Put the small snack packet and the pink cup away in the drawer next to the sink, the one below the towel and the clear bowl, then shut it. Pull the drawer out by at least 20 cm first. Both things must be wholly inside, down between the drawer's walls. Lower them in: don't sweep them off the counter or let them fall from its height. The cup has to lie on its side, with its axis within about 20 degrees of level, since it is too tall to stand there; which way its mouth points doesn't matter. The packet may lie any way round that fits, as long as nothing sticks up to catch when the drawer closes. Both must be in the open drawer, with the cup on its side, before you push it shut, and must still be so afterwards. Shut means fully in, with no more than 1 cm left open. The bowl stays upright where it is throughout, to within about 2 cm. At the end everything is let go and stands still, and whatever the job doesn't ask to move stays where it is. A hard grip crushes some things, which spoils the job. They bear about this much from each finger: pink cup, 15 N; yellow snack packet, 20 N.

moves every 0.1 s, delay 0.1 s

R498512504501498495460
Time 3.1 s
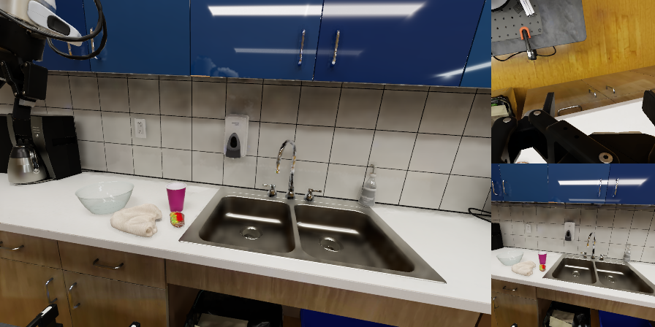C513 R385509349477597490406480529088e410452237

R496523508502497491460
R494536513503495486460
R493544516503494482464
R494543516503494482473
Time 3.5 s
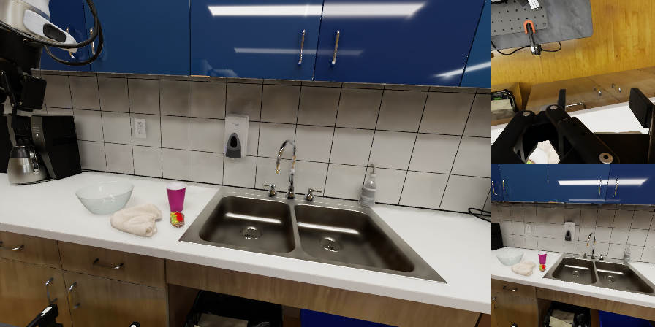C513 R383515351484598491404487525062e409451238

R494543517503494482482
R494543518503494482491
R494541517503495483500
R493542518503494482500
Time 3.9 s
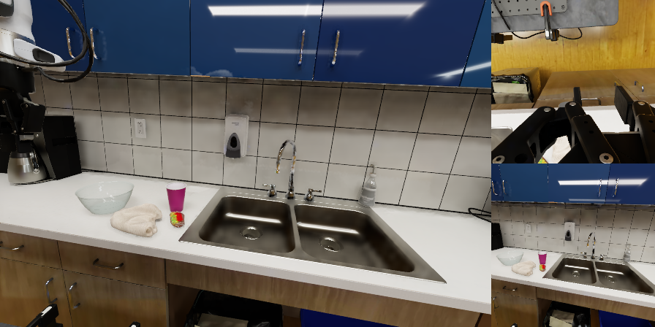C513 R381530356505600493402506518039e406448245

R493543518504494481500
R494542518504494482500
R494543519504494482500
R495543521504495482500
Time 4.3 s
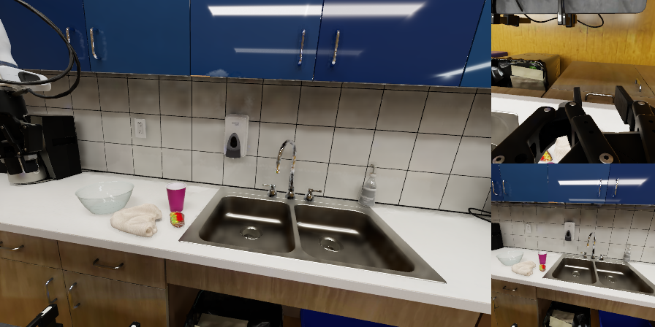C513 R378541359521598496403521512039e403446252

R496542521504495483500
R494543522503495483500
R493544522503495483500
R491541522503495484500
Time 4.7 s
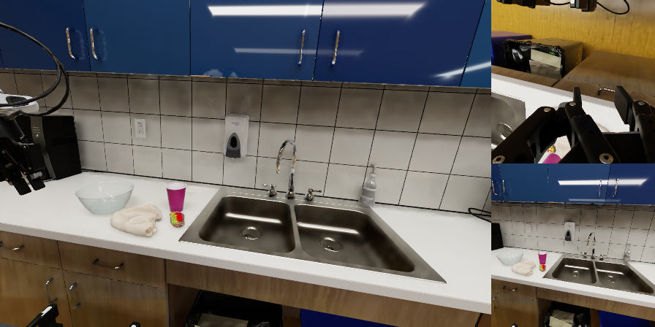C513 R377555364542591503409541507039e399443266

R487541524503495485500
R485542525502495485500
R484542525502495487500
R483544523501496487500
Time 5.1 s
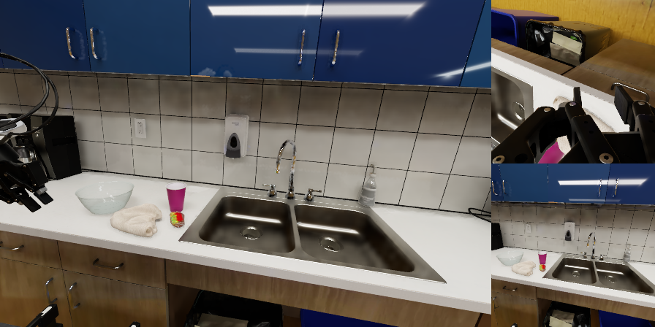C513 R376565368556582510417556503039e397442283

R483545523500497486500
R483545522500498486500
R482548521501498485500
R483549521501497484500
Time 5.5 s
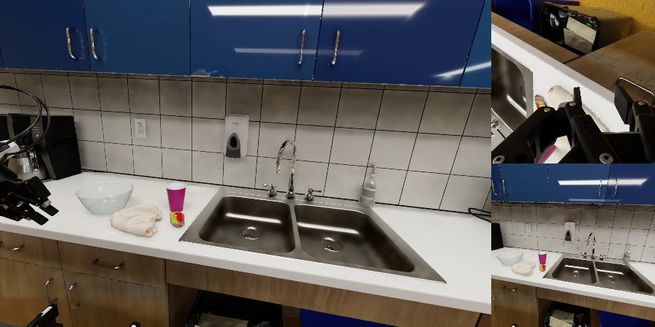C513 R373579374568571516428569498039e400449315

R485547520502497483500
R485546521503496482500
R486545522504496481500
R487541522504496482500
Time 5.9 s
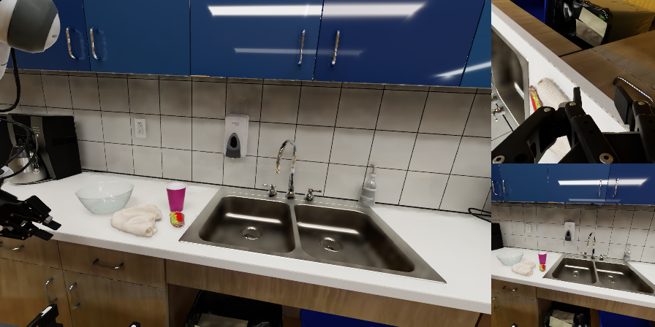C513 R370593379578559522440580496039e394465335

R487542522504495481500
R487542523505495481500
R487539523505495481500
R487540523505495481500
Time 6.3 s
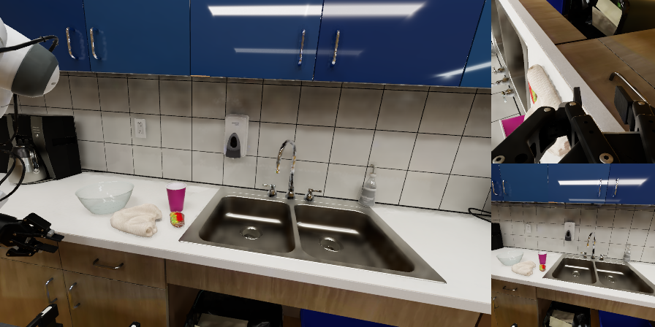C513 R367606383585545528455589494039e381482344

R487541523505495480500
R487539523505495481500
R487539523505495480500
R487539524505494479500
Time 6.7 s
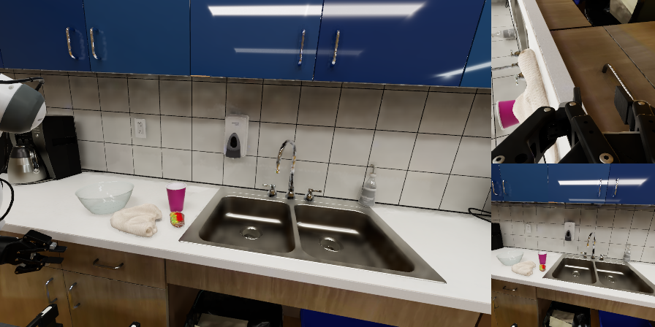C513 R365617387589531534469595495039e371499346

R487537524504495480500
R495536527504495481500
R503534529504496482500
R510531530504496484500
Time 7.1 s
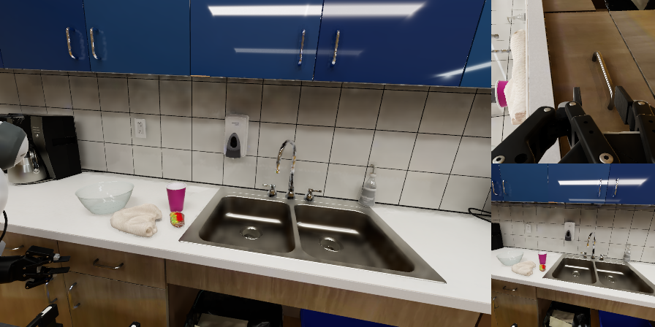C513 R363629393590514541486599497039e361518343

R508522525503498487500
R511512522502499491500
R511504519502500494500
R512498518501500496500
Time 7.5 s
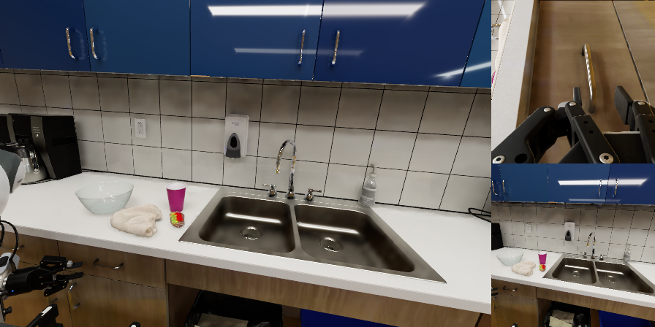C513 R368638398590504544496600499039e359532341

R511497516501499496500
R510498514
R509500512
R509501511
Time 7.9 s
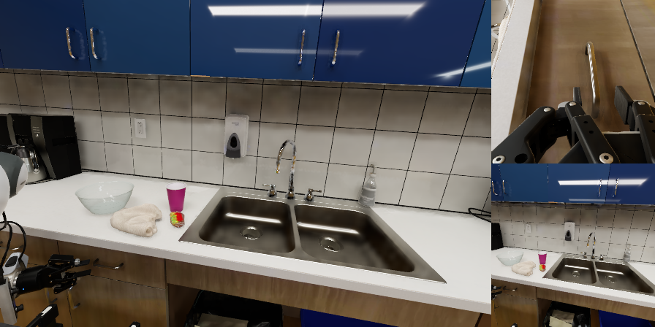C513 R372638402590500544499600501039e360534341

R508502511e500500500
R508502512e499500499
R508502511
R505501507
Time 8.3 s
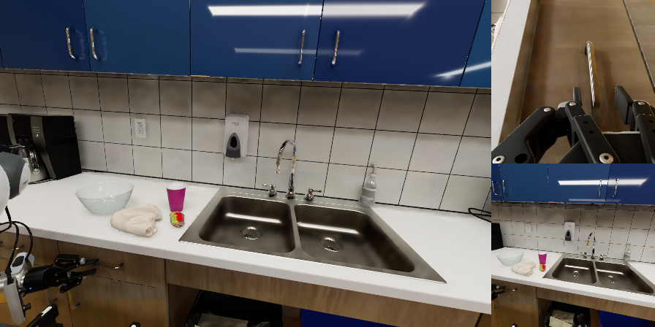C513 R376639404590500544500600501039e361535341

R501500503
hold
R499499501
R499499501
R499498501
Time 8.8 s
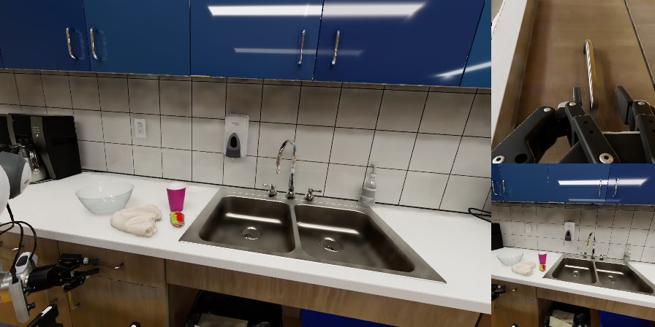C513 R376640405590500544500600501039e361535341

R499498501
R499498501
R499497502
R499497502
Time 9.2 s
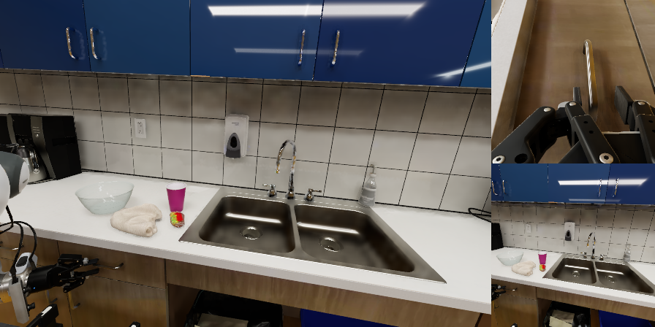C513 R376640405590500545500600500039e360535341

R499498501
hold
hold
hold
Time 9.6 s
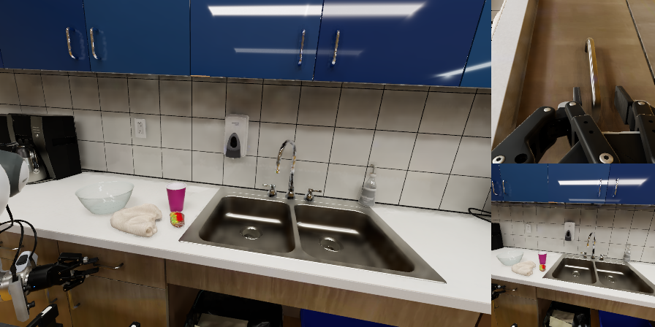C513 R376639405590500544500600500039e360535341

hold
R501499499500500500461
R500497499500500500461
R501497499500500500464
R501497499500500500473
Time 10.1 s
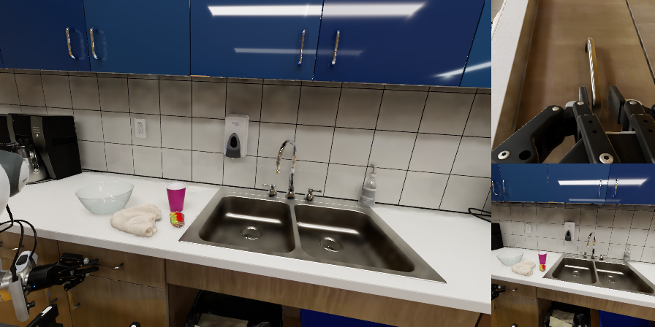C513 R376639405590500544500600500023e360534341

R501497498500500500482
R501500498500500500490
R501500498500500500490
R501500498500500500490
R501500498
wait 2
R501500498
R499500488500501500490
R498500477500502500490
R496499462500504500490
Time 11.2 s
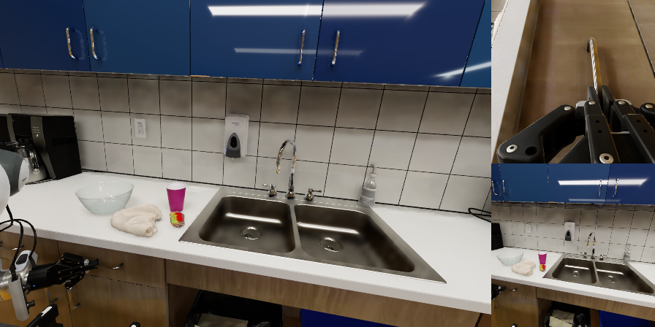C513 R376638405590500544500600500010e360534341

R494499450500506500490
R494499450500507500490
R493499447501508499490
R493499447501508499490e488499488
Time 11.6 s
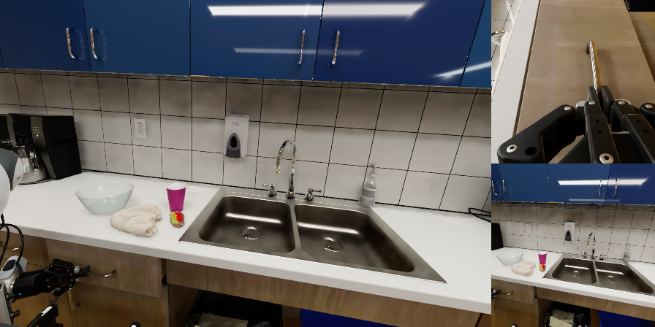C513 R374638393592501540500600499010e358532339

R493499448501508499490e488500488
R493499446501508499490
R493499446502507499490
R493499447502507500490
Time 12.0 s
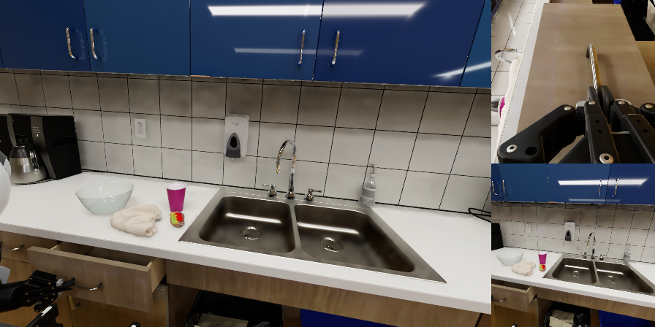C513 R372638381594501535500600498010e355532337

R493499446502508500490
R493499447502508500490
R494499450502508500490e490502488
R495499462502507499490e491502489
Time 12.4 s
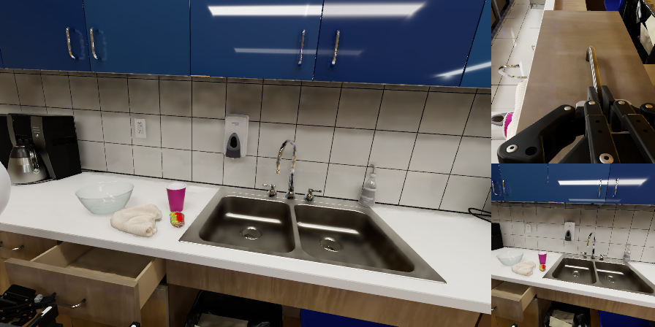C513 R369638365596501528499600499010e352531334

R496499467502506499490
R497499473502505499490
R498499476502504499490
R498499478502504499490
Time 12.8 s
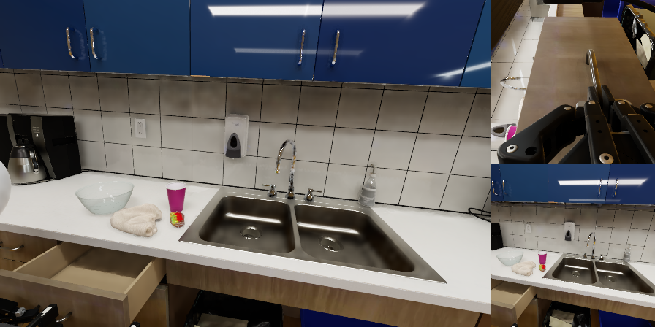C513 R368638357597501525499600499010e350531332

R498499480502504499490
R498499481502504499490
R498499482502504499490e495502493
R498499482502504499490e494502492
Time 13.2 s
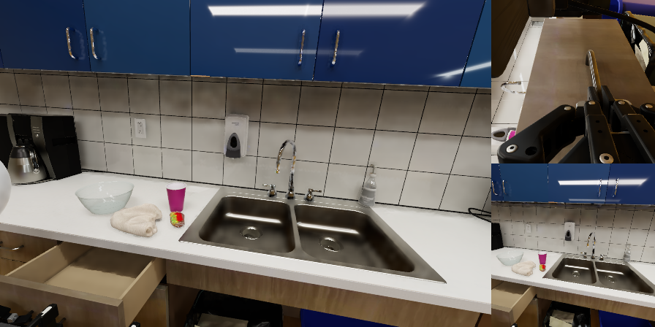C513 R368638353597501523499600499010e350531331

R498499483502504499490
R499499485502503499490
R500499490502503499490
R500499494502502499490
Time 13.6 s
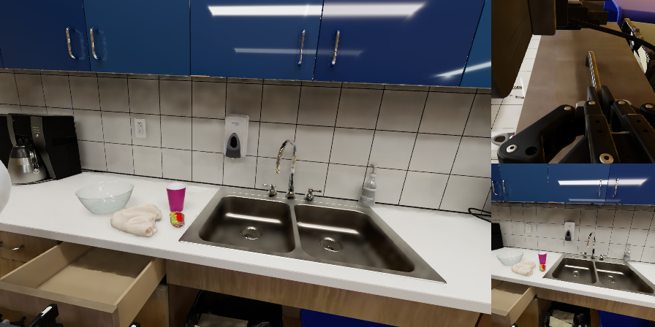C513 R367638349598501521499600498010e348531329

R501499497
R501499497
R501499497
R501499497
R501499497
R501499498
hold
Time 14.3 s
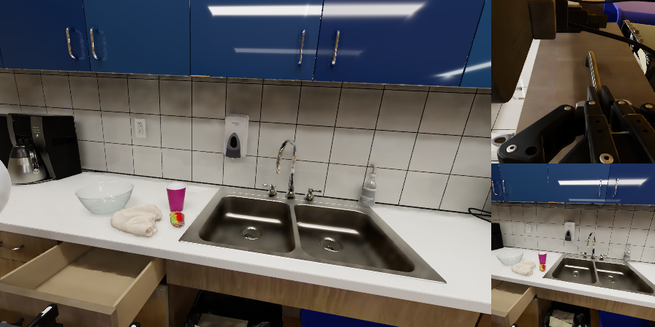C513 R367638348598501521499600499010e348531329

hold
hold
R501499499501501499540
R501499499501501499540
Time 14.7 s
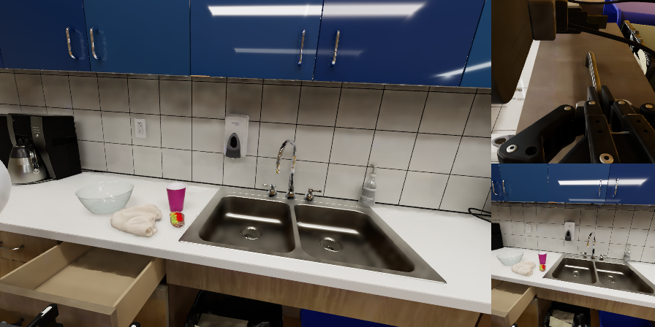C513 R367638348598501520499600499010e348531329

R489498498501501499540
R475498499501499499531
R461496497501499500523
R451494496500499501514
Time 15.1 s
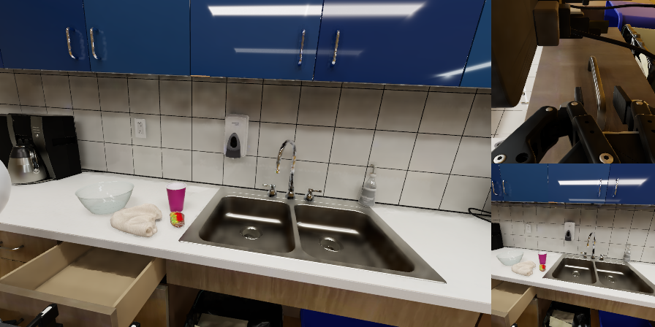C513 R364637346598500519500600501045e347531327

R450495495499499502506e485515472
R459478499500499507500e490479488
R469459505501499512500
R479439512502499517500
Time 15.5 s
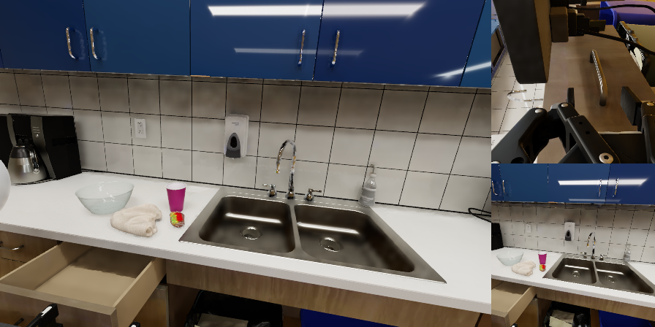C513 R351632343598504520495600503051e344525323

R487427515503499522500
R498422519504499525500
R508421522505498526500
R521428531507497526500
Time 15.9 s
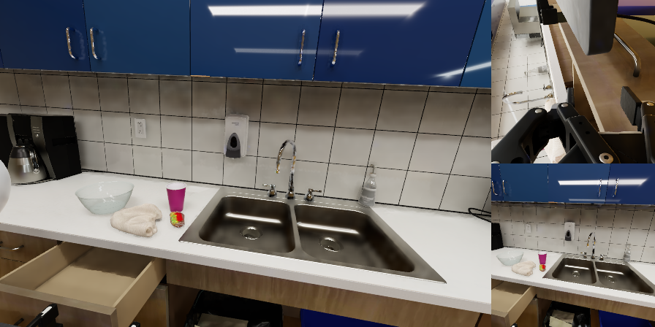C513 R345614347596520520478597508051e348505325

R530435538509496525500e563390494
R537444546511495523500e564403487
R540451552512494521500
R540455557513493519500
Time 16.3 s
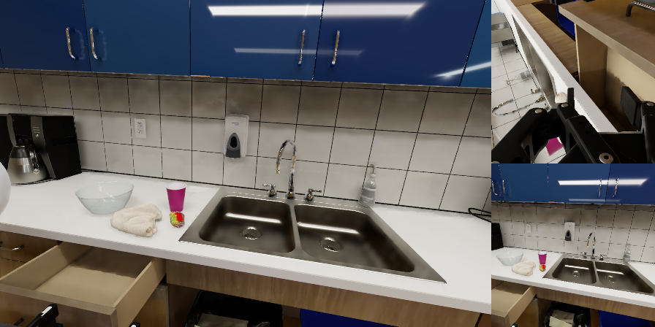C513 R352595358590539521457589518051e363476325

R539457559513492519500
R533463554512492517500
R528466548511492515500
R523470544510493514500
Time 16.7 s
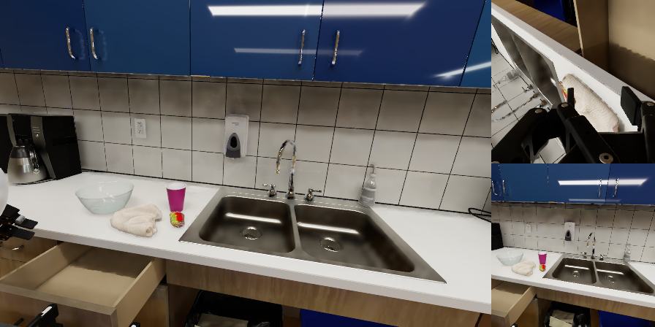C513 R364584373582550528443578528051e378459320

R514478532508493510500
R514481533508493509500
R515482537508492510500
R518482543509492511500
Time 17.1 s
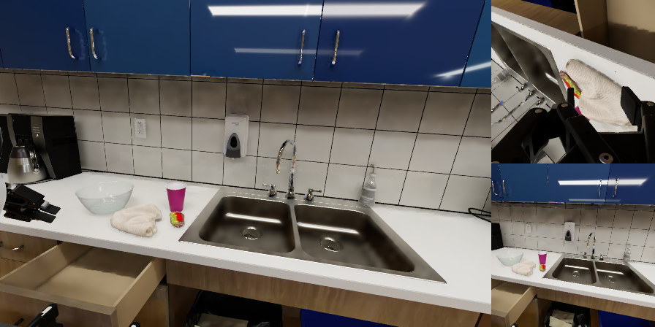C513 R372577383576556533435568534051e388451313

R514484536507493509500
R517484536508493509500
R517485538509493509500
R521486542510493510500
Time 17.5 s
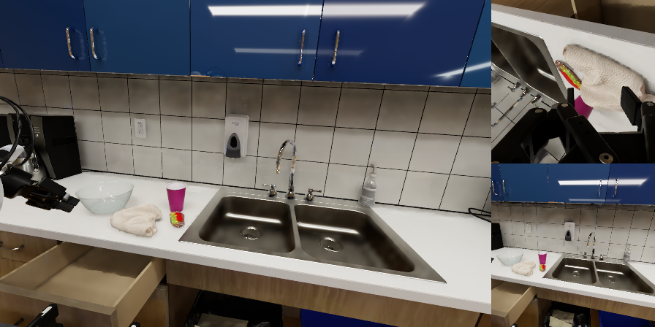C513 R378575391570560538429560537051e393448310

R516488535507493507500
R518490535507493508500
R518492537508493508500
R522493542509493509500
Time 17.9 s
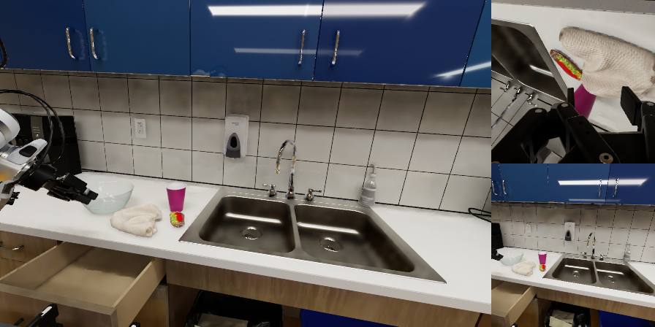C513 R386573401564564543423549541051e398446308

R517493534507493507500
R518495535507493507500
R519496536508493508500
R522497540509493509500
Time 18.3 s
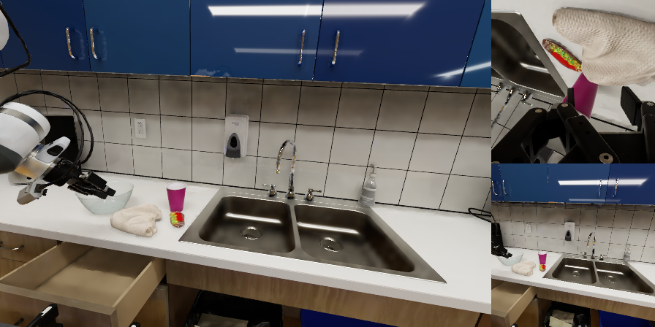C513 R393573409559565548420540544051e402445308

R518497532507493506500
R519498533507493506500
R519499536507493507500
R522501541508493508500
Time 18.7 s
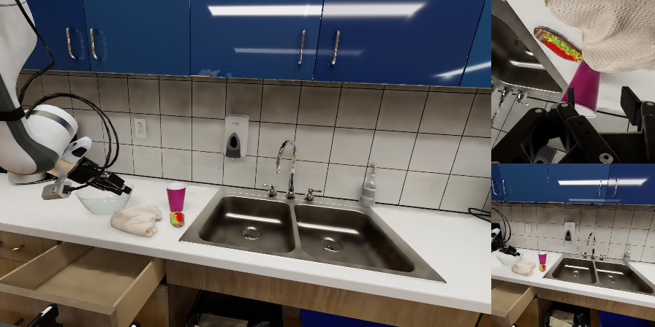C513 R401573417552566553416529546051e405445310

R517501535506494506500
R517503539506494506500
R517504543507494507500
R519505547507493508500
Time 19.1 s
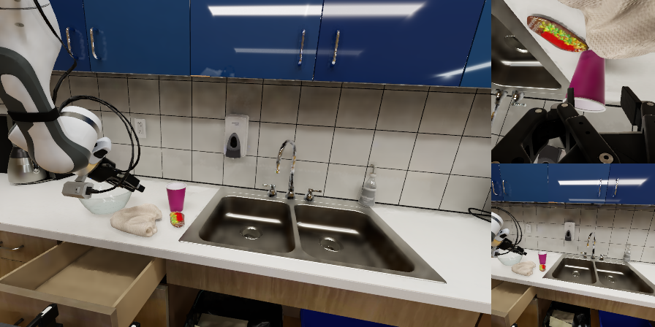C513 R409572424546566559414517547051e409446312

R517506541505493506500
R515507538505494505500
R511507535504494504500
R508506533504493503500
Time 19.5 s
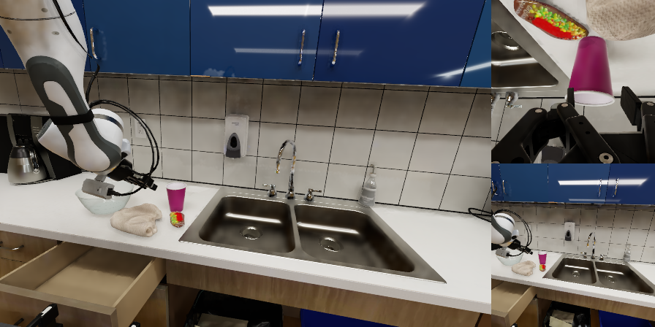C513 R417573432541566564413508548051e411448316

R507505531503493503500
R506505528503493502500
R504504525502494501500
R503504523502494501500
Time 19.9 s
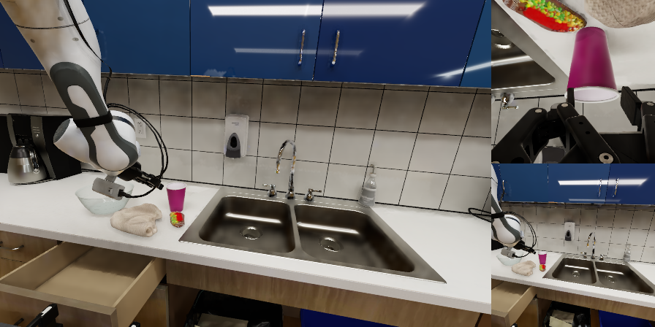C513 R419574436538565566412503548051e412449319

R502504522501494501500
R503504521501493501500
R504504521501493500500
R502504518501493499500
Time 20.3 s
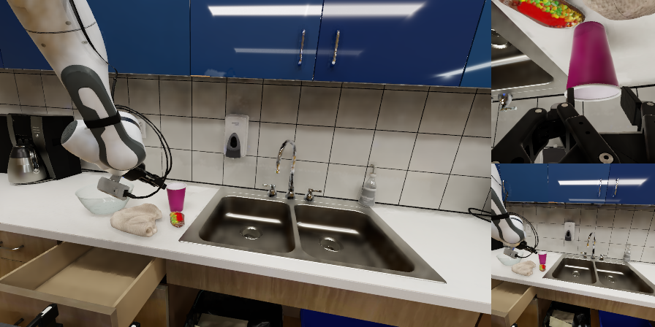C513 R421574439536564567412499547051e413450321

R500504516500494499500
R497504514500494499500
R497503513500494499500
R497503513500494498500
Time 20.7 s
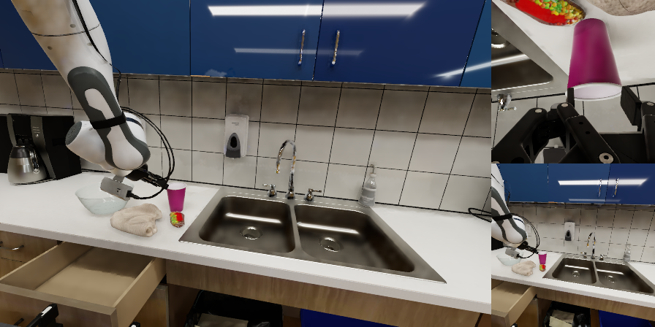C513 R422574440536564568412498548051e413451322

R497502512499493498500
R497503511499494498500
R498502508499496499500
R498502505
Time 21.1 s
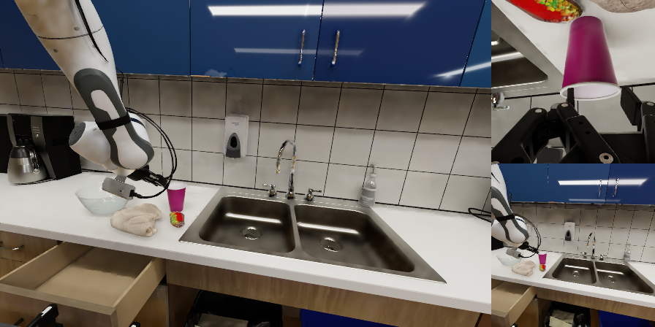C513 R422575443533564569410499544051e414452324

R498500502
hold
R500498498
R501498498
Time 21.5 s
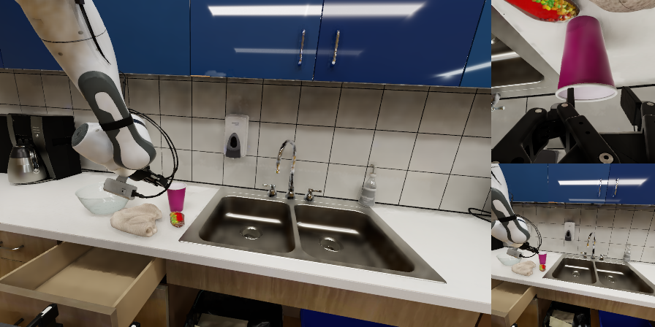C513 R421575444532564569410500543051e414453325

R501498498
R501498498
R500498498
R500498498
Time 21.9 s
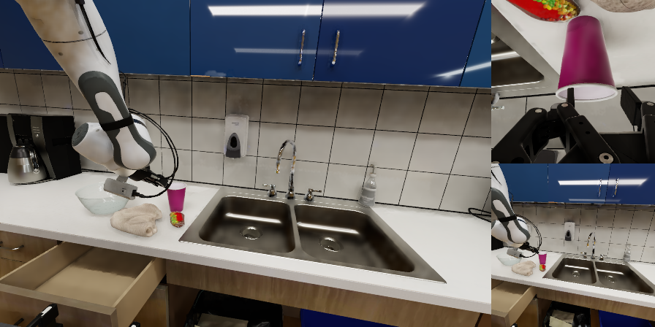C513 R421575444532564569409500542051e414453325

R500498498
R500498498
R500498498
R500498498
R500499498
R500499498
R500500497
R500500497
R500501497
hold
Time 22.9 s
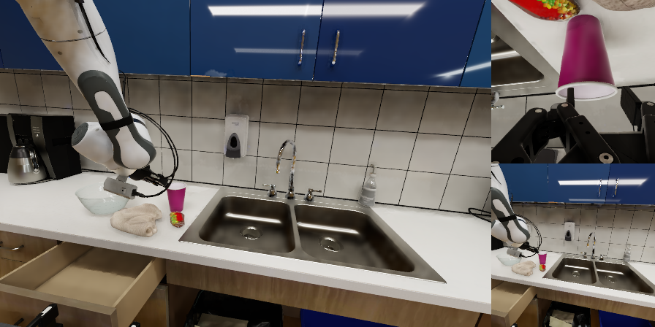C513 R421575444532564569409500542051e414452325

hold
hold
hold
hold
R503509505501500500537
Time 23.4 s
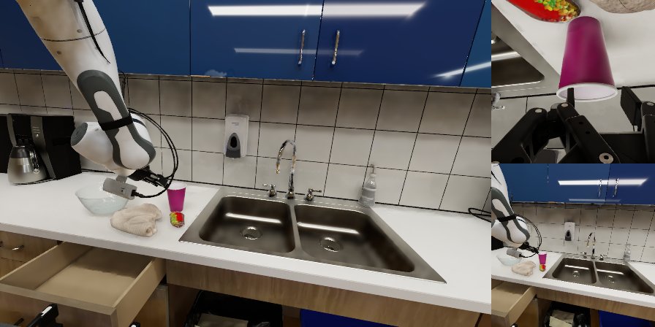C513 R421575443532564569409500542051e414452324

R505519509501500500537
R509531517501500500534
R512539524501500500525
R512539529501500500517
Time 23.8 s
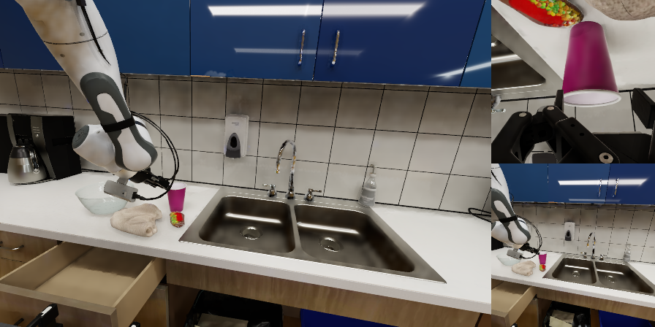C513 R423579443532565569409500542079e415454327

R511532534502500500508
R510524536
R508516535
R507513532
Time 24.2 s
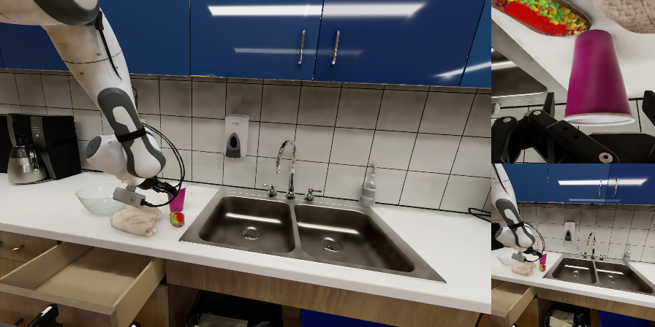C513 R426585448533565568410501543088e416459333

R506511528
R505511524
R504511522
R503512520
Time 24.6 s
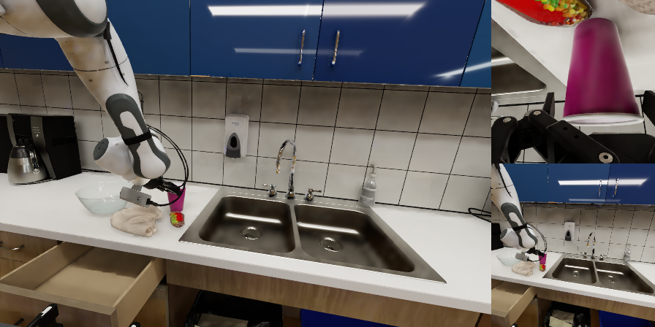C513 R428586453534564569410500544088e417462337

R503512520
R502512518
R501511515
R500511513
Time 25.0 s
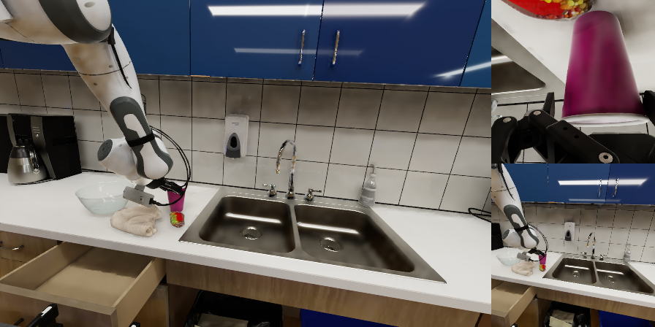C513 R430587456534563569410500544088e417463338

R500510511
R499510510
R499509509
R499509509
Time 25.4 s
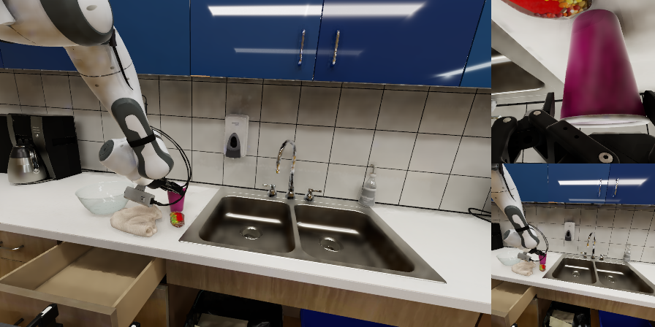C513 R430587457534563569410500544088e417464339

R500509508
R500507506
R500504504
hold
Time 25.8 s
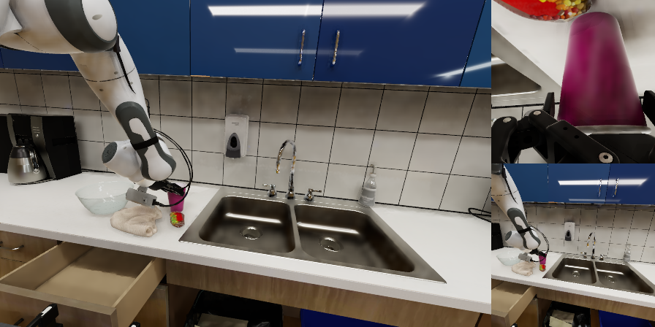C513 R430589459533564570409500543088e418466341

R499498500
R499497499
R500497498
R500498498
R500498498500501500492
R500498498500501500492
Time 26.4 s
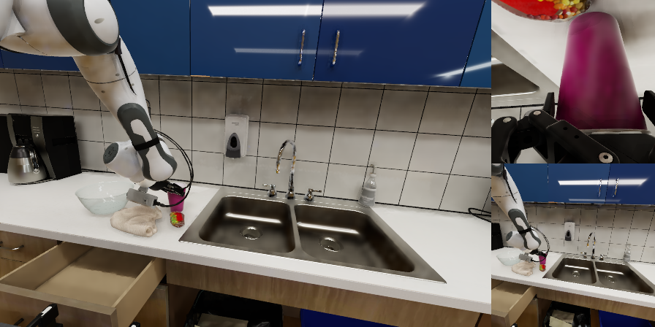C513 R430590460532564570409500542087e418467341

R500498498500501500494
R500498498
R500498498
R500498498
R500498498
R500498498
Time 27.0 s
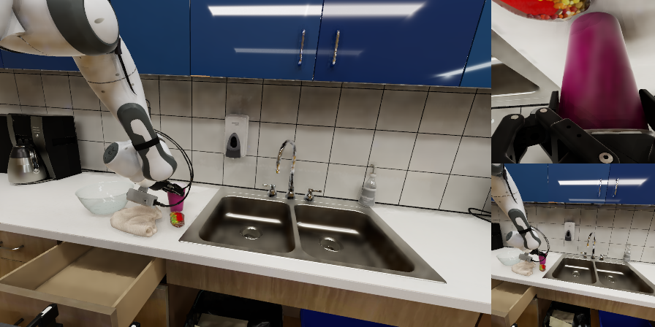C513 R430590460532564570409500542080e418467341

R500499498
R500500497
R500500497
R499489496
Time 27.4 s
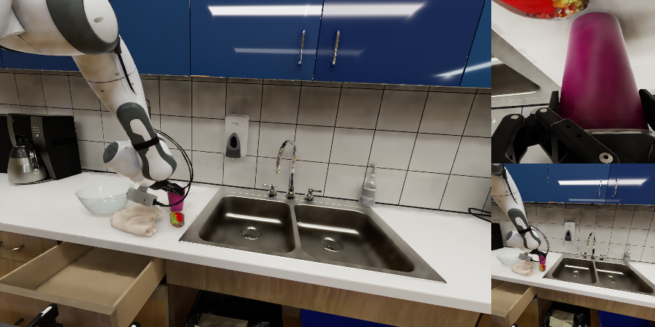C513 R430589459533564569410499543080e418466341

R499477496
R498459495
R497446493
R498434491
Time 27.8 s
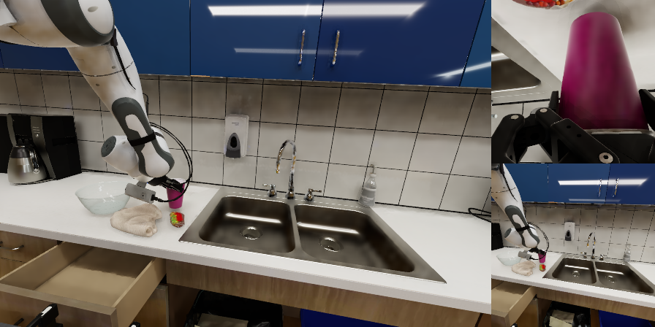C513 R429581459533564569410499544080e417462336

R498428488
R500448489
R501471490
R502493492
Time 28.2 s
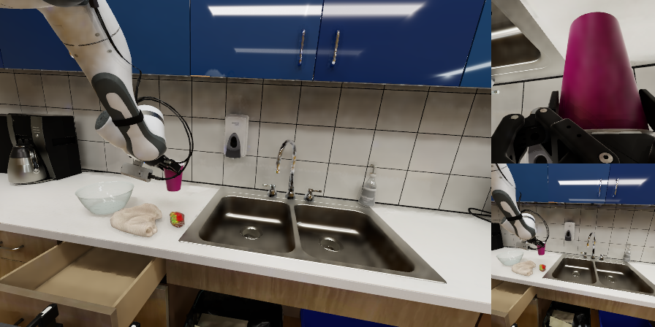C513 R428563458533563570410499543080e416455328

R502504495
R501506498
R501504501
R501502502
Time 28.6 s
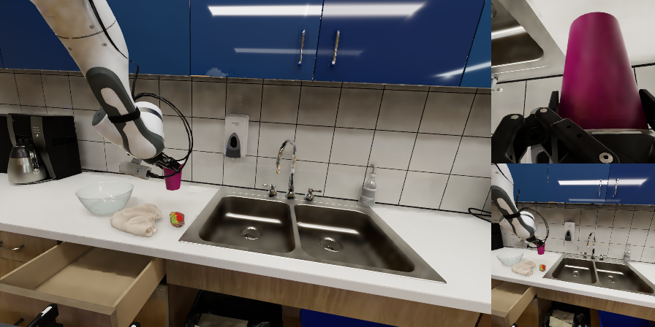C513 R428562456533564569410500543080e416453325

R501502503
R500502503
R500502503
R499502503
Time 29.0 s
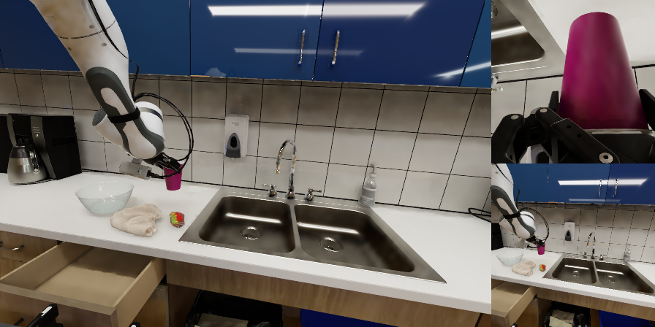C513 R428563456533564569410500543080e416453326

R500501503
R500501503
R500500503
R500500503
R500500503
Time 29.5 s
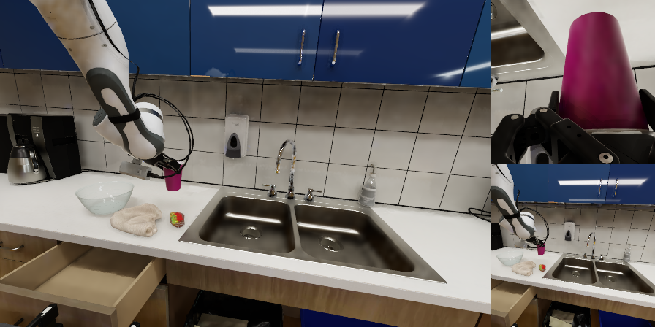C513 R428563456533564569410500543080e416453326

R500500502
hold
hold
hold
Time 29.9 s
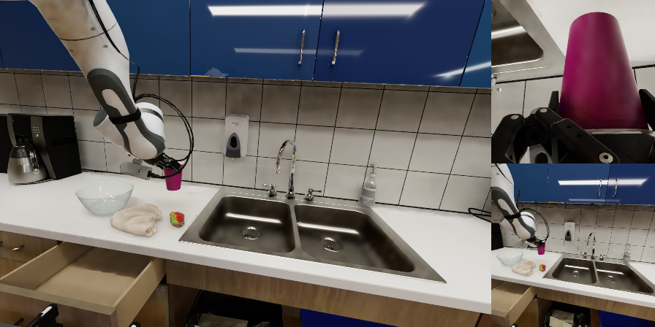C513 R428563456533564569410500543080e416453326

hold
R492498491497500500500
R484497482493499501500
R475496471490499501500
R470494460488499500500
R471492454488499500500
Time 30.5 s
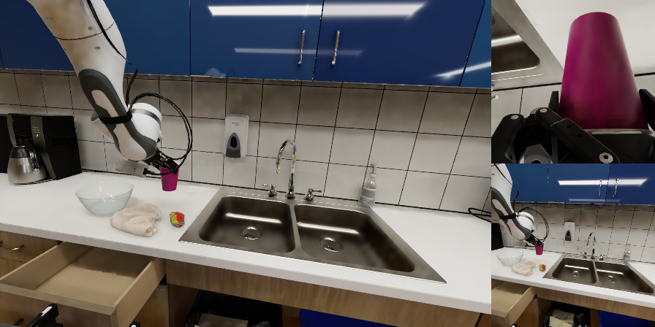C513 R422564454530570564409501542080e415452324

R471491449487500499500
R472491446486500498500
R473492444485501497500
R482494452488501497500
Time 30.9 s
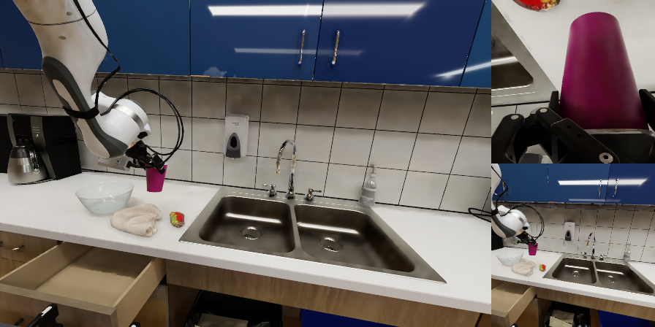C513 R411562445527578556408504540080e413449318

R482496452488501497500
R481499450487501497500
R477500447485500497500
R482499455488500497500
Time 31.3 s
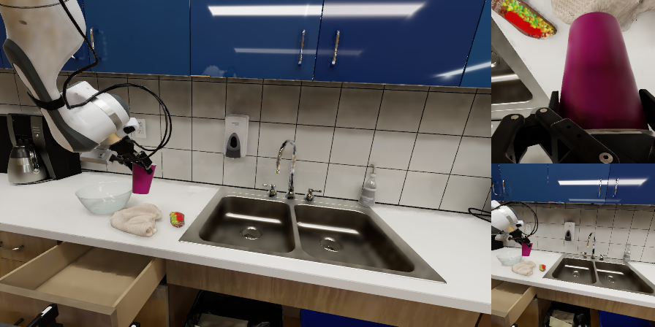C513 R403562436526584547408507538080e411446312

R481499454488500497500
R481501452487500497500
R477503448485500498500
R483501456488500497500
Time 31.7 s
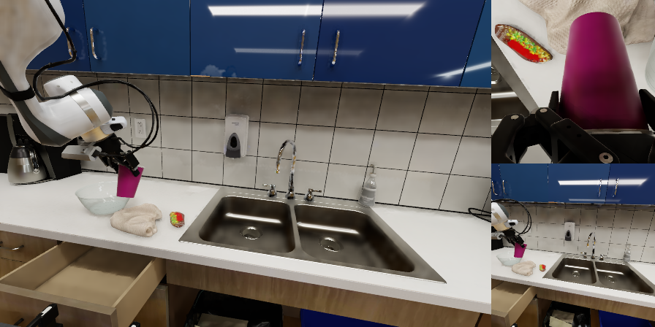C513 R395563427525589538407510536080e409444308

R482502455487500497500
R482504453486500498500
R477506450485500498500
R484504458488500498500
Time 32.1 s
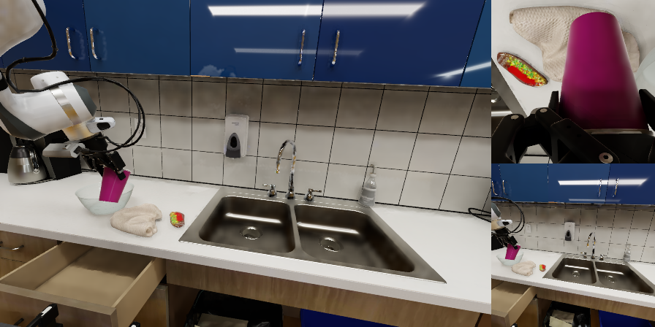C513 R388564420524593529407513535080e408444306

R484508457488499499500
R484511456487499500500
R481515452485498501500
R486512459488498500500
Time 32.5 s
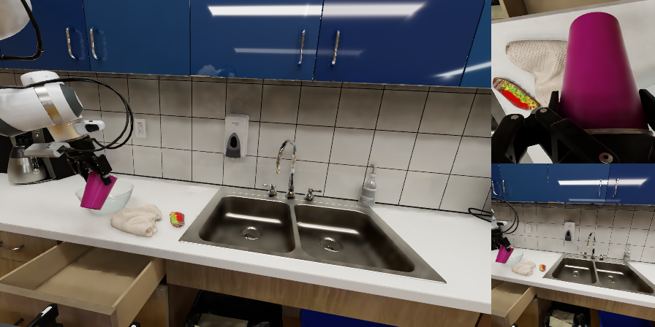C513 R380567411521596519406514532080e406444305

R486517460488497501500
R486523460488497502500
R483529457486497504500
R488524465488497503500
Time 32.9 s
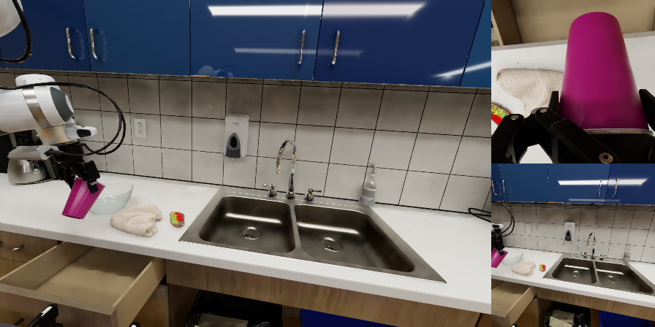C513 R373573402515598509404512527080e405444306

R488528467489497504500
R488532468489496505500
R485538466489495507500
R489530472492496506500
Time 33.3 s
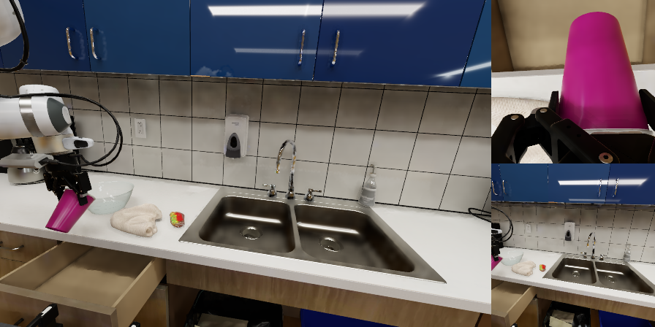C513 R369580396510599501403510523080e404445309

R490534474493497505500
R491537475493497505500
R490543474492496506500
R493534478494497505500
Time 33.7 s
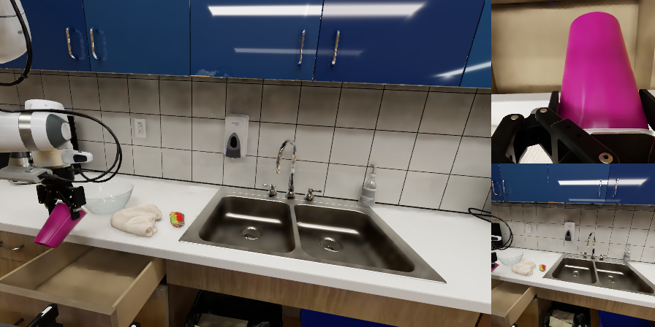C513 R365590391504600495402505519080e403448314

R495537481495498504500
R497540484495499503500
R497545483495499503500
R498536485496499502500
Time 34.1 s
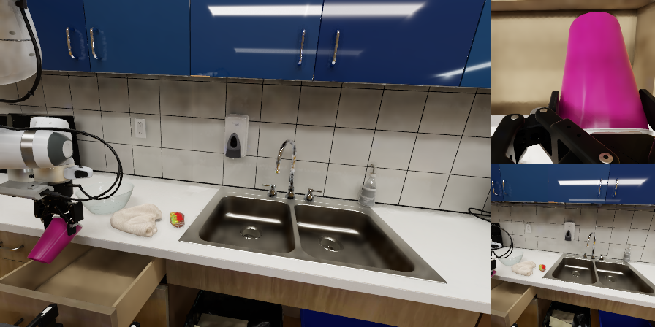C513 R363601388500600492401501517080e401452322

R499538488497499501500
R500540492
R501545494
R502536496
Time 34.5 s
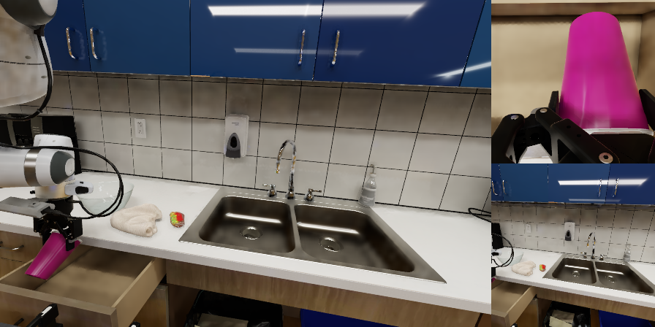C513 R362614386497599490401499516080e400458331

R501540496
R499542497
R498544497
R498537496
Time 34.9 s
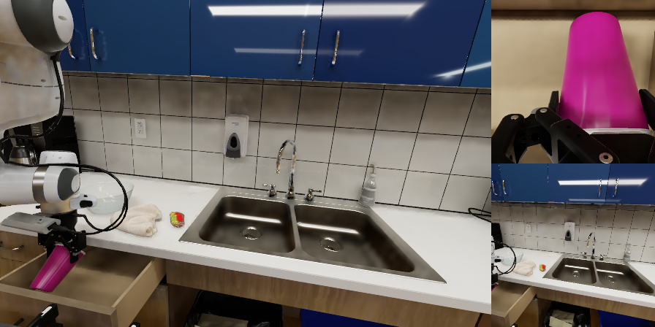C513 R363625386497599490401499515080e399465338

R498534495
R498529496
R499525496
R499522496
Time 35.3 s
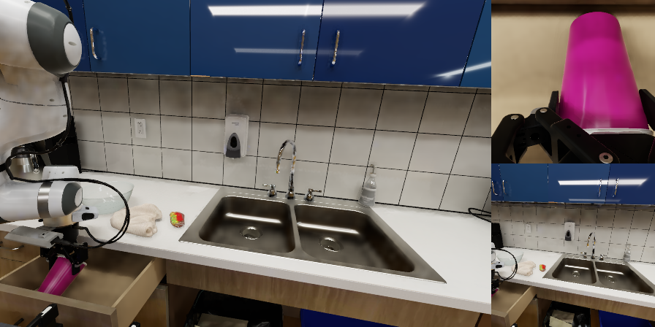C513 R363635386497599489401499515080e396472344

R499518495
R499515495
R498513494
R498512494
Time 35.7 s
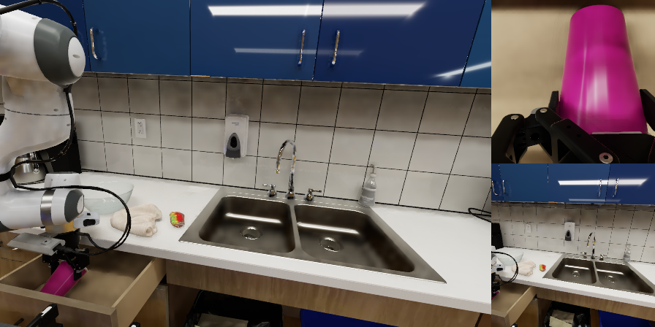C513 R363639387497599490401499515080e395476346

R499512494
R499512494
R499509493
R499506493
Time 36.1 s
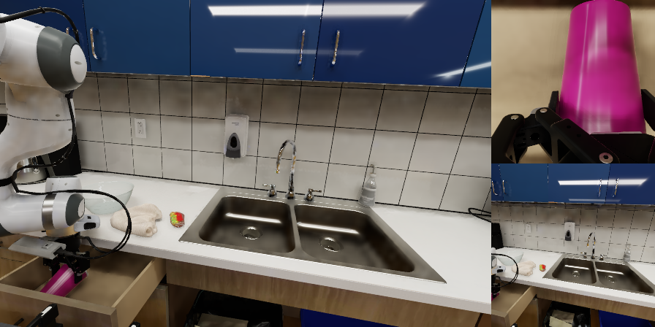C513 R363642387497599490401499515080e395479348

R499503493
R499501493
R499500493
R499500493
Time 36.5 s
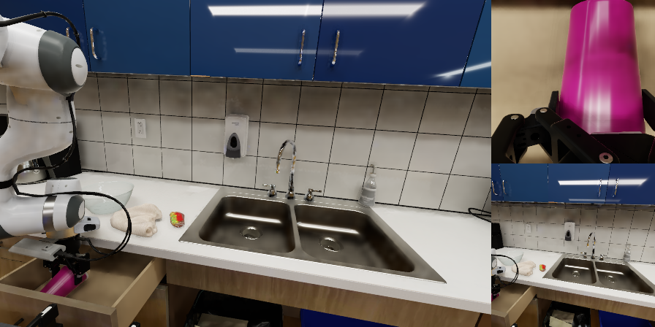C513 R362643387497599490401499515080e394480348

R500500494
R502499495
R503499496
R503498497
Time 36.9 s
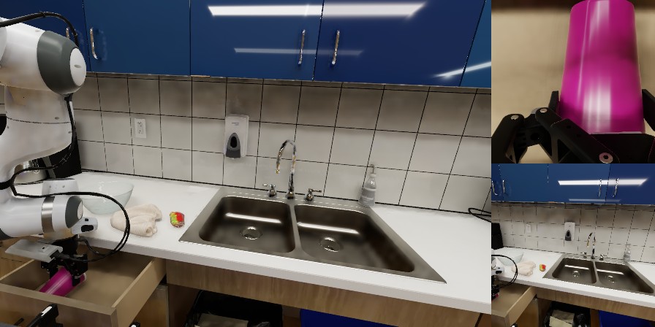C513 R362644386498599490401500516080e394480348

R502498497
R502498498
R501498498
R501498499
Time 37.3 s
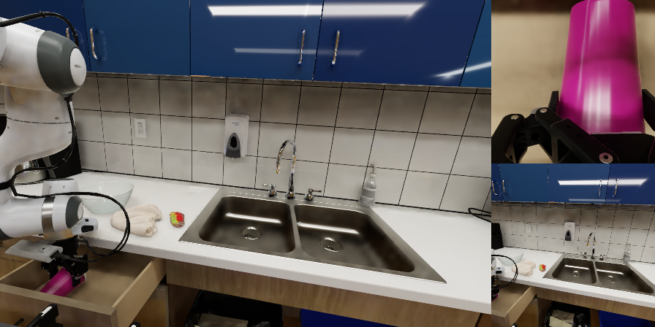C513 R362644386498599489401500516080e394480348

R500498499
R500497500
R500497500
R500497500
R500497500
R500498500
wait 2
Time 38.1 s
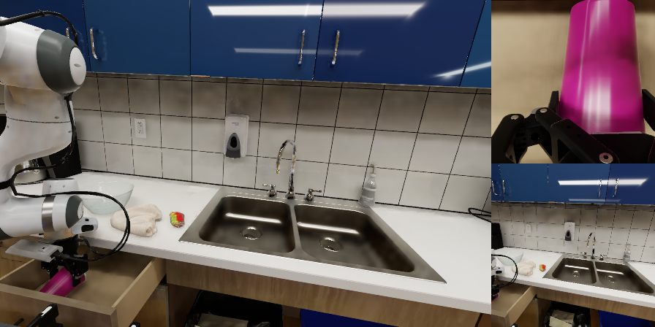C513 R362643386499599489401501516080e394479348

hold
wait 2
R500500500500500501508
R500500500500500501508
R499488500500500501506
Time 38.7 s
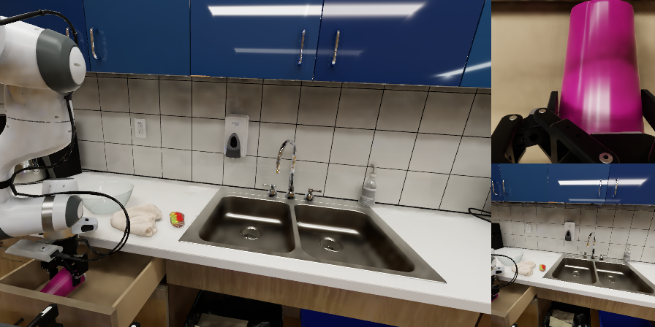C513 R363643385499599489401501516085e394479348

R499475500
R500455499
R501439498
R502426497
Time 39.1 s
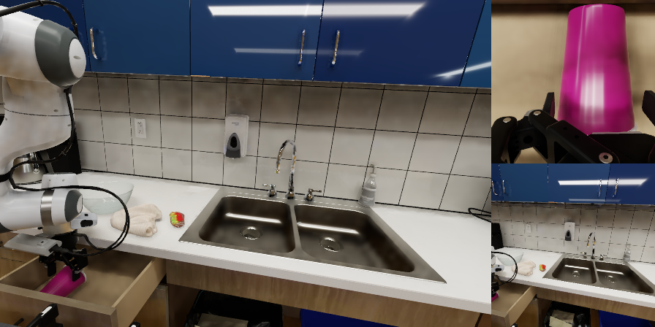C513 R362635386498599489401500516088e397472343

R502419495
R503416494
R502416493
R504418495
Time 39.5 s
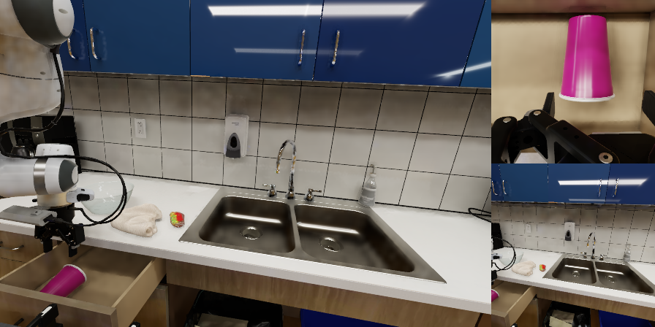C513 R362614386499599489401501516088e402459332

R507419497500498501500
R517426507501496501500
R526431516502494502500
R532451522502492503500
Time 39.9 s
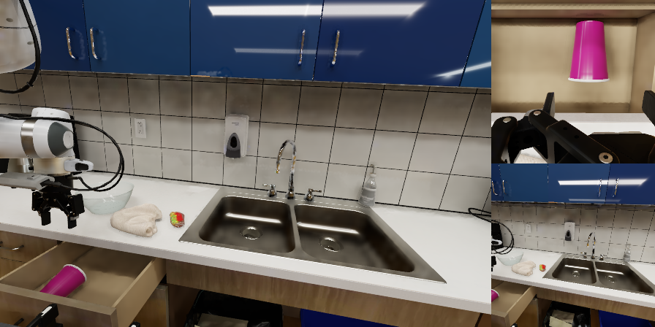C513 R367588388501599490401503514088e406447315

R533468526502492504500
R531482529502491504500
R519491524501493504500
R518497527501493504500
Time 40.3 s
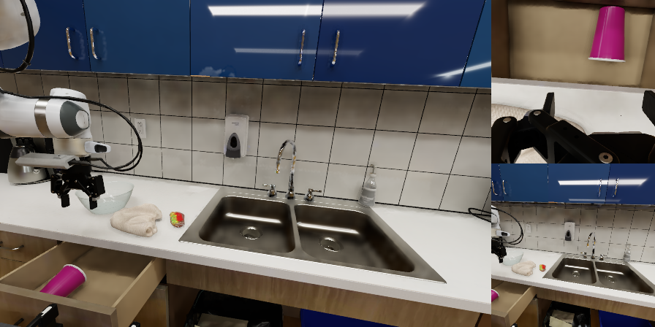C513 R378580393502600492400502507088e408444307

R520499531502492504500
R525501536502491504500
R520503533502493503500
R521506536502492503500
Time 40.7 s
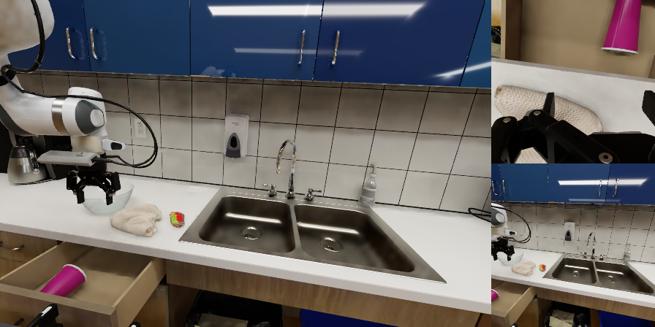C513 R387578398501600494400501501088e410444308

R523508539503491503500
R527509543503490503500
R521509539503492503500
R522509541504492503500
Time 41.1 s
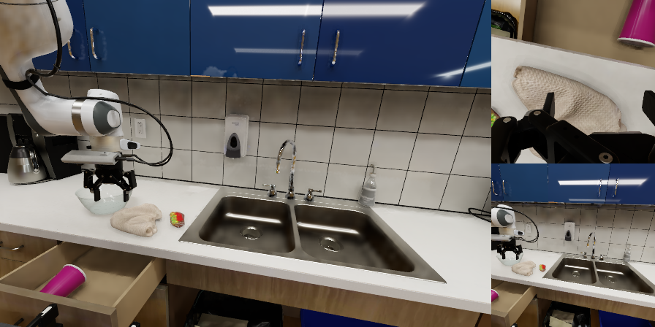C513 R398579405501600495400501494088e413446312

R524510542504491503500
R528510546505490503500
R522510541505492503500
R524510543505492503500
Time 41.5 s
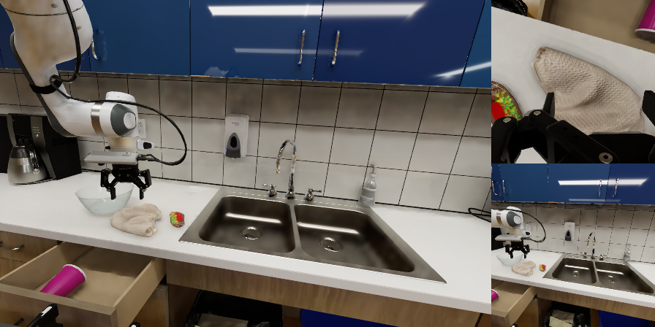C513 R405579411501600497401500488088e415447315

R525511544505491502500
R530511547505491502500
R523511542505492502500
R525511543505492502500e508518529
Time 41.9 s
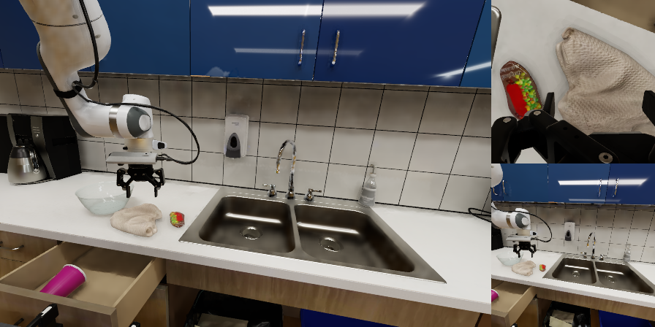C513 R416580419500600499402500481088e418450320

R527512545505491502500e509519529
R529511547506491502500
R522511542505492503500
R518512540505493503500
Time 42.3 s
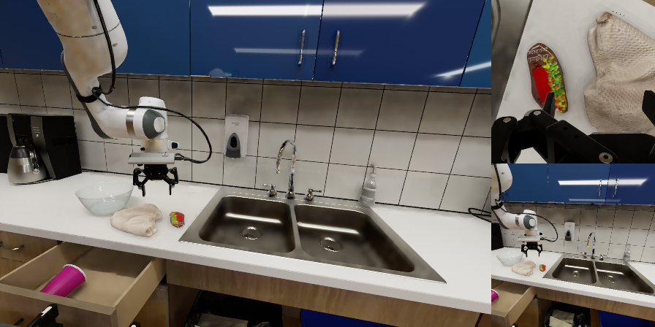C513 R424580425501600501403501474088e421452324

R515511537505494503500
R513511535505494503500
R512510533504495503500
R510510530504496503500
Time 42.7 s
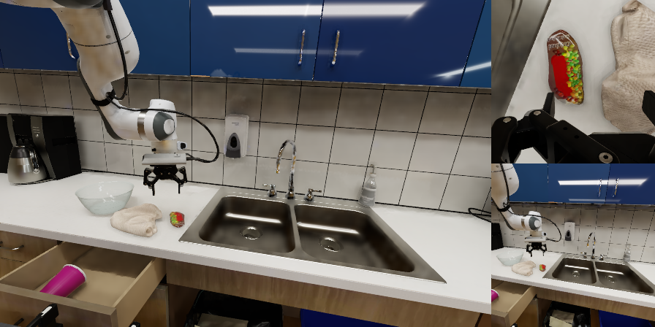C513 R430581431501600503405501469088e423455327

R508510528504496503500
R506510526504496503500
R505509525503497503500
R504509524503497503500
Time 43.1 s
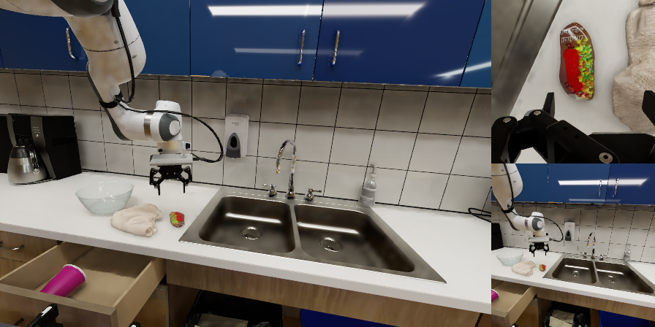C513 R434582434500600504406502467088e425457329

R504509524503497503500
R503509521503497503500
R501509519503498503500
R499508518503498503500
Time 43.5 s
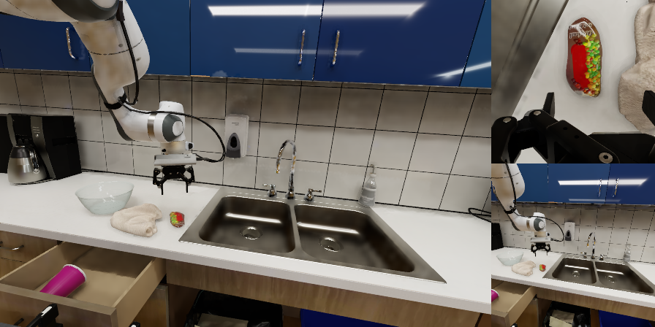C513 R436582436500600505406502465088e426458330

R497508517503499503500
R497507517503499503500
R496508517502499503500
R497507515502499502500
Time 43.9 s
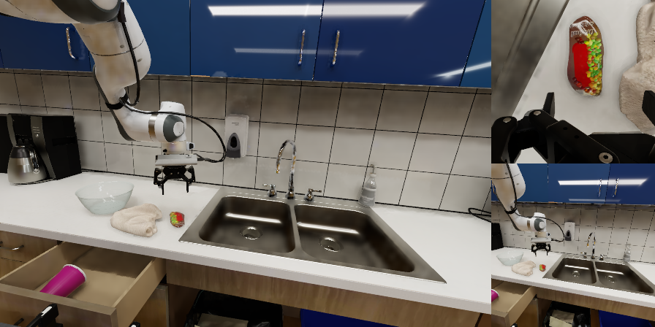C513 R436582437499600505406501465088e426458331

R498506512
R498504507
R498501503
R499499500
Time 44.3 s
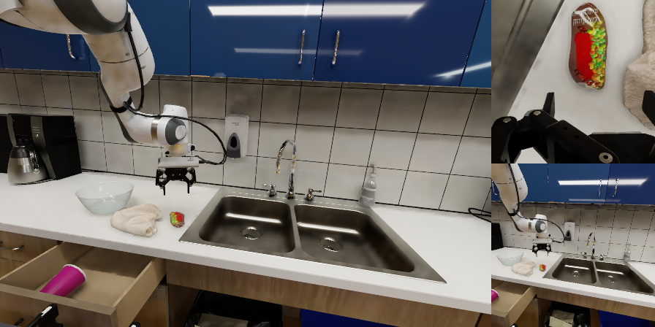C513 R435585440497600507407500464088e427460334

R499497499
R500497498
R501498497
R501498497
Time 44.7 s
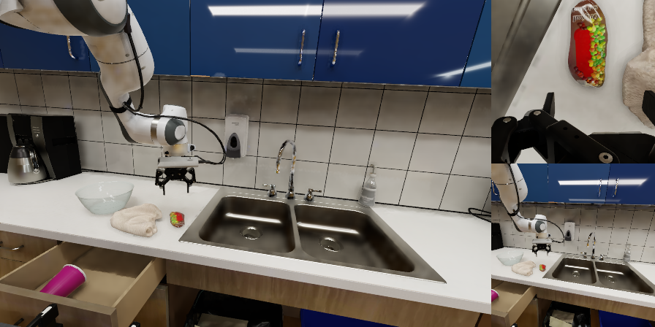C513 R435584441498600507407500464088e426461334

R501498497
R500498497
R500498497
R499498497
R499498497
R499499497
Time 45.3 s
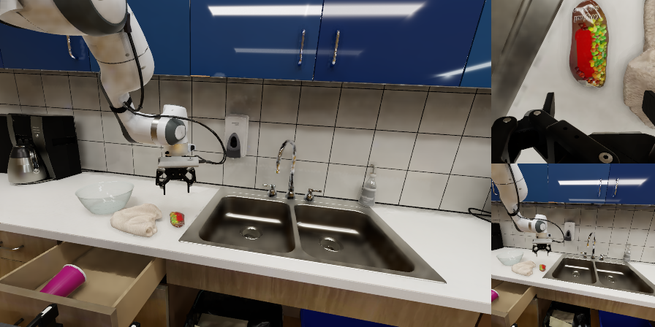C513 R435584441498600507407500464088e426461334

R499500496
R500500496
R500500496
R500500498
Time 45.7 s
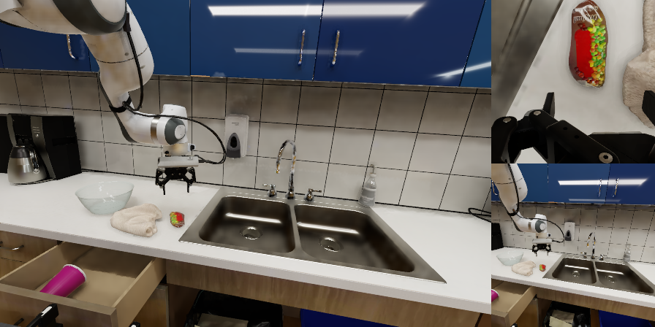C513 R435584440498600507407500464088e426460334

hold
hold
hold
hold
R502511498500500501479
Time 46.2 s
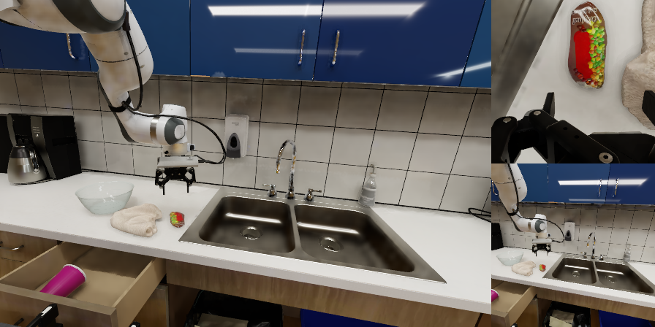C513 R435584440498600507407500464088e426460333

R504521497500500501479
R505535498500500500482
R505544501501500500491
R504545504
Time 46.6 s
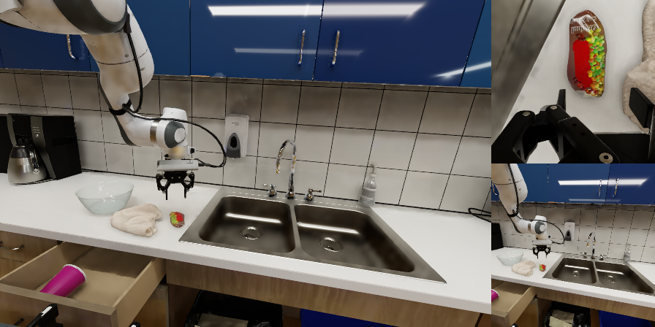C513 R436589437498600505406500465066e427461335

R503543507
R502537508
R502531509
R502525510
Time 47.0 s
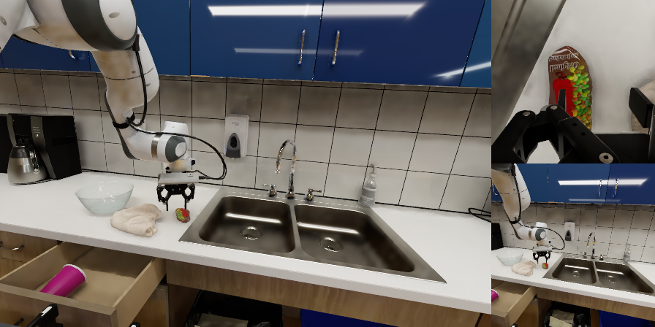C513 R436599437497600505406499466066e428465338

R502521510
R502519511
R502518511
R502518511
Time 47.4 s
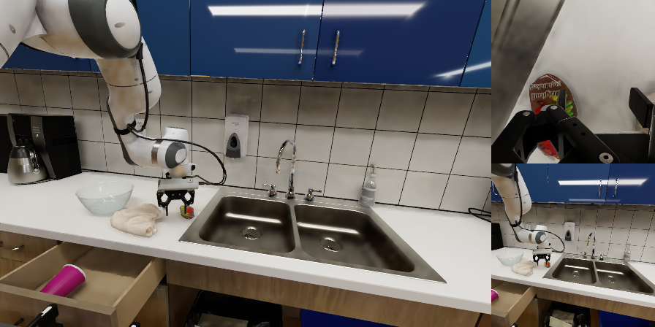C513 R436604436496600505406498466066e429467340

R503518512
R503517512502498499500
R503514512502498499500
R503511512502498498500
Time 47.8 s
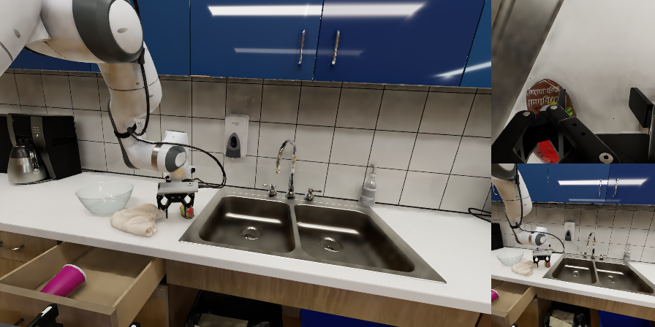C513 R436607436496600506406498466066e429469341

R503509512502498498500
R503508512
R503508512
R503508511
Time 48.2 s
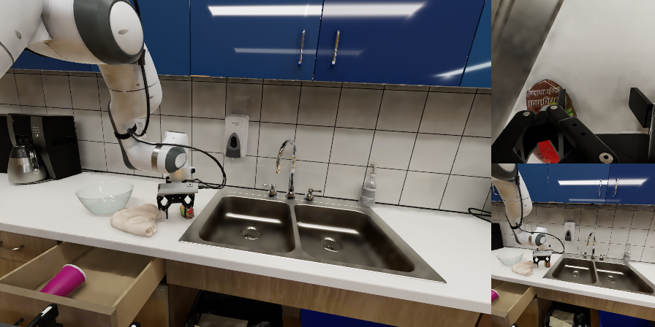C513 R436607436496600506406499466066e429469341

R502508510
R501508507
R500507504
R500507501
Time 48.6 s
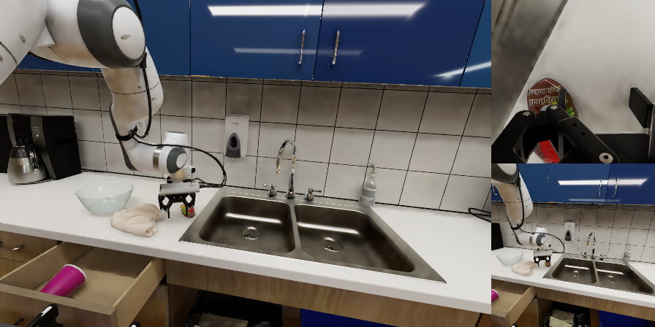C513 R437607439498600508407501464066e429470342

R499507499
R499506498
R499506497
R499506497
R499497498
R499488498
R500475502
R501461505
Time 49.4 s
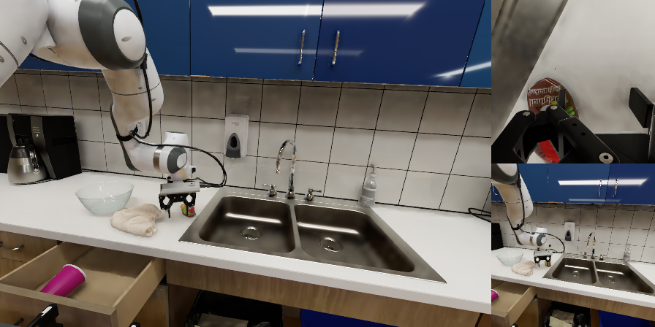C513 R437607440498600508407501464066e429470343

R504458515
R506460520497501501500
R506467522497501502500
R503479514497500502500
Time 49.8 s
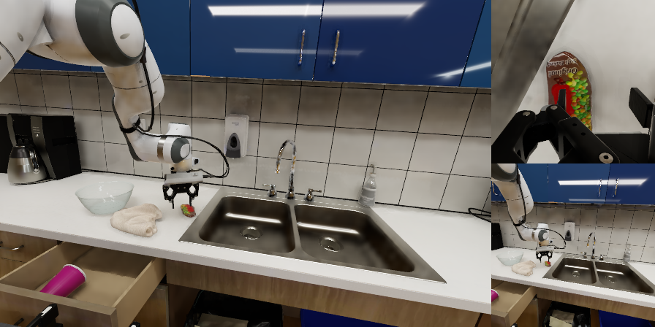C513 R440597448499600509407503465066e429470342

R502489514497500502500
R501496513497500502500
R501499514497500502500
R501498513497500502500
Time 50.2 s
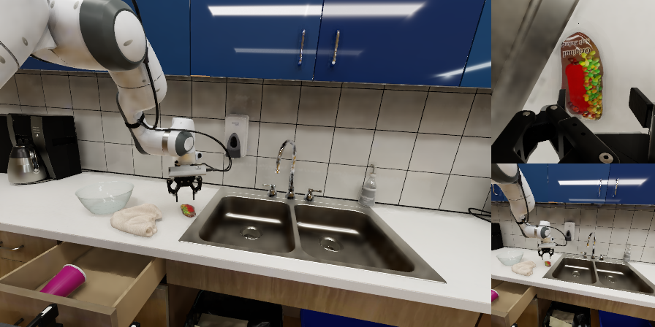C513 R442595452499600509406503465066e429472344

R501497511498499502500
R501496510498499502500
R501495508498499502500
R501495507497499502500
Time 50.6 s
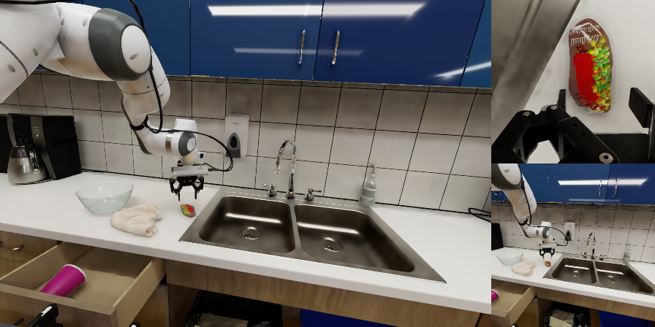C513 R443595456499600509406502466066e430475346

R501495507497499502500
R500495504497499502500
R499495502498498502500
R498495499498498502500
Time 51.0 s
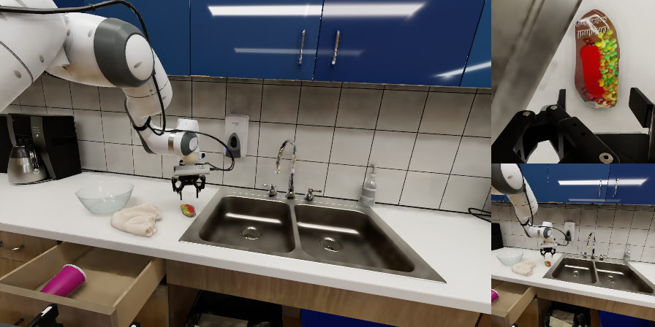C513 R444595459499600509406502466066e430477347

R497494497498498502500
R497494496497499502500
R497494496497499502500
R497494497
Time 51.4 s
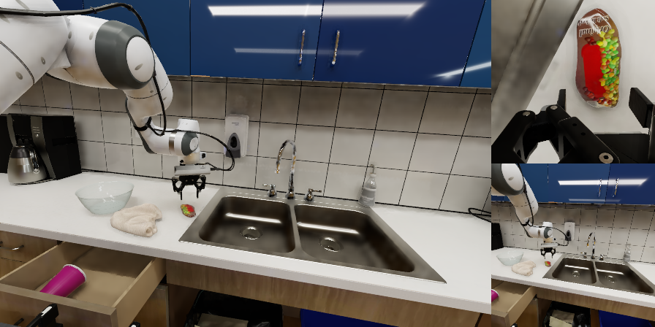C513 R444595459499600508406502465066e430478348

R496495498
R497497498
R498498498
R499499498
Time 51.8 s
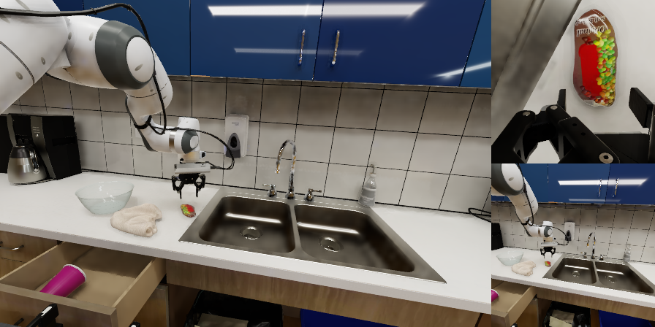C513 R443594458498600506407500464066e430478348

hold
hold
hold
hold
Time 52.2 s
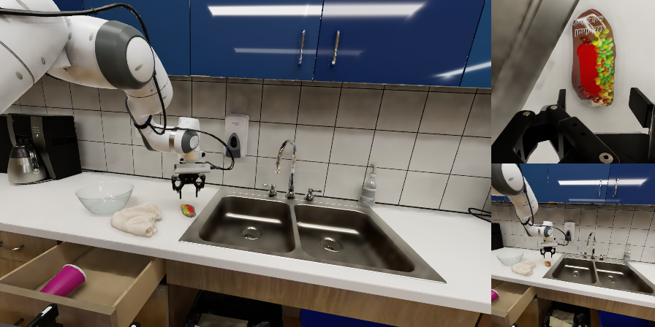C513 R443594458497600506406500465066e430478348

hold
hold
hold
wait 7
R498511499500497499511
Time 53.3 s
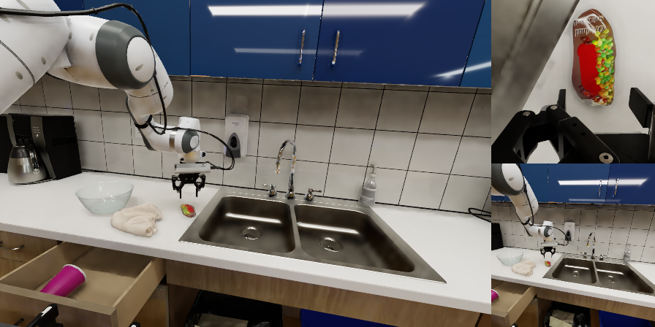C513 R443594458497600507406499465066e431478347

R497521500500495499511
R497521502501495499508
R498525505502497499500
R500526508
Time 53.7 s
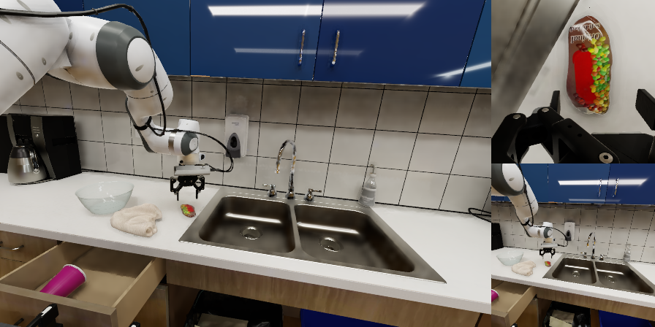C513 R442597456496600504408498461078e431478348

R501527510503499499500
R502526511503499499500
R503523511503499499500
R503520512503500498500
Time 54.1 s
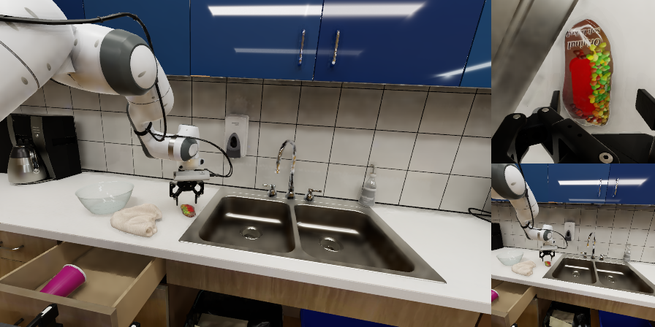C513 R441603455496600504408498461078e431480349

R504518513503500498500
R504517513503500498500
R504517514503500498500
R505516514504500498500
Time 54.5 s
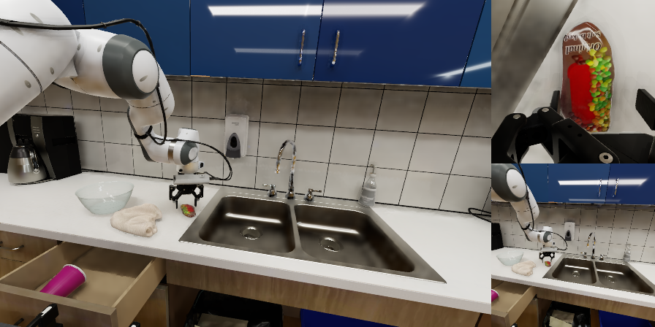C513 R441606455495600503408497461078e431482350

R505513515504500498500
R505511515504500498500
R505509514503500498500
R505508514503500498500
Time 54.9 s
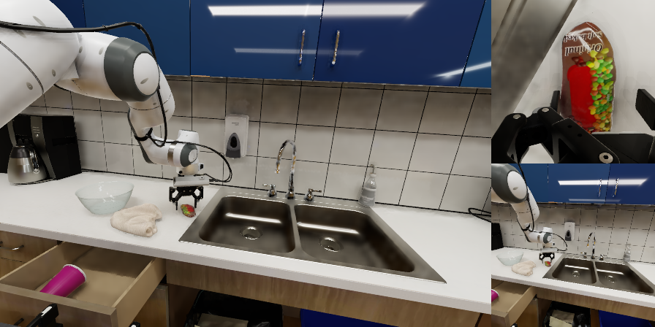C513 R441607455495600504408497461078e432483350

R505508514503500498500
R505508512503500498500
R504507509
R503504506
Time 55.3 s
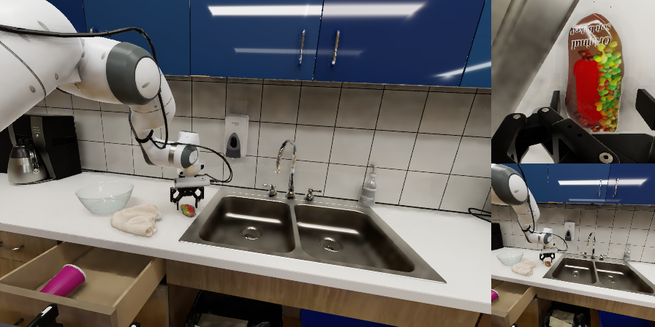C513 R442609458496600507408499460078e432484351

R502501503
hold
R500498499
R499498498
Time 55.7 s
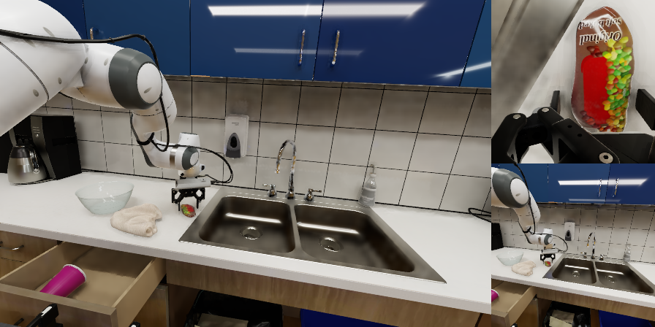C513 R442609459497600507408500460078e432486352

R499499498
R499499498
R499499498
R499499498
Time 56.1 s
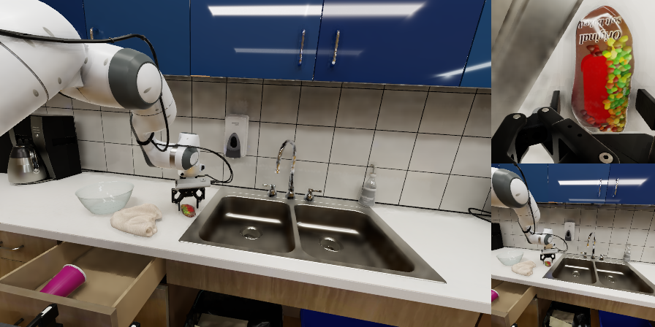C513 R442609459497600507408500461078e432486352

R499499498
R500499498
R500499498
R500499498
R500499498
R500499498
R500499498
R500499498
R500499498
R500499498499500500480
R500499498499500500480
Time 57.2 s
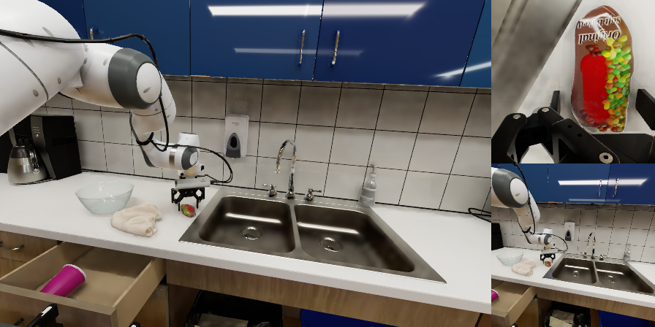C513 R442609459497600507408500461074e432486352

R499499498499500500483
R499499498499500500492
R499499497
R499499497
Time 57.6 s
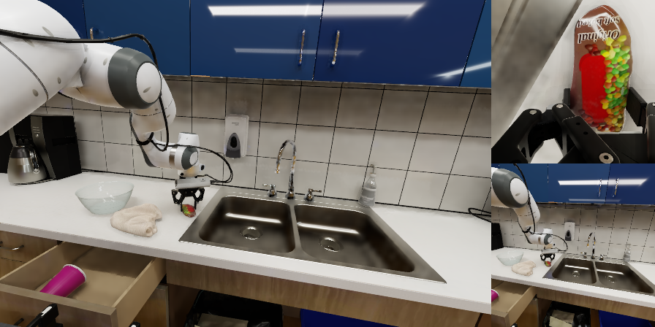C513 R442609459497600507408500461058e432486352

R499499498
hold
hold
hold
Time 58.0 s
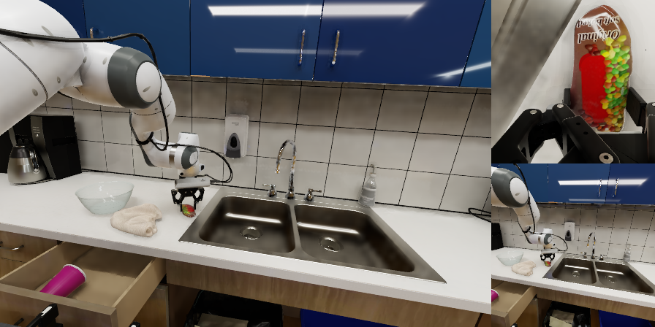C513 R442609459497600506408500461058e431485352

R500492498
R500483497
R499471495
R498461493
R497451491
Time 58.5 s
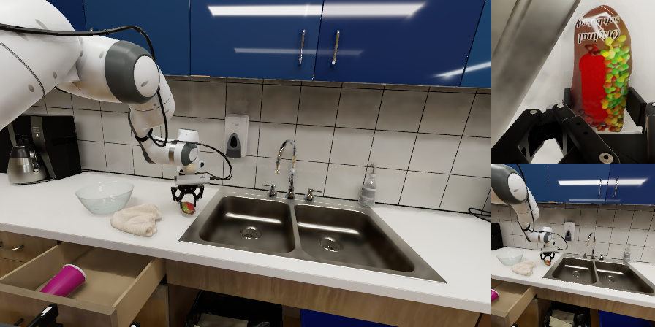C513 R442604458498600506408500461058e431482350

R496445488
R494442487
R493441486
R492459489
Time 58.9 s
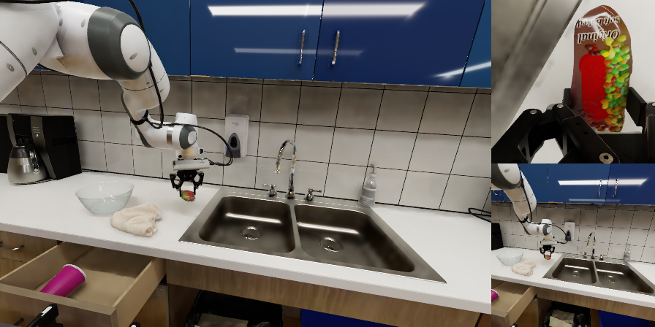C513 R442588456499600506408502461058e429473345

R493478493501500503500
R493495496501500503500
R494504499501500504500
R494505501501500504500
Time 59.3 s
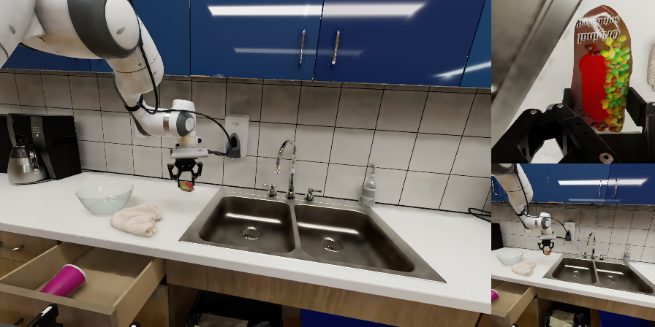C513 R442579453501600506408503460058e428467340

R495503504501500504500
R497501506502500503500
R498501506502499502500
R500501506
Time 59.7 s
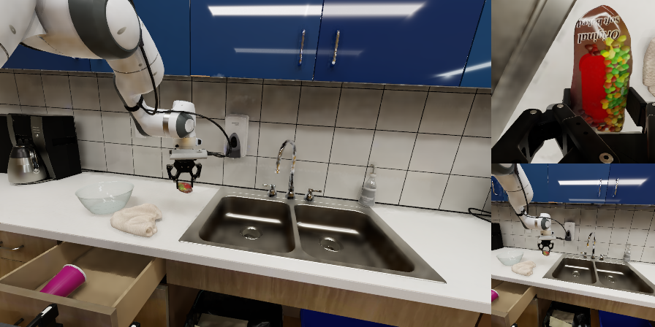C513 R440580452498600505408500461058e428467340

R500502505
R500502504
R500503504
R500503503
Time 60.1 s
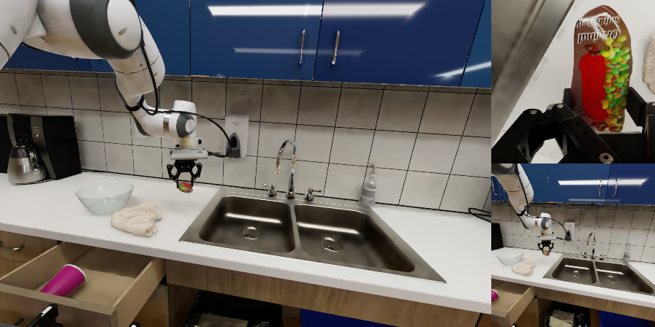C513 R440580453497600507408500460058e429467340

R500502502
hold
hold
R501499502
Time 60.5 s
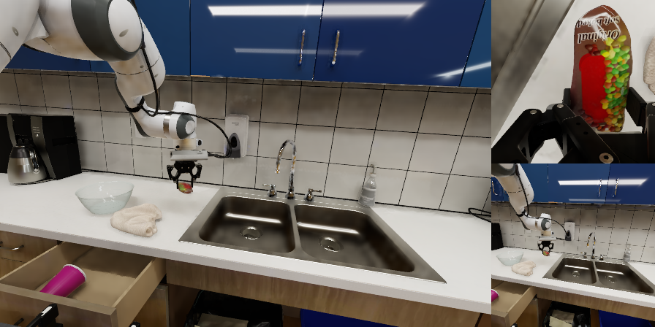C513 R440580454497600507408500460058e429467340

R501499501
R501499501
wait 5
R494500489499504500500
R488499478499507500500
R481499465499510500500
R476497454500513500500
R474494449500513499500
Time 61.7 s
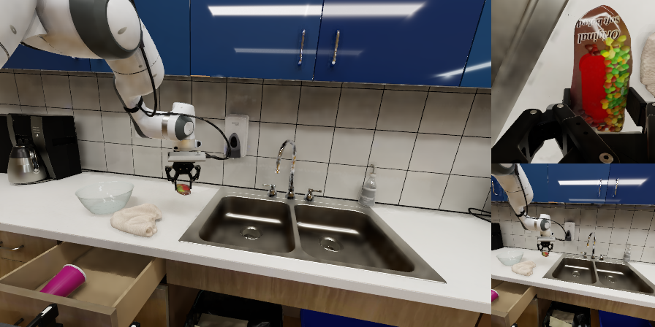C513 R438582451497600507406499465058e428466339

R473491443500514499500
R473490441500515499500
R474490439500515498500
R481491449500512498500
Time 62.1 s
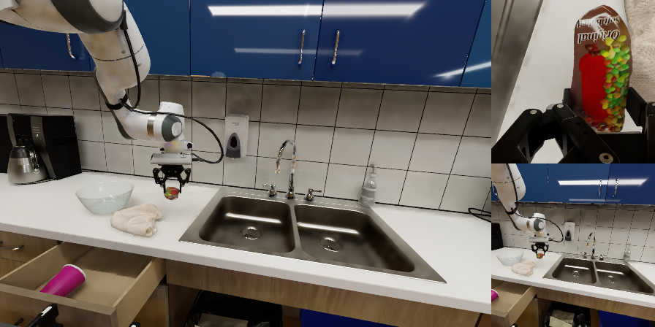C513 R430582440497600506403498476058e425459333

R482491449500512498500
R482492448501513498500
R480493445501515499500
R484493453501512499500
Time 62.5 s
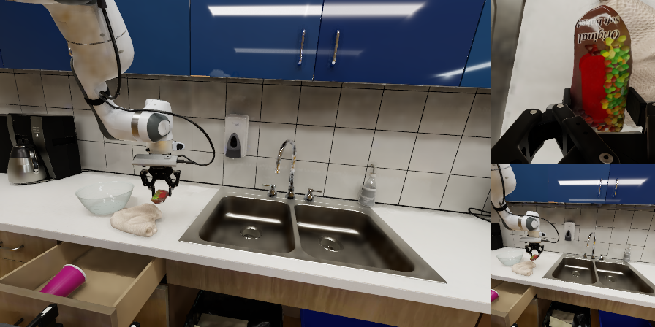C513 R424581429498600506401499486058e421453325

R483492451501512499500
R482492450501513498500
R479493446501515498500
R483493454501512499500
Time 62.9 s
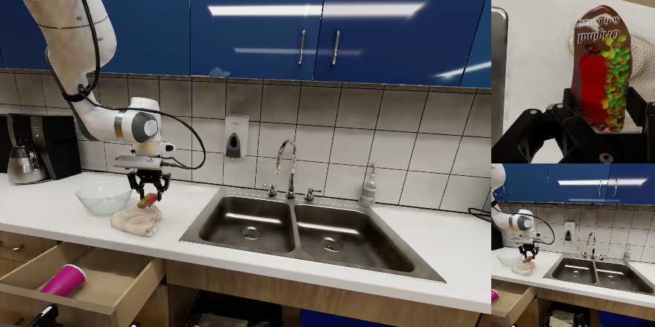C513 R418581418499600505400499497058e418449318

R483493452501512499500
R483493451501513499500
R480494447501514499500
R483494455501512499500
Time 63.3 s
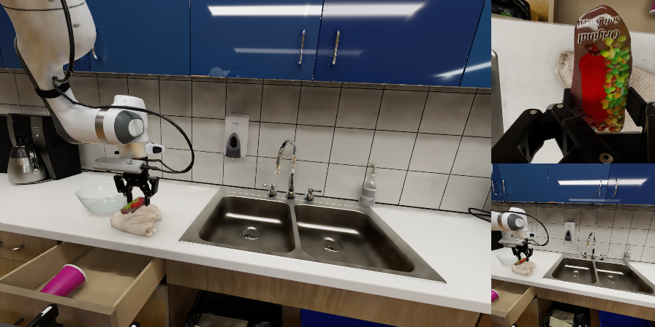C513 R413581408499600505400499507058e415445311

R482498454502512499500
R481503453502513499500
R479508449502514499500
R484507457501511499500
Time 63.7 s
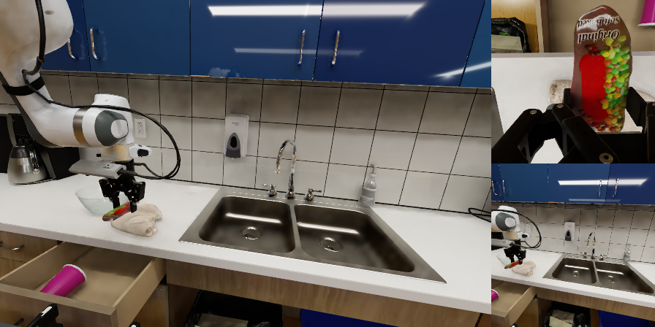C513 R406583396500600505402499519058e413443304

R486514461501509499500
R489521465502509499500
R488530465502510499500
R491525471501507499500
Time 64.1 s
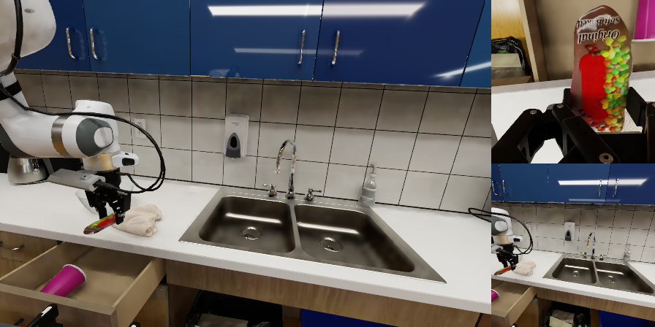C513 R402587388501600505403499526058e412442302

R493532478501505499500
R496537485501504499500
R496545487500504499500
R498539488500503499500
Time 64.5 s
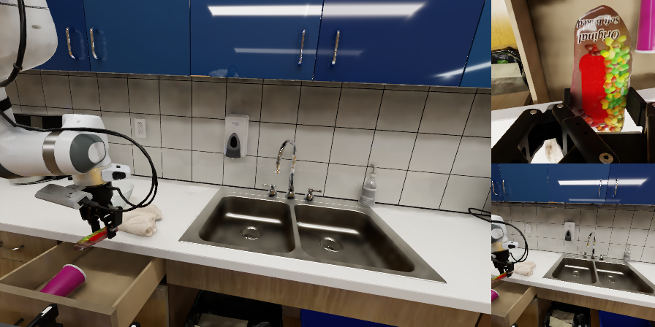C513 R400596383502600506405500530058e412444307

R499542491
R499543494
R498547497
R498538498
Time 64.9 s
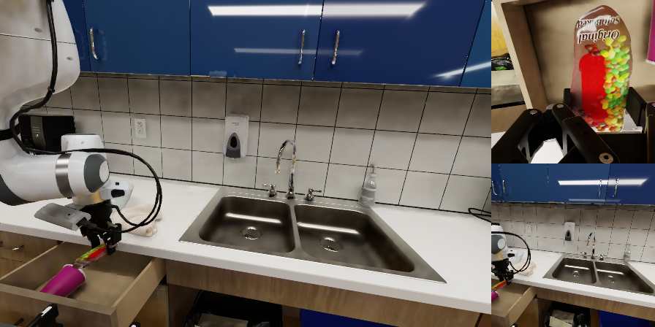C513 R400608381502600506405500531058e413449318

R497541499
R498543500
R498548500
R498539499
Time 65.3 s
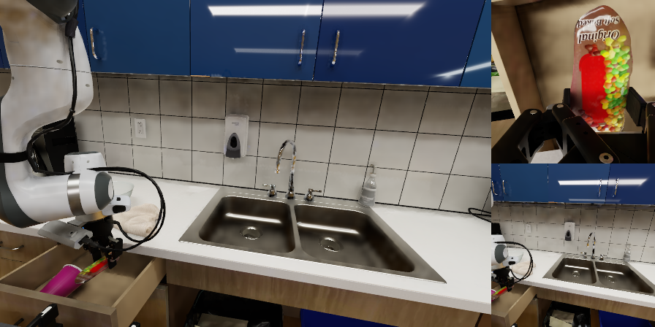C513 R400621381502600506405500532058e409458331

R498541499
R499543499
R500545499
R500538499
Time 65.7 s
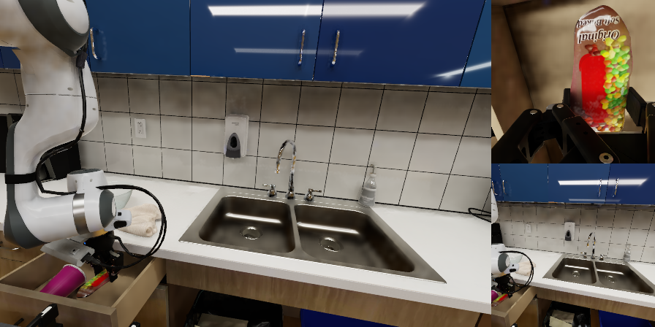C513 R400631381502600505405500531058e405466340

R500535499
R500530500
R500526500
R500522500
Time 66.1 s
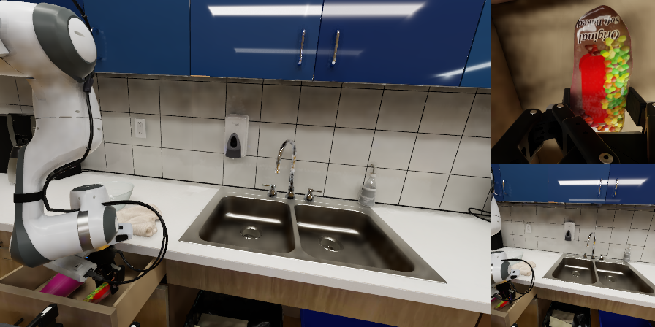C513 R400643381502600505405500531058e402476348

R500518499
R500514499
R500511499
R500509499
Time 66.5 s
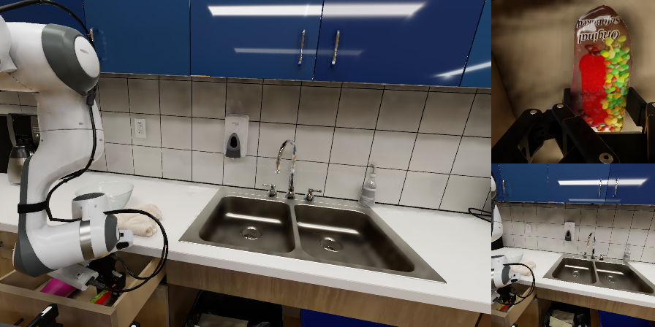C513 R400648381502600505405500531058e400481351

R500509498
R501509498
R501506498
R501503498
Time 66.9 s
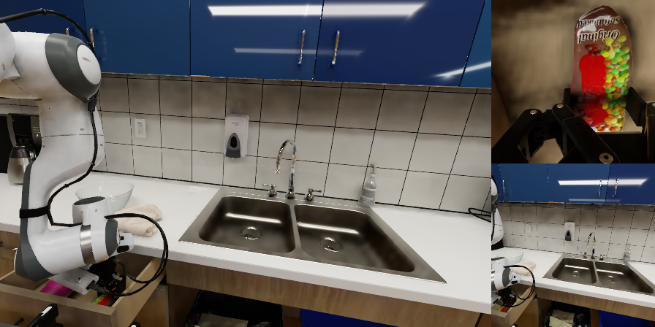C513 R400651381502600505405500531058e399484352

R501500498
R501499498
R500498497
R500498497
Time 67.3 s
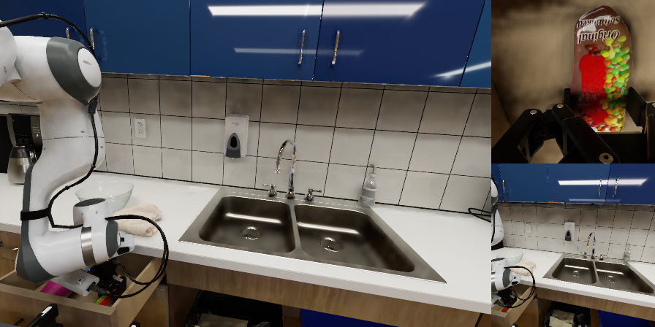C513 R400652382502600505405500531058e399485353

R500498496
R500498496
R501498496
R501498497
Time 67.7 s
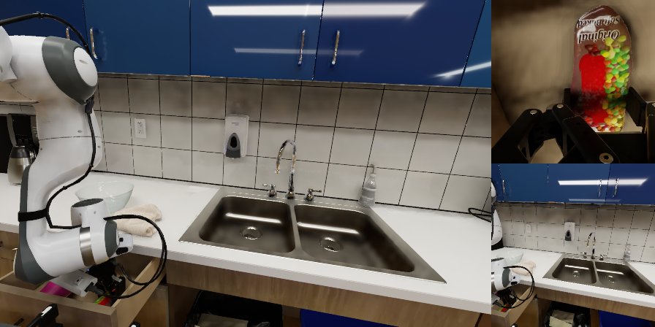C513 R400652381503600506405501532058e397486352

R501498498
hold
hold
hold
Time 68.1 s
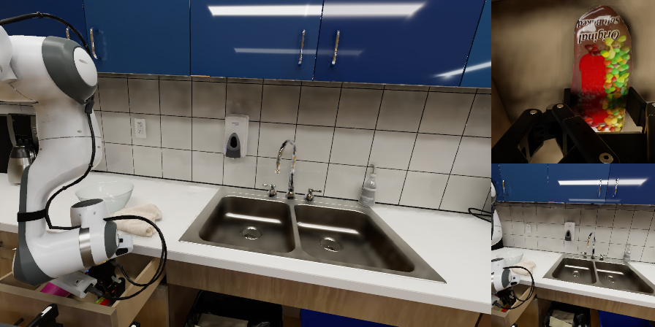C513 R400652381503600506405501532058e397485352

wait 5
R500499500500500501509
R500500499499500501509
R500490499499500501507
R500480499
R500465499
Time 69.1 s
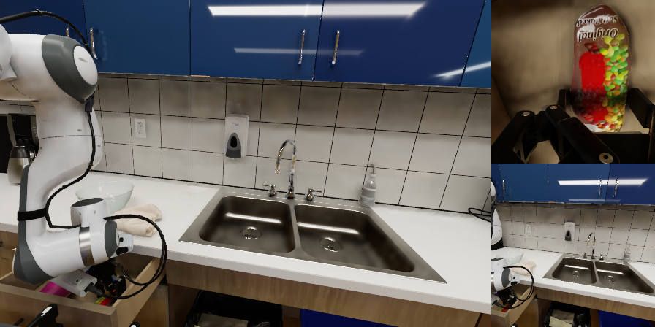C513 R400650381502600506406500533067e398484351

R500453498
R500441496
R501432495
R502427493498498499500
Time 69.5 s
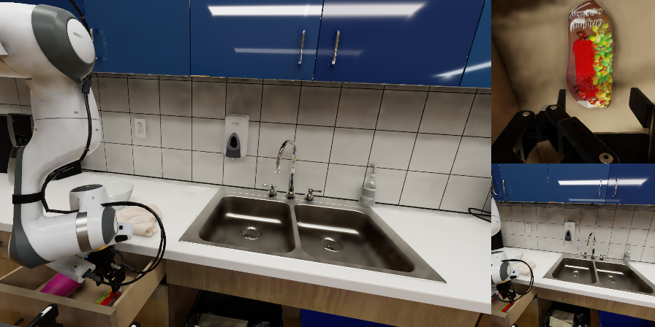C513 R399636382501600507406499534067e403471343

R503425493498498499500
R504425492498498499500
R505426493498498498500
R506446494499498498500
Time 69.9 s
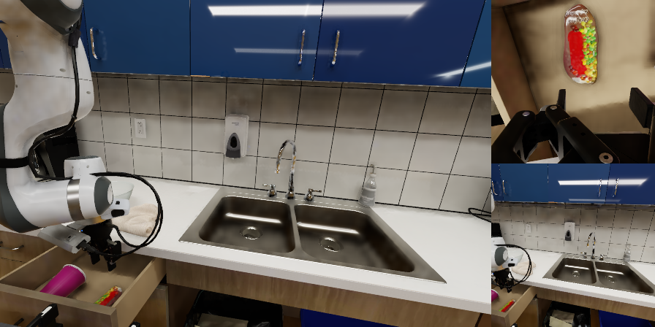C513 R398618382500600506406498534067e410457330

R506467494
R504486493
R502498495
R501502498
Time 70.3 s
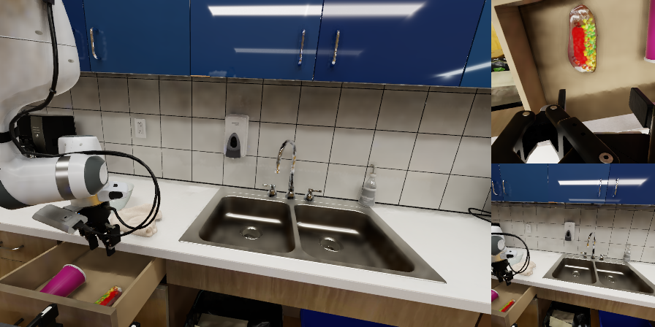C513 R399607381502600507406499533067e413448318

R501501501
R500501503
R500500504
R500500505
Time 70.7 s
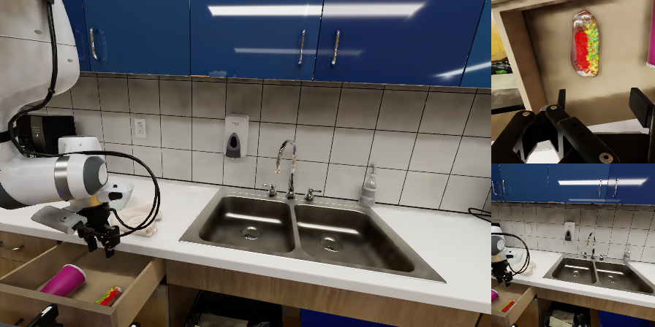C513 R400607380502600506406500533067e413448318

R500500505
R500501504
R499501502
hold
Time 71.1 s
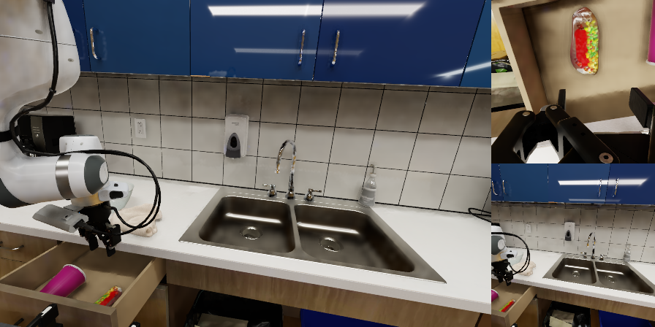C513 R400607381502600506405500533067e413448318

R499502500
R499502500
R499502500
hold
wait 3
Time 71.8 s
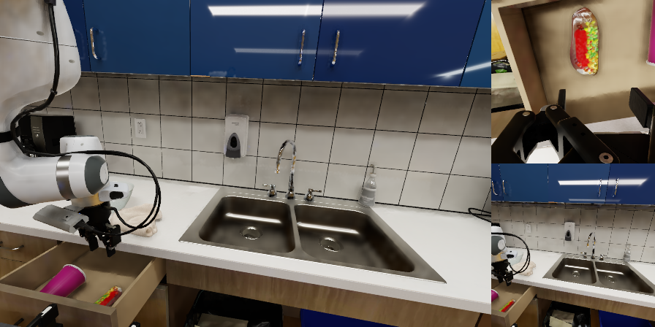C513 R400608381502600505405500533067e413449318

hold
hold
R490499495501499498460
R480498490501498495460
R468497484502497492460
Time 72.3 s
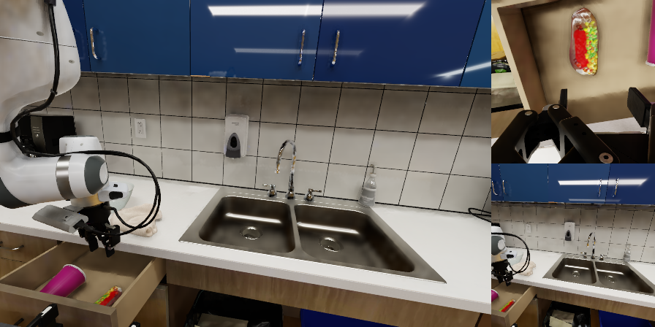C513 R399608380503600506405501532059e412449318

R462496479502496489467
R466495480502497489477
R467492481503497489486
R468490482504497489494
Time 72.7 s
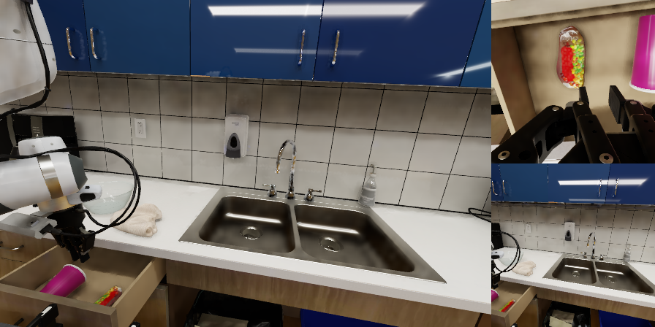C513 R387609374511599506404509527025e405449317

R467489482504496488500
R465488481505496488500
R463488481505496487500
R462489481505496488500
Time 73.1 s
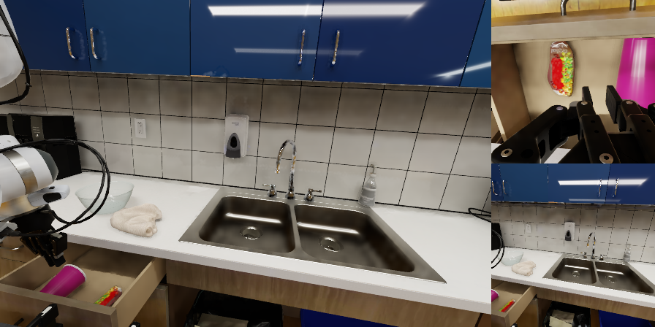C513 R375608368522597508405519523022e398448314

R462490482505495488500
R462491482505495488500
R462493482505495488500
R461499482505495487500
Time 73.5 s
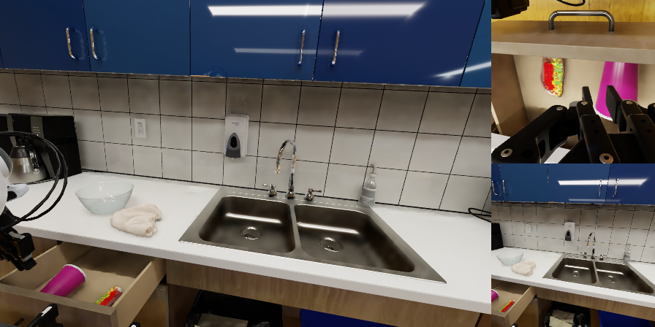C513 R363605362532594513406530518022e392448311

R460506482505495486500
R460511482505495486500
R462520484506494485500
R464528486508493485500
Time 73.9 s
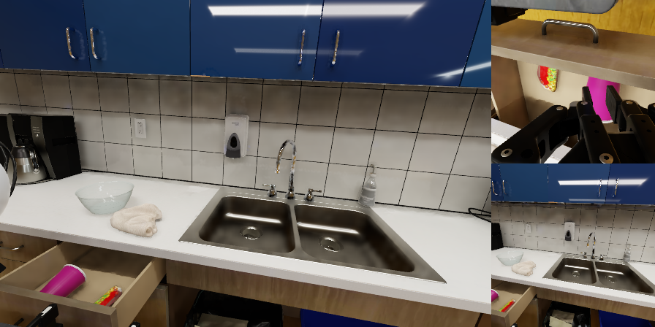C513 R351605355544588519410542513022e383451310

R470530491508494486500
R475537495509493486500
R479542498510492486500
R483542501510492487500
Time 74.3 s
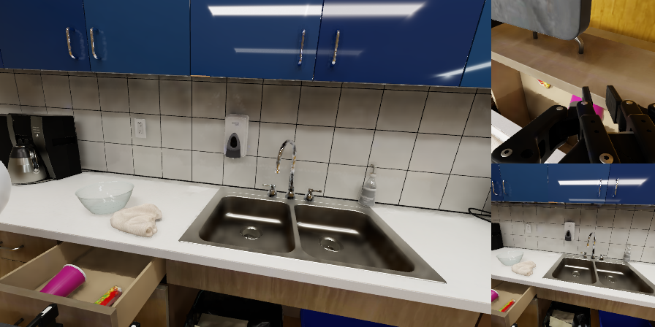C513 R342613350554580527416553510022e370460313

R486546502511492488500
R488548505512491488500
R489549507513491488500
R490551507513491488500
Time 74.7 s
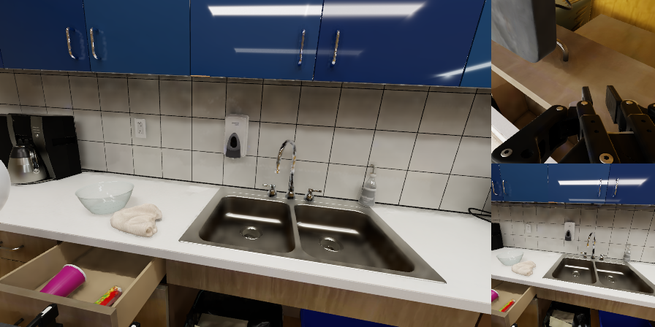C513 R338627347561569539423564508022e355476314

R489551507513490488500
R490547508512491490500
R490544513511491491500
R491541518511492492500
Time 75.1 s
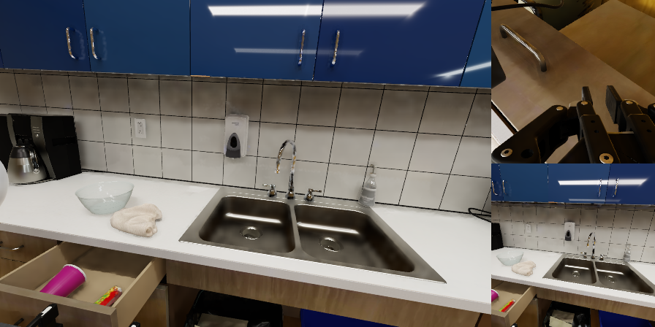C513 R337639346565559548430571508022e345490313

R494533525509494494500
R496526529507495496500
R497516529505497498500
R498507528504497499500
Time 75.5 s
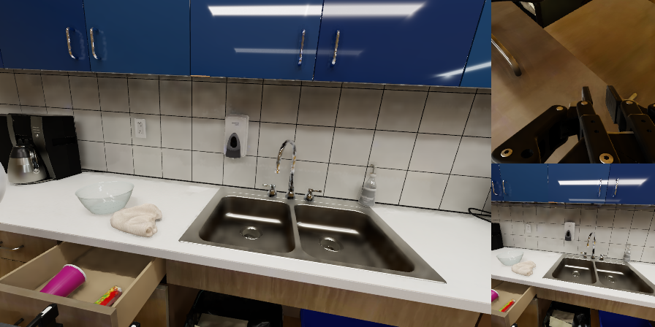C513 R336649350566552554434574509022e340503311

R498501525503497500500
R498499523502497500500
R500499523501497500500
R501500524500497499500
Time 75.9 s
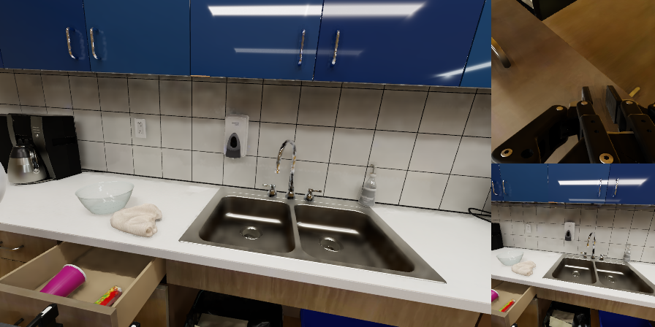C513 R336650356566550556434574511022e339506312

R502501528500497500500
R503501534500497500500
R505501545501497500500
R507501554501497500500
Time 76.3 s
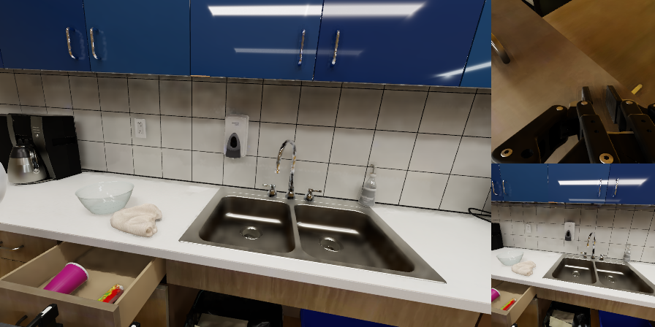C513 R337650360566550555434575511022e340506313

R508501561501497500500
R508501565500497500500
R508501562500497500500
R508502562500497500500
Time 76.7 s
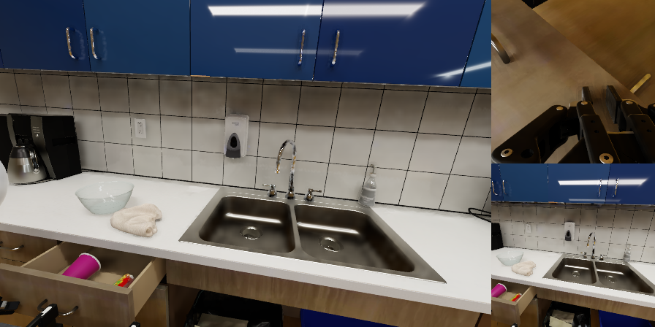C513 R339650375567550555435575511022e342508318

R507502561500496500500
R507502560501496500500
R507502560501496500500
R507502561501496500500
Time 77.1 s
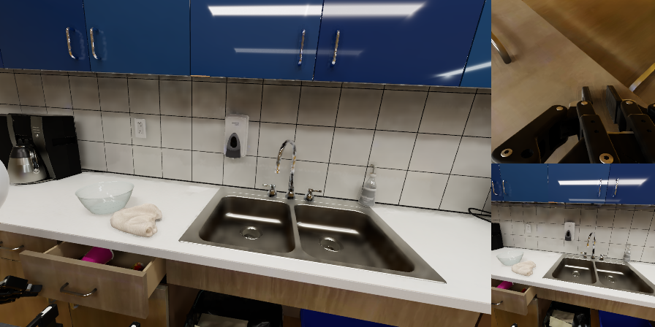C513 R341649387567550555434575511022e345509323

R507503559500496500500
R505503547500496500500
R504503543500496500500
R503503538500496500500
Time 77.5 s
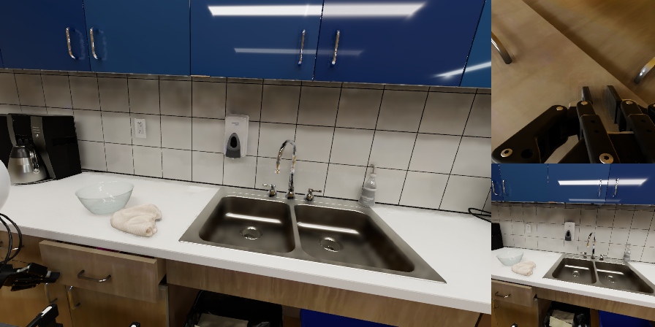C513 R344649401567550555435575512022e347512328

R502503535500496500500
R501503531501496501500
R501503529501496501500
R500503527500496501500
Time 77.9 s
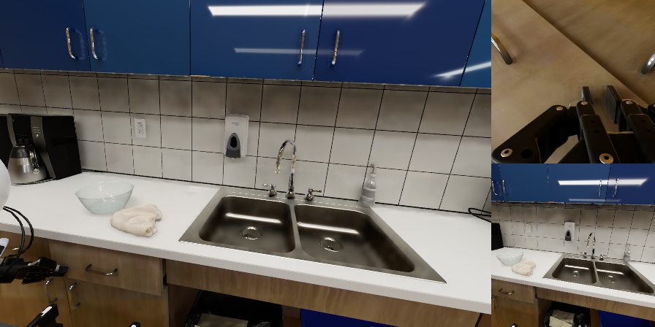C513 R345649407567550555435575512022e349514330

R500503526500496500500
R500503524500496500500
R500503524500496501500
R500503523500496501500
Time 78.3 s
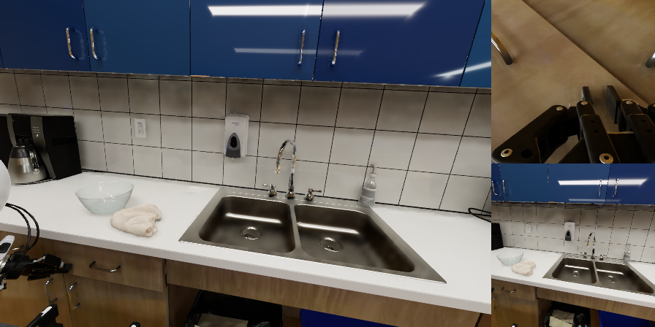C513 R345649410567550555435575512022e349515331

R500503523500495501500
R499503521500495501500
R499503519500495500500
R499503516500496500500
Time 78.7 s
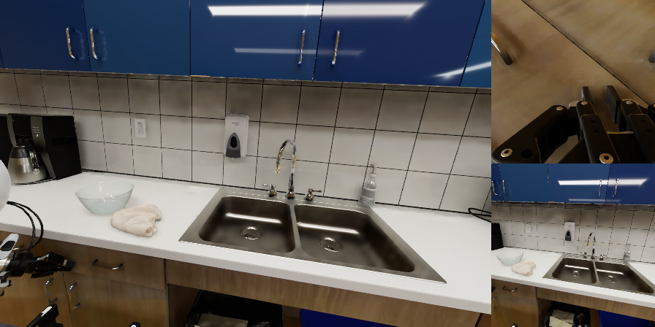C513 R346649413567550555435575512022e350516332

R498503515500496500500
R498502514500496501500
R499502513500496501500
R499501513500496501500
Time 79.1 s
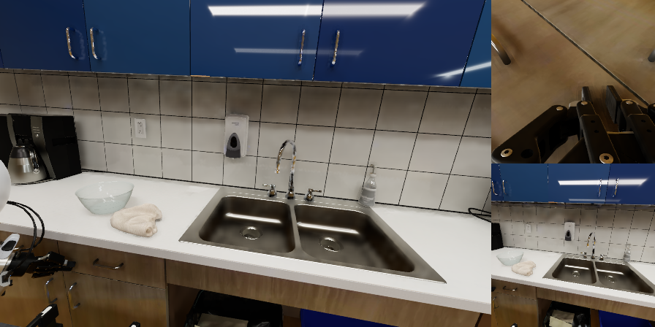C513 R345650413567550555435575511022e350517332

R499501513501496501500
R500500513501496500500
R500500513501497500500
R501499513
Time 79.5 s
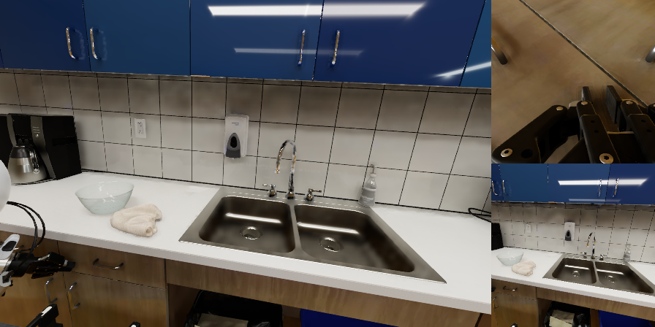C513 R345650413566551555434575510022e350517332

R498497502501497500540
R496495491501497500540
R493489477501498500540
R491483463501498500540
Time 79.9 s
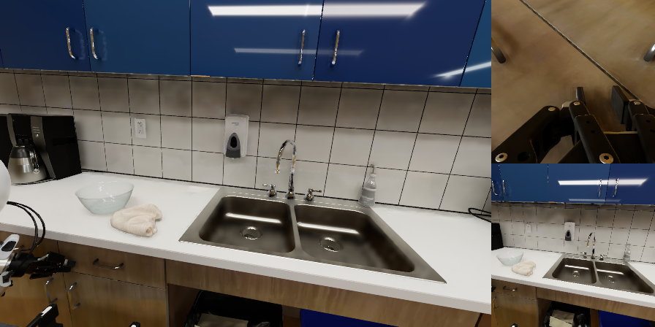C513 R344651413565551556434575509041e349516331

R490480456501499500540
R489463448501500500538
R489448444501501500529
R491433444501502500521
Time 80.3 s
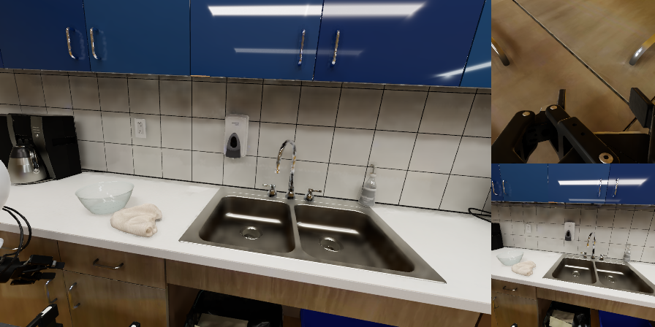C513 R338647404563551558433574508075e347511327

R497443454501502500512
R500439456
R507456465500503499500
R511470472500503499500
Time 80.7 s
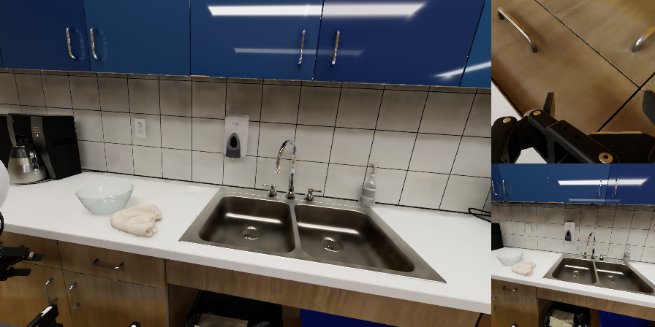C513 R334634396563551559433574508088e347500322

R512481478500503499500
R513488481500503499500
R511490482500503499500
R510491483500503499500
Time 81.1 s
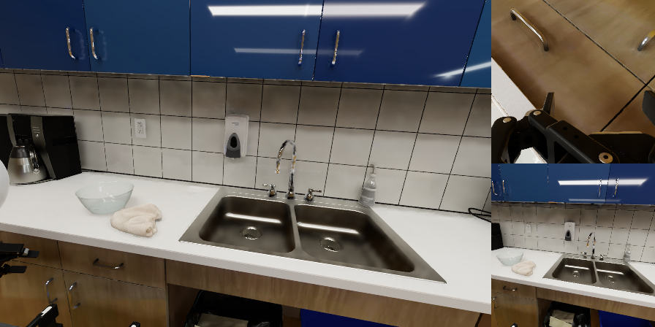C513 R335630394563551558433574508088e348494321

R507490486
R504492490
R502494494
R501498498
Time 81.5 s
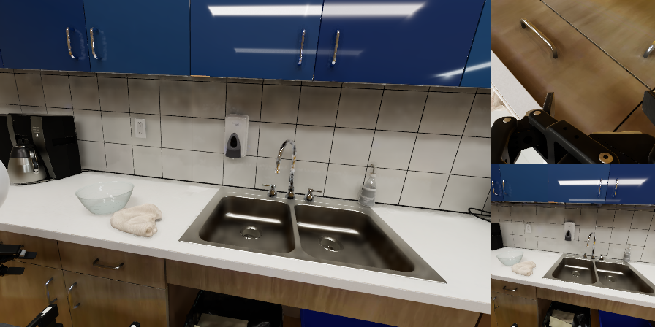C513 R336628390565550557434574509088e348492320

hold
R500502502
R500503502
R499503502
R499503502
R499503502
R499503502
R499503502
R499502502
R499502502
R499502502
R499502502
R499502502
R499502502
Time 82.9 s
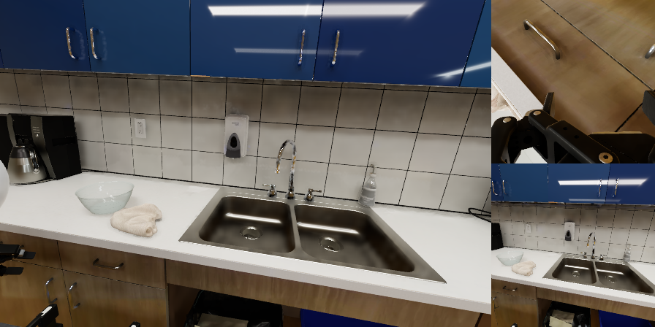C513 R337627389565550557434575509088e348492320

R500501502
hold
hold
hold
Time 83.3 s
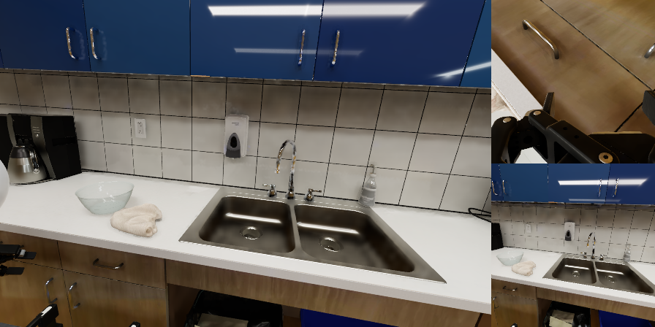C513 R337628390565550557434574509088e348492320

hold
hold
hold
hold
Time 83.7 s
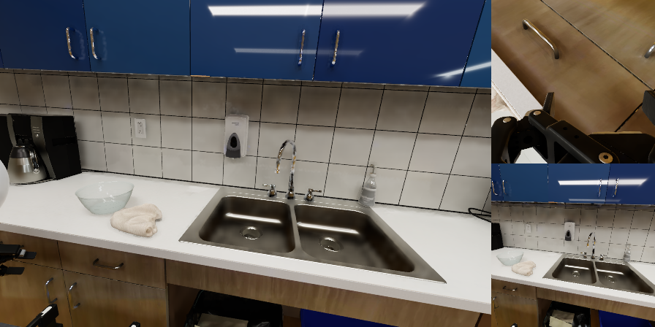C513 R337628390565550557434574510088e348492320

hold
hold
hold
hold
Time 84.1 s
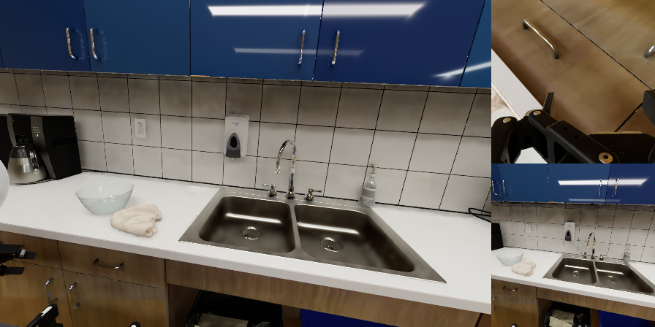C513 R337628390565550557434574510088e348492320

hold
hold
hold
hold
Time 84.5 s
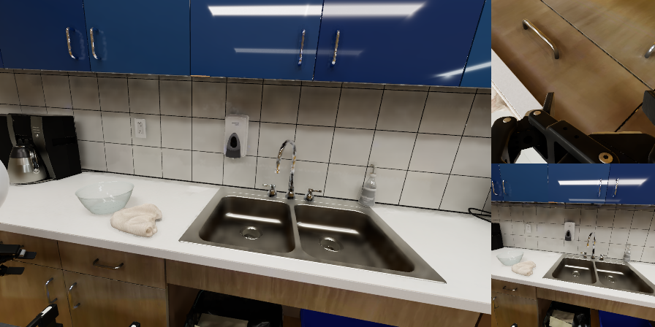C513 R337628390565550557434574510088e348492320

done
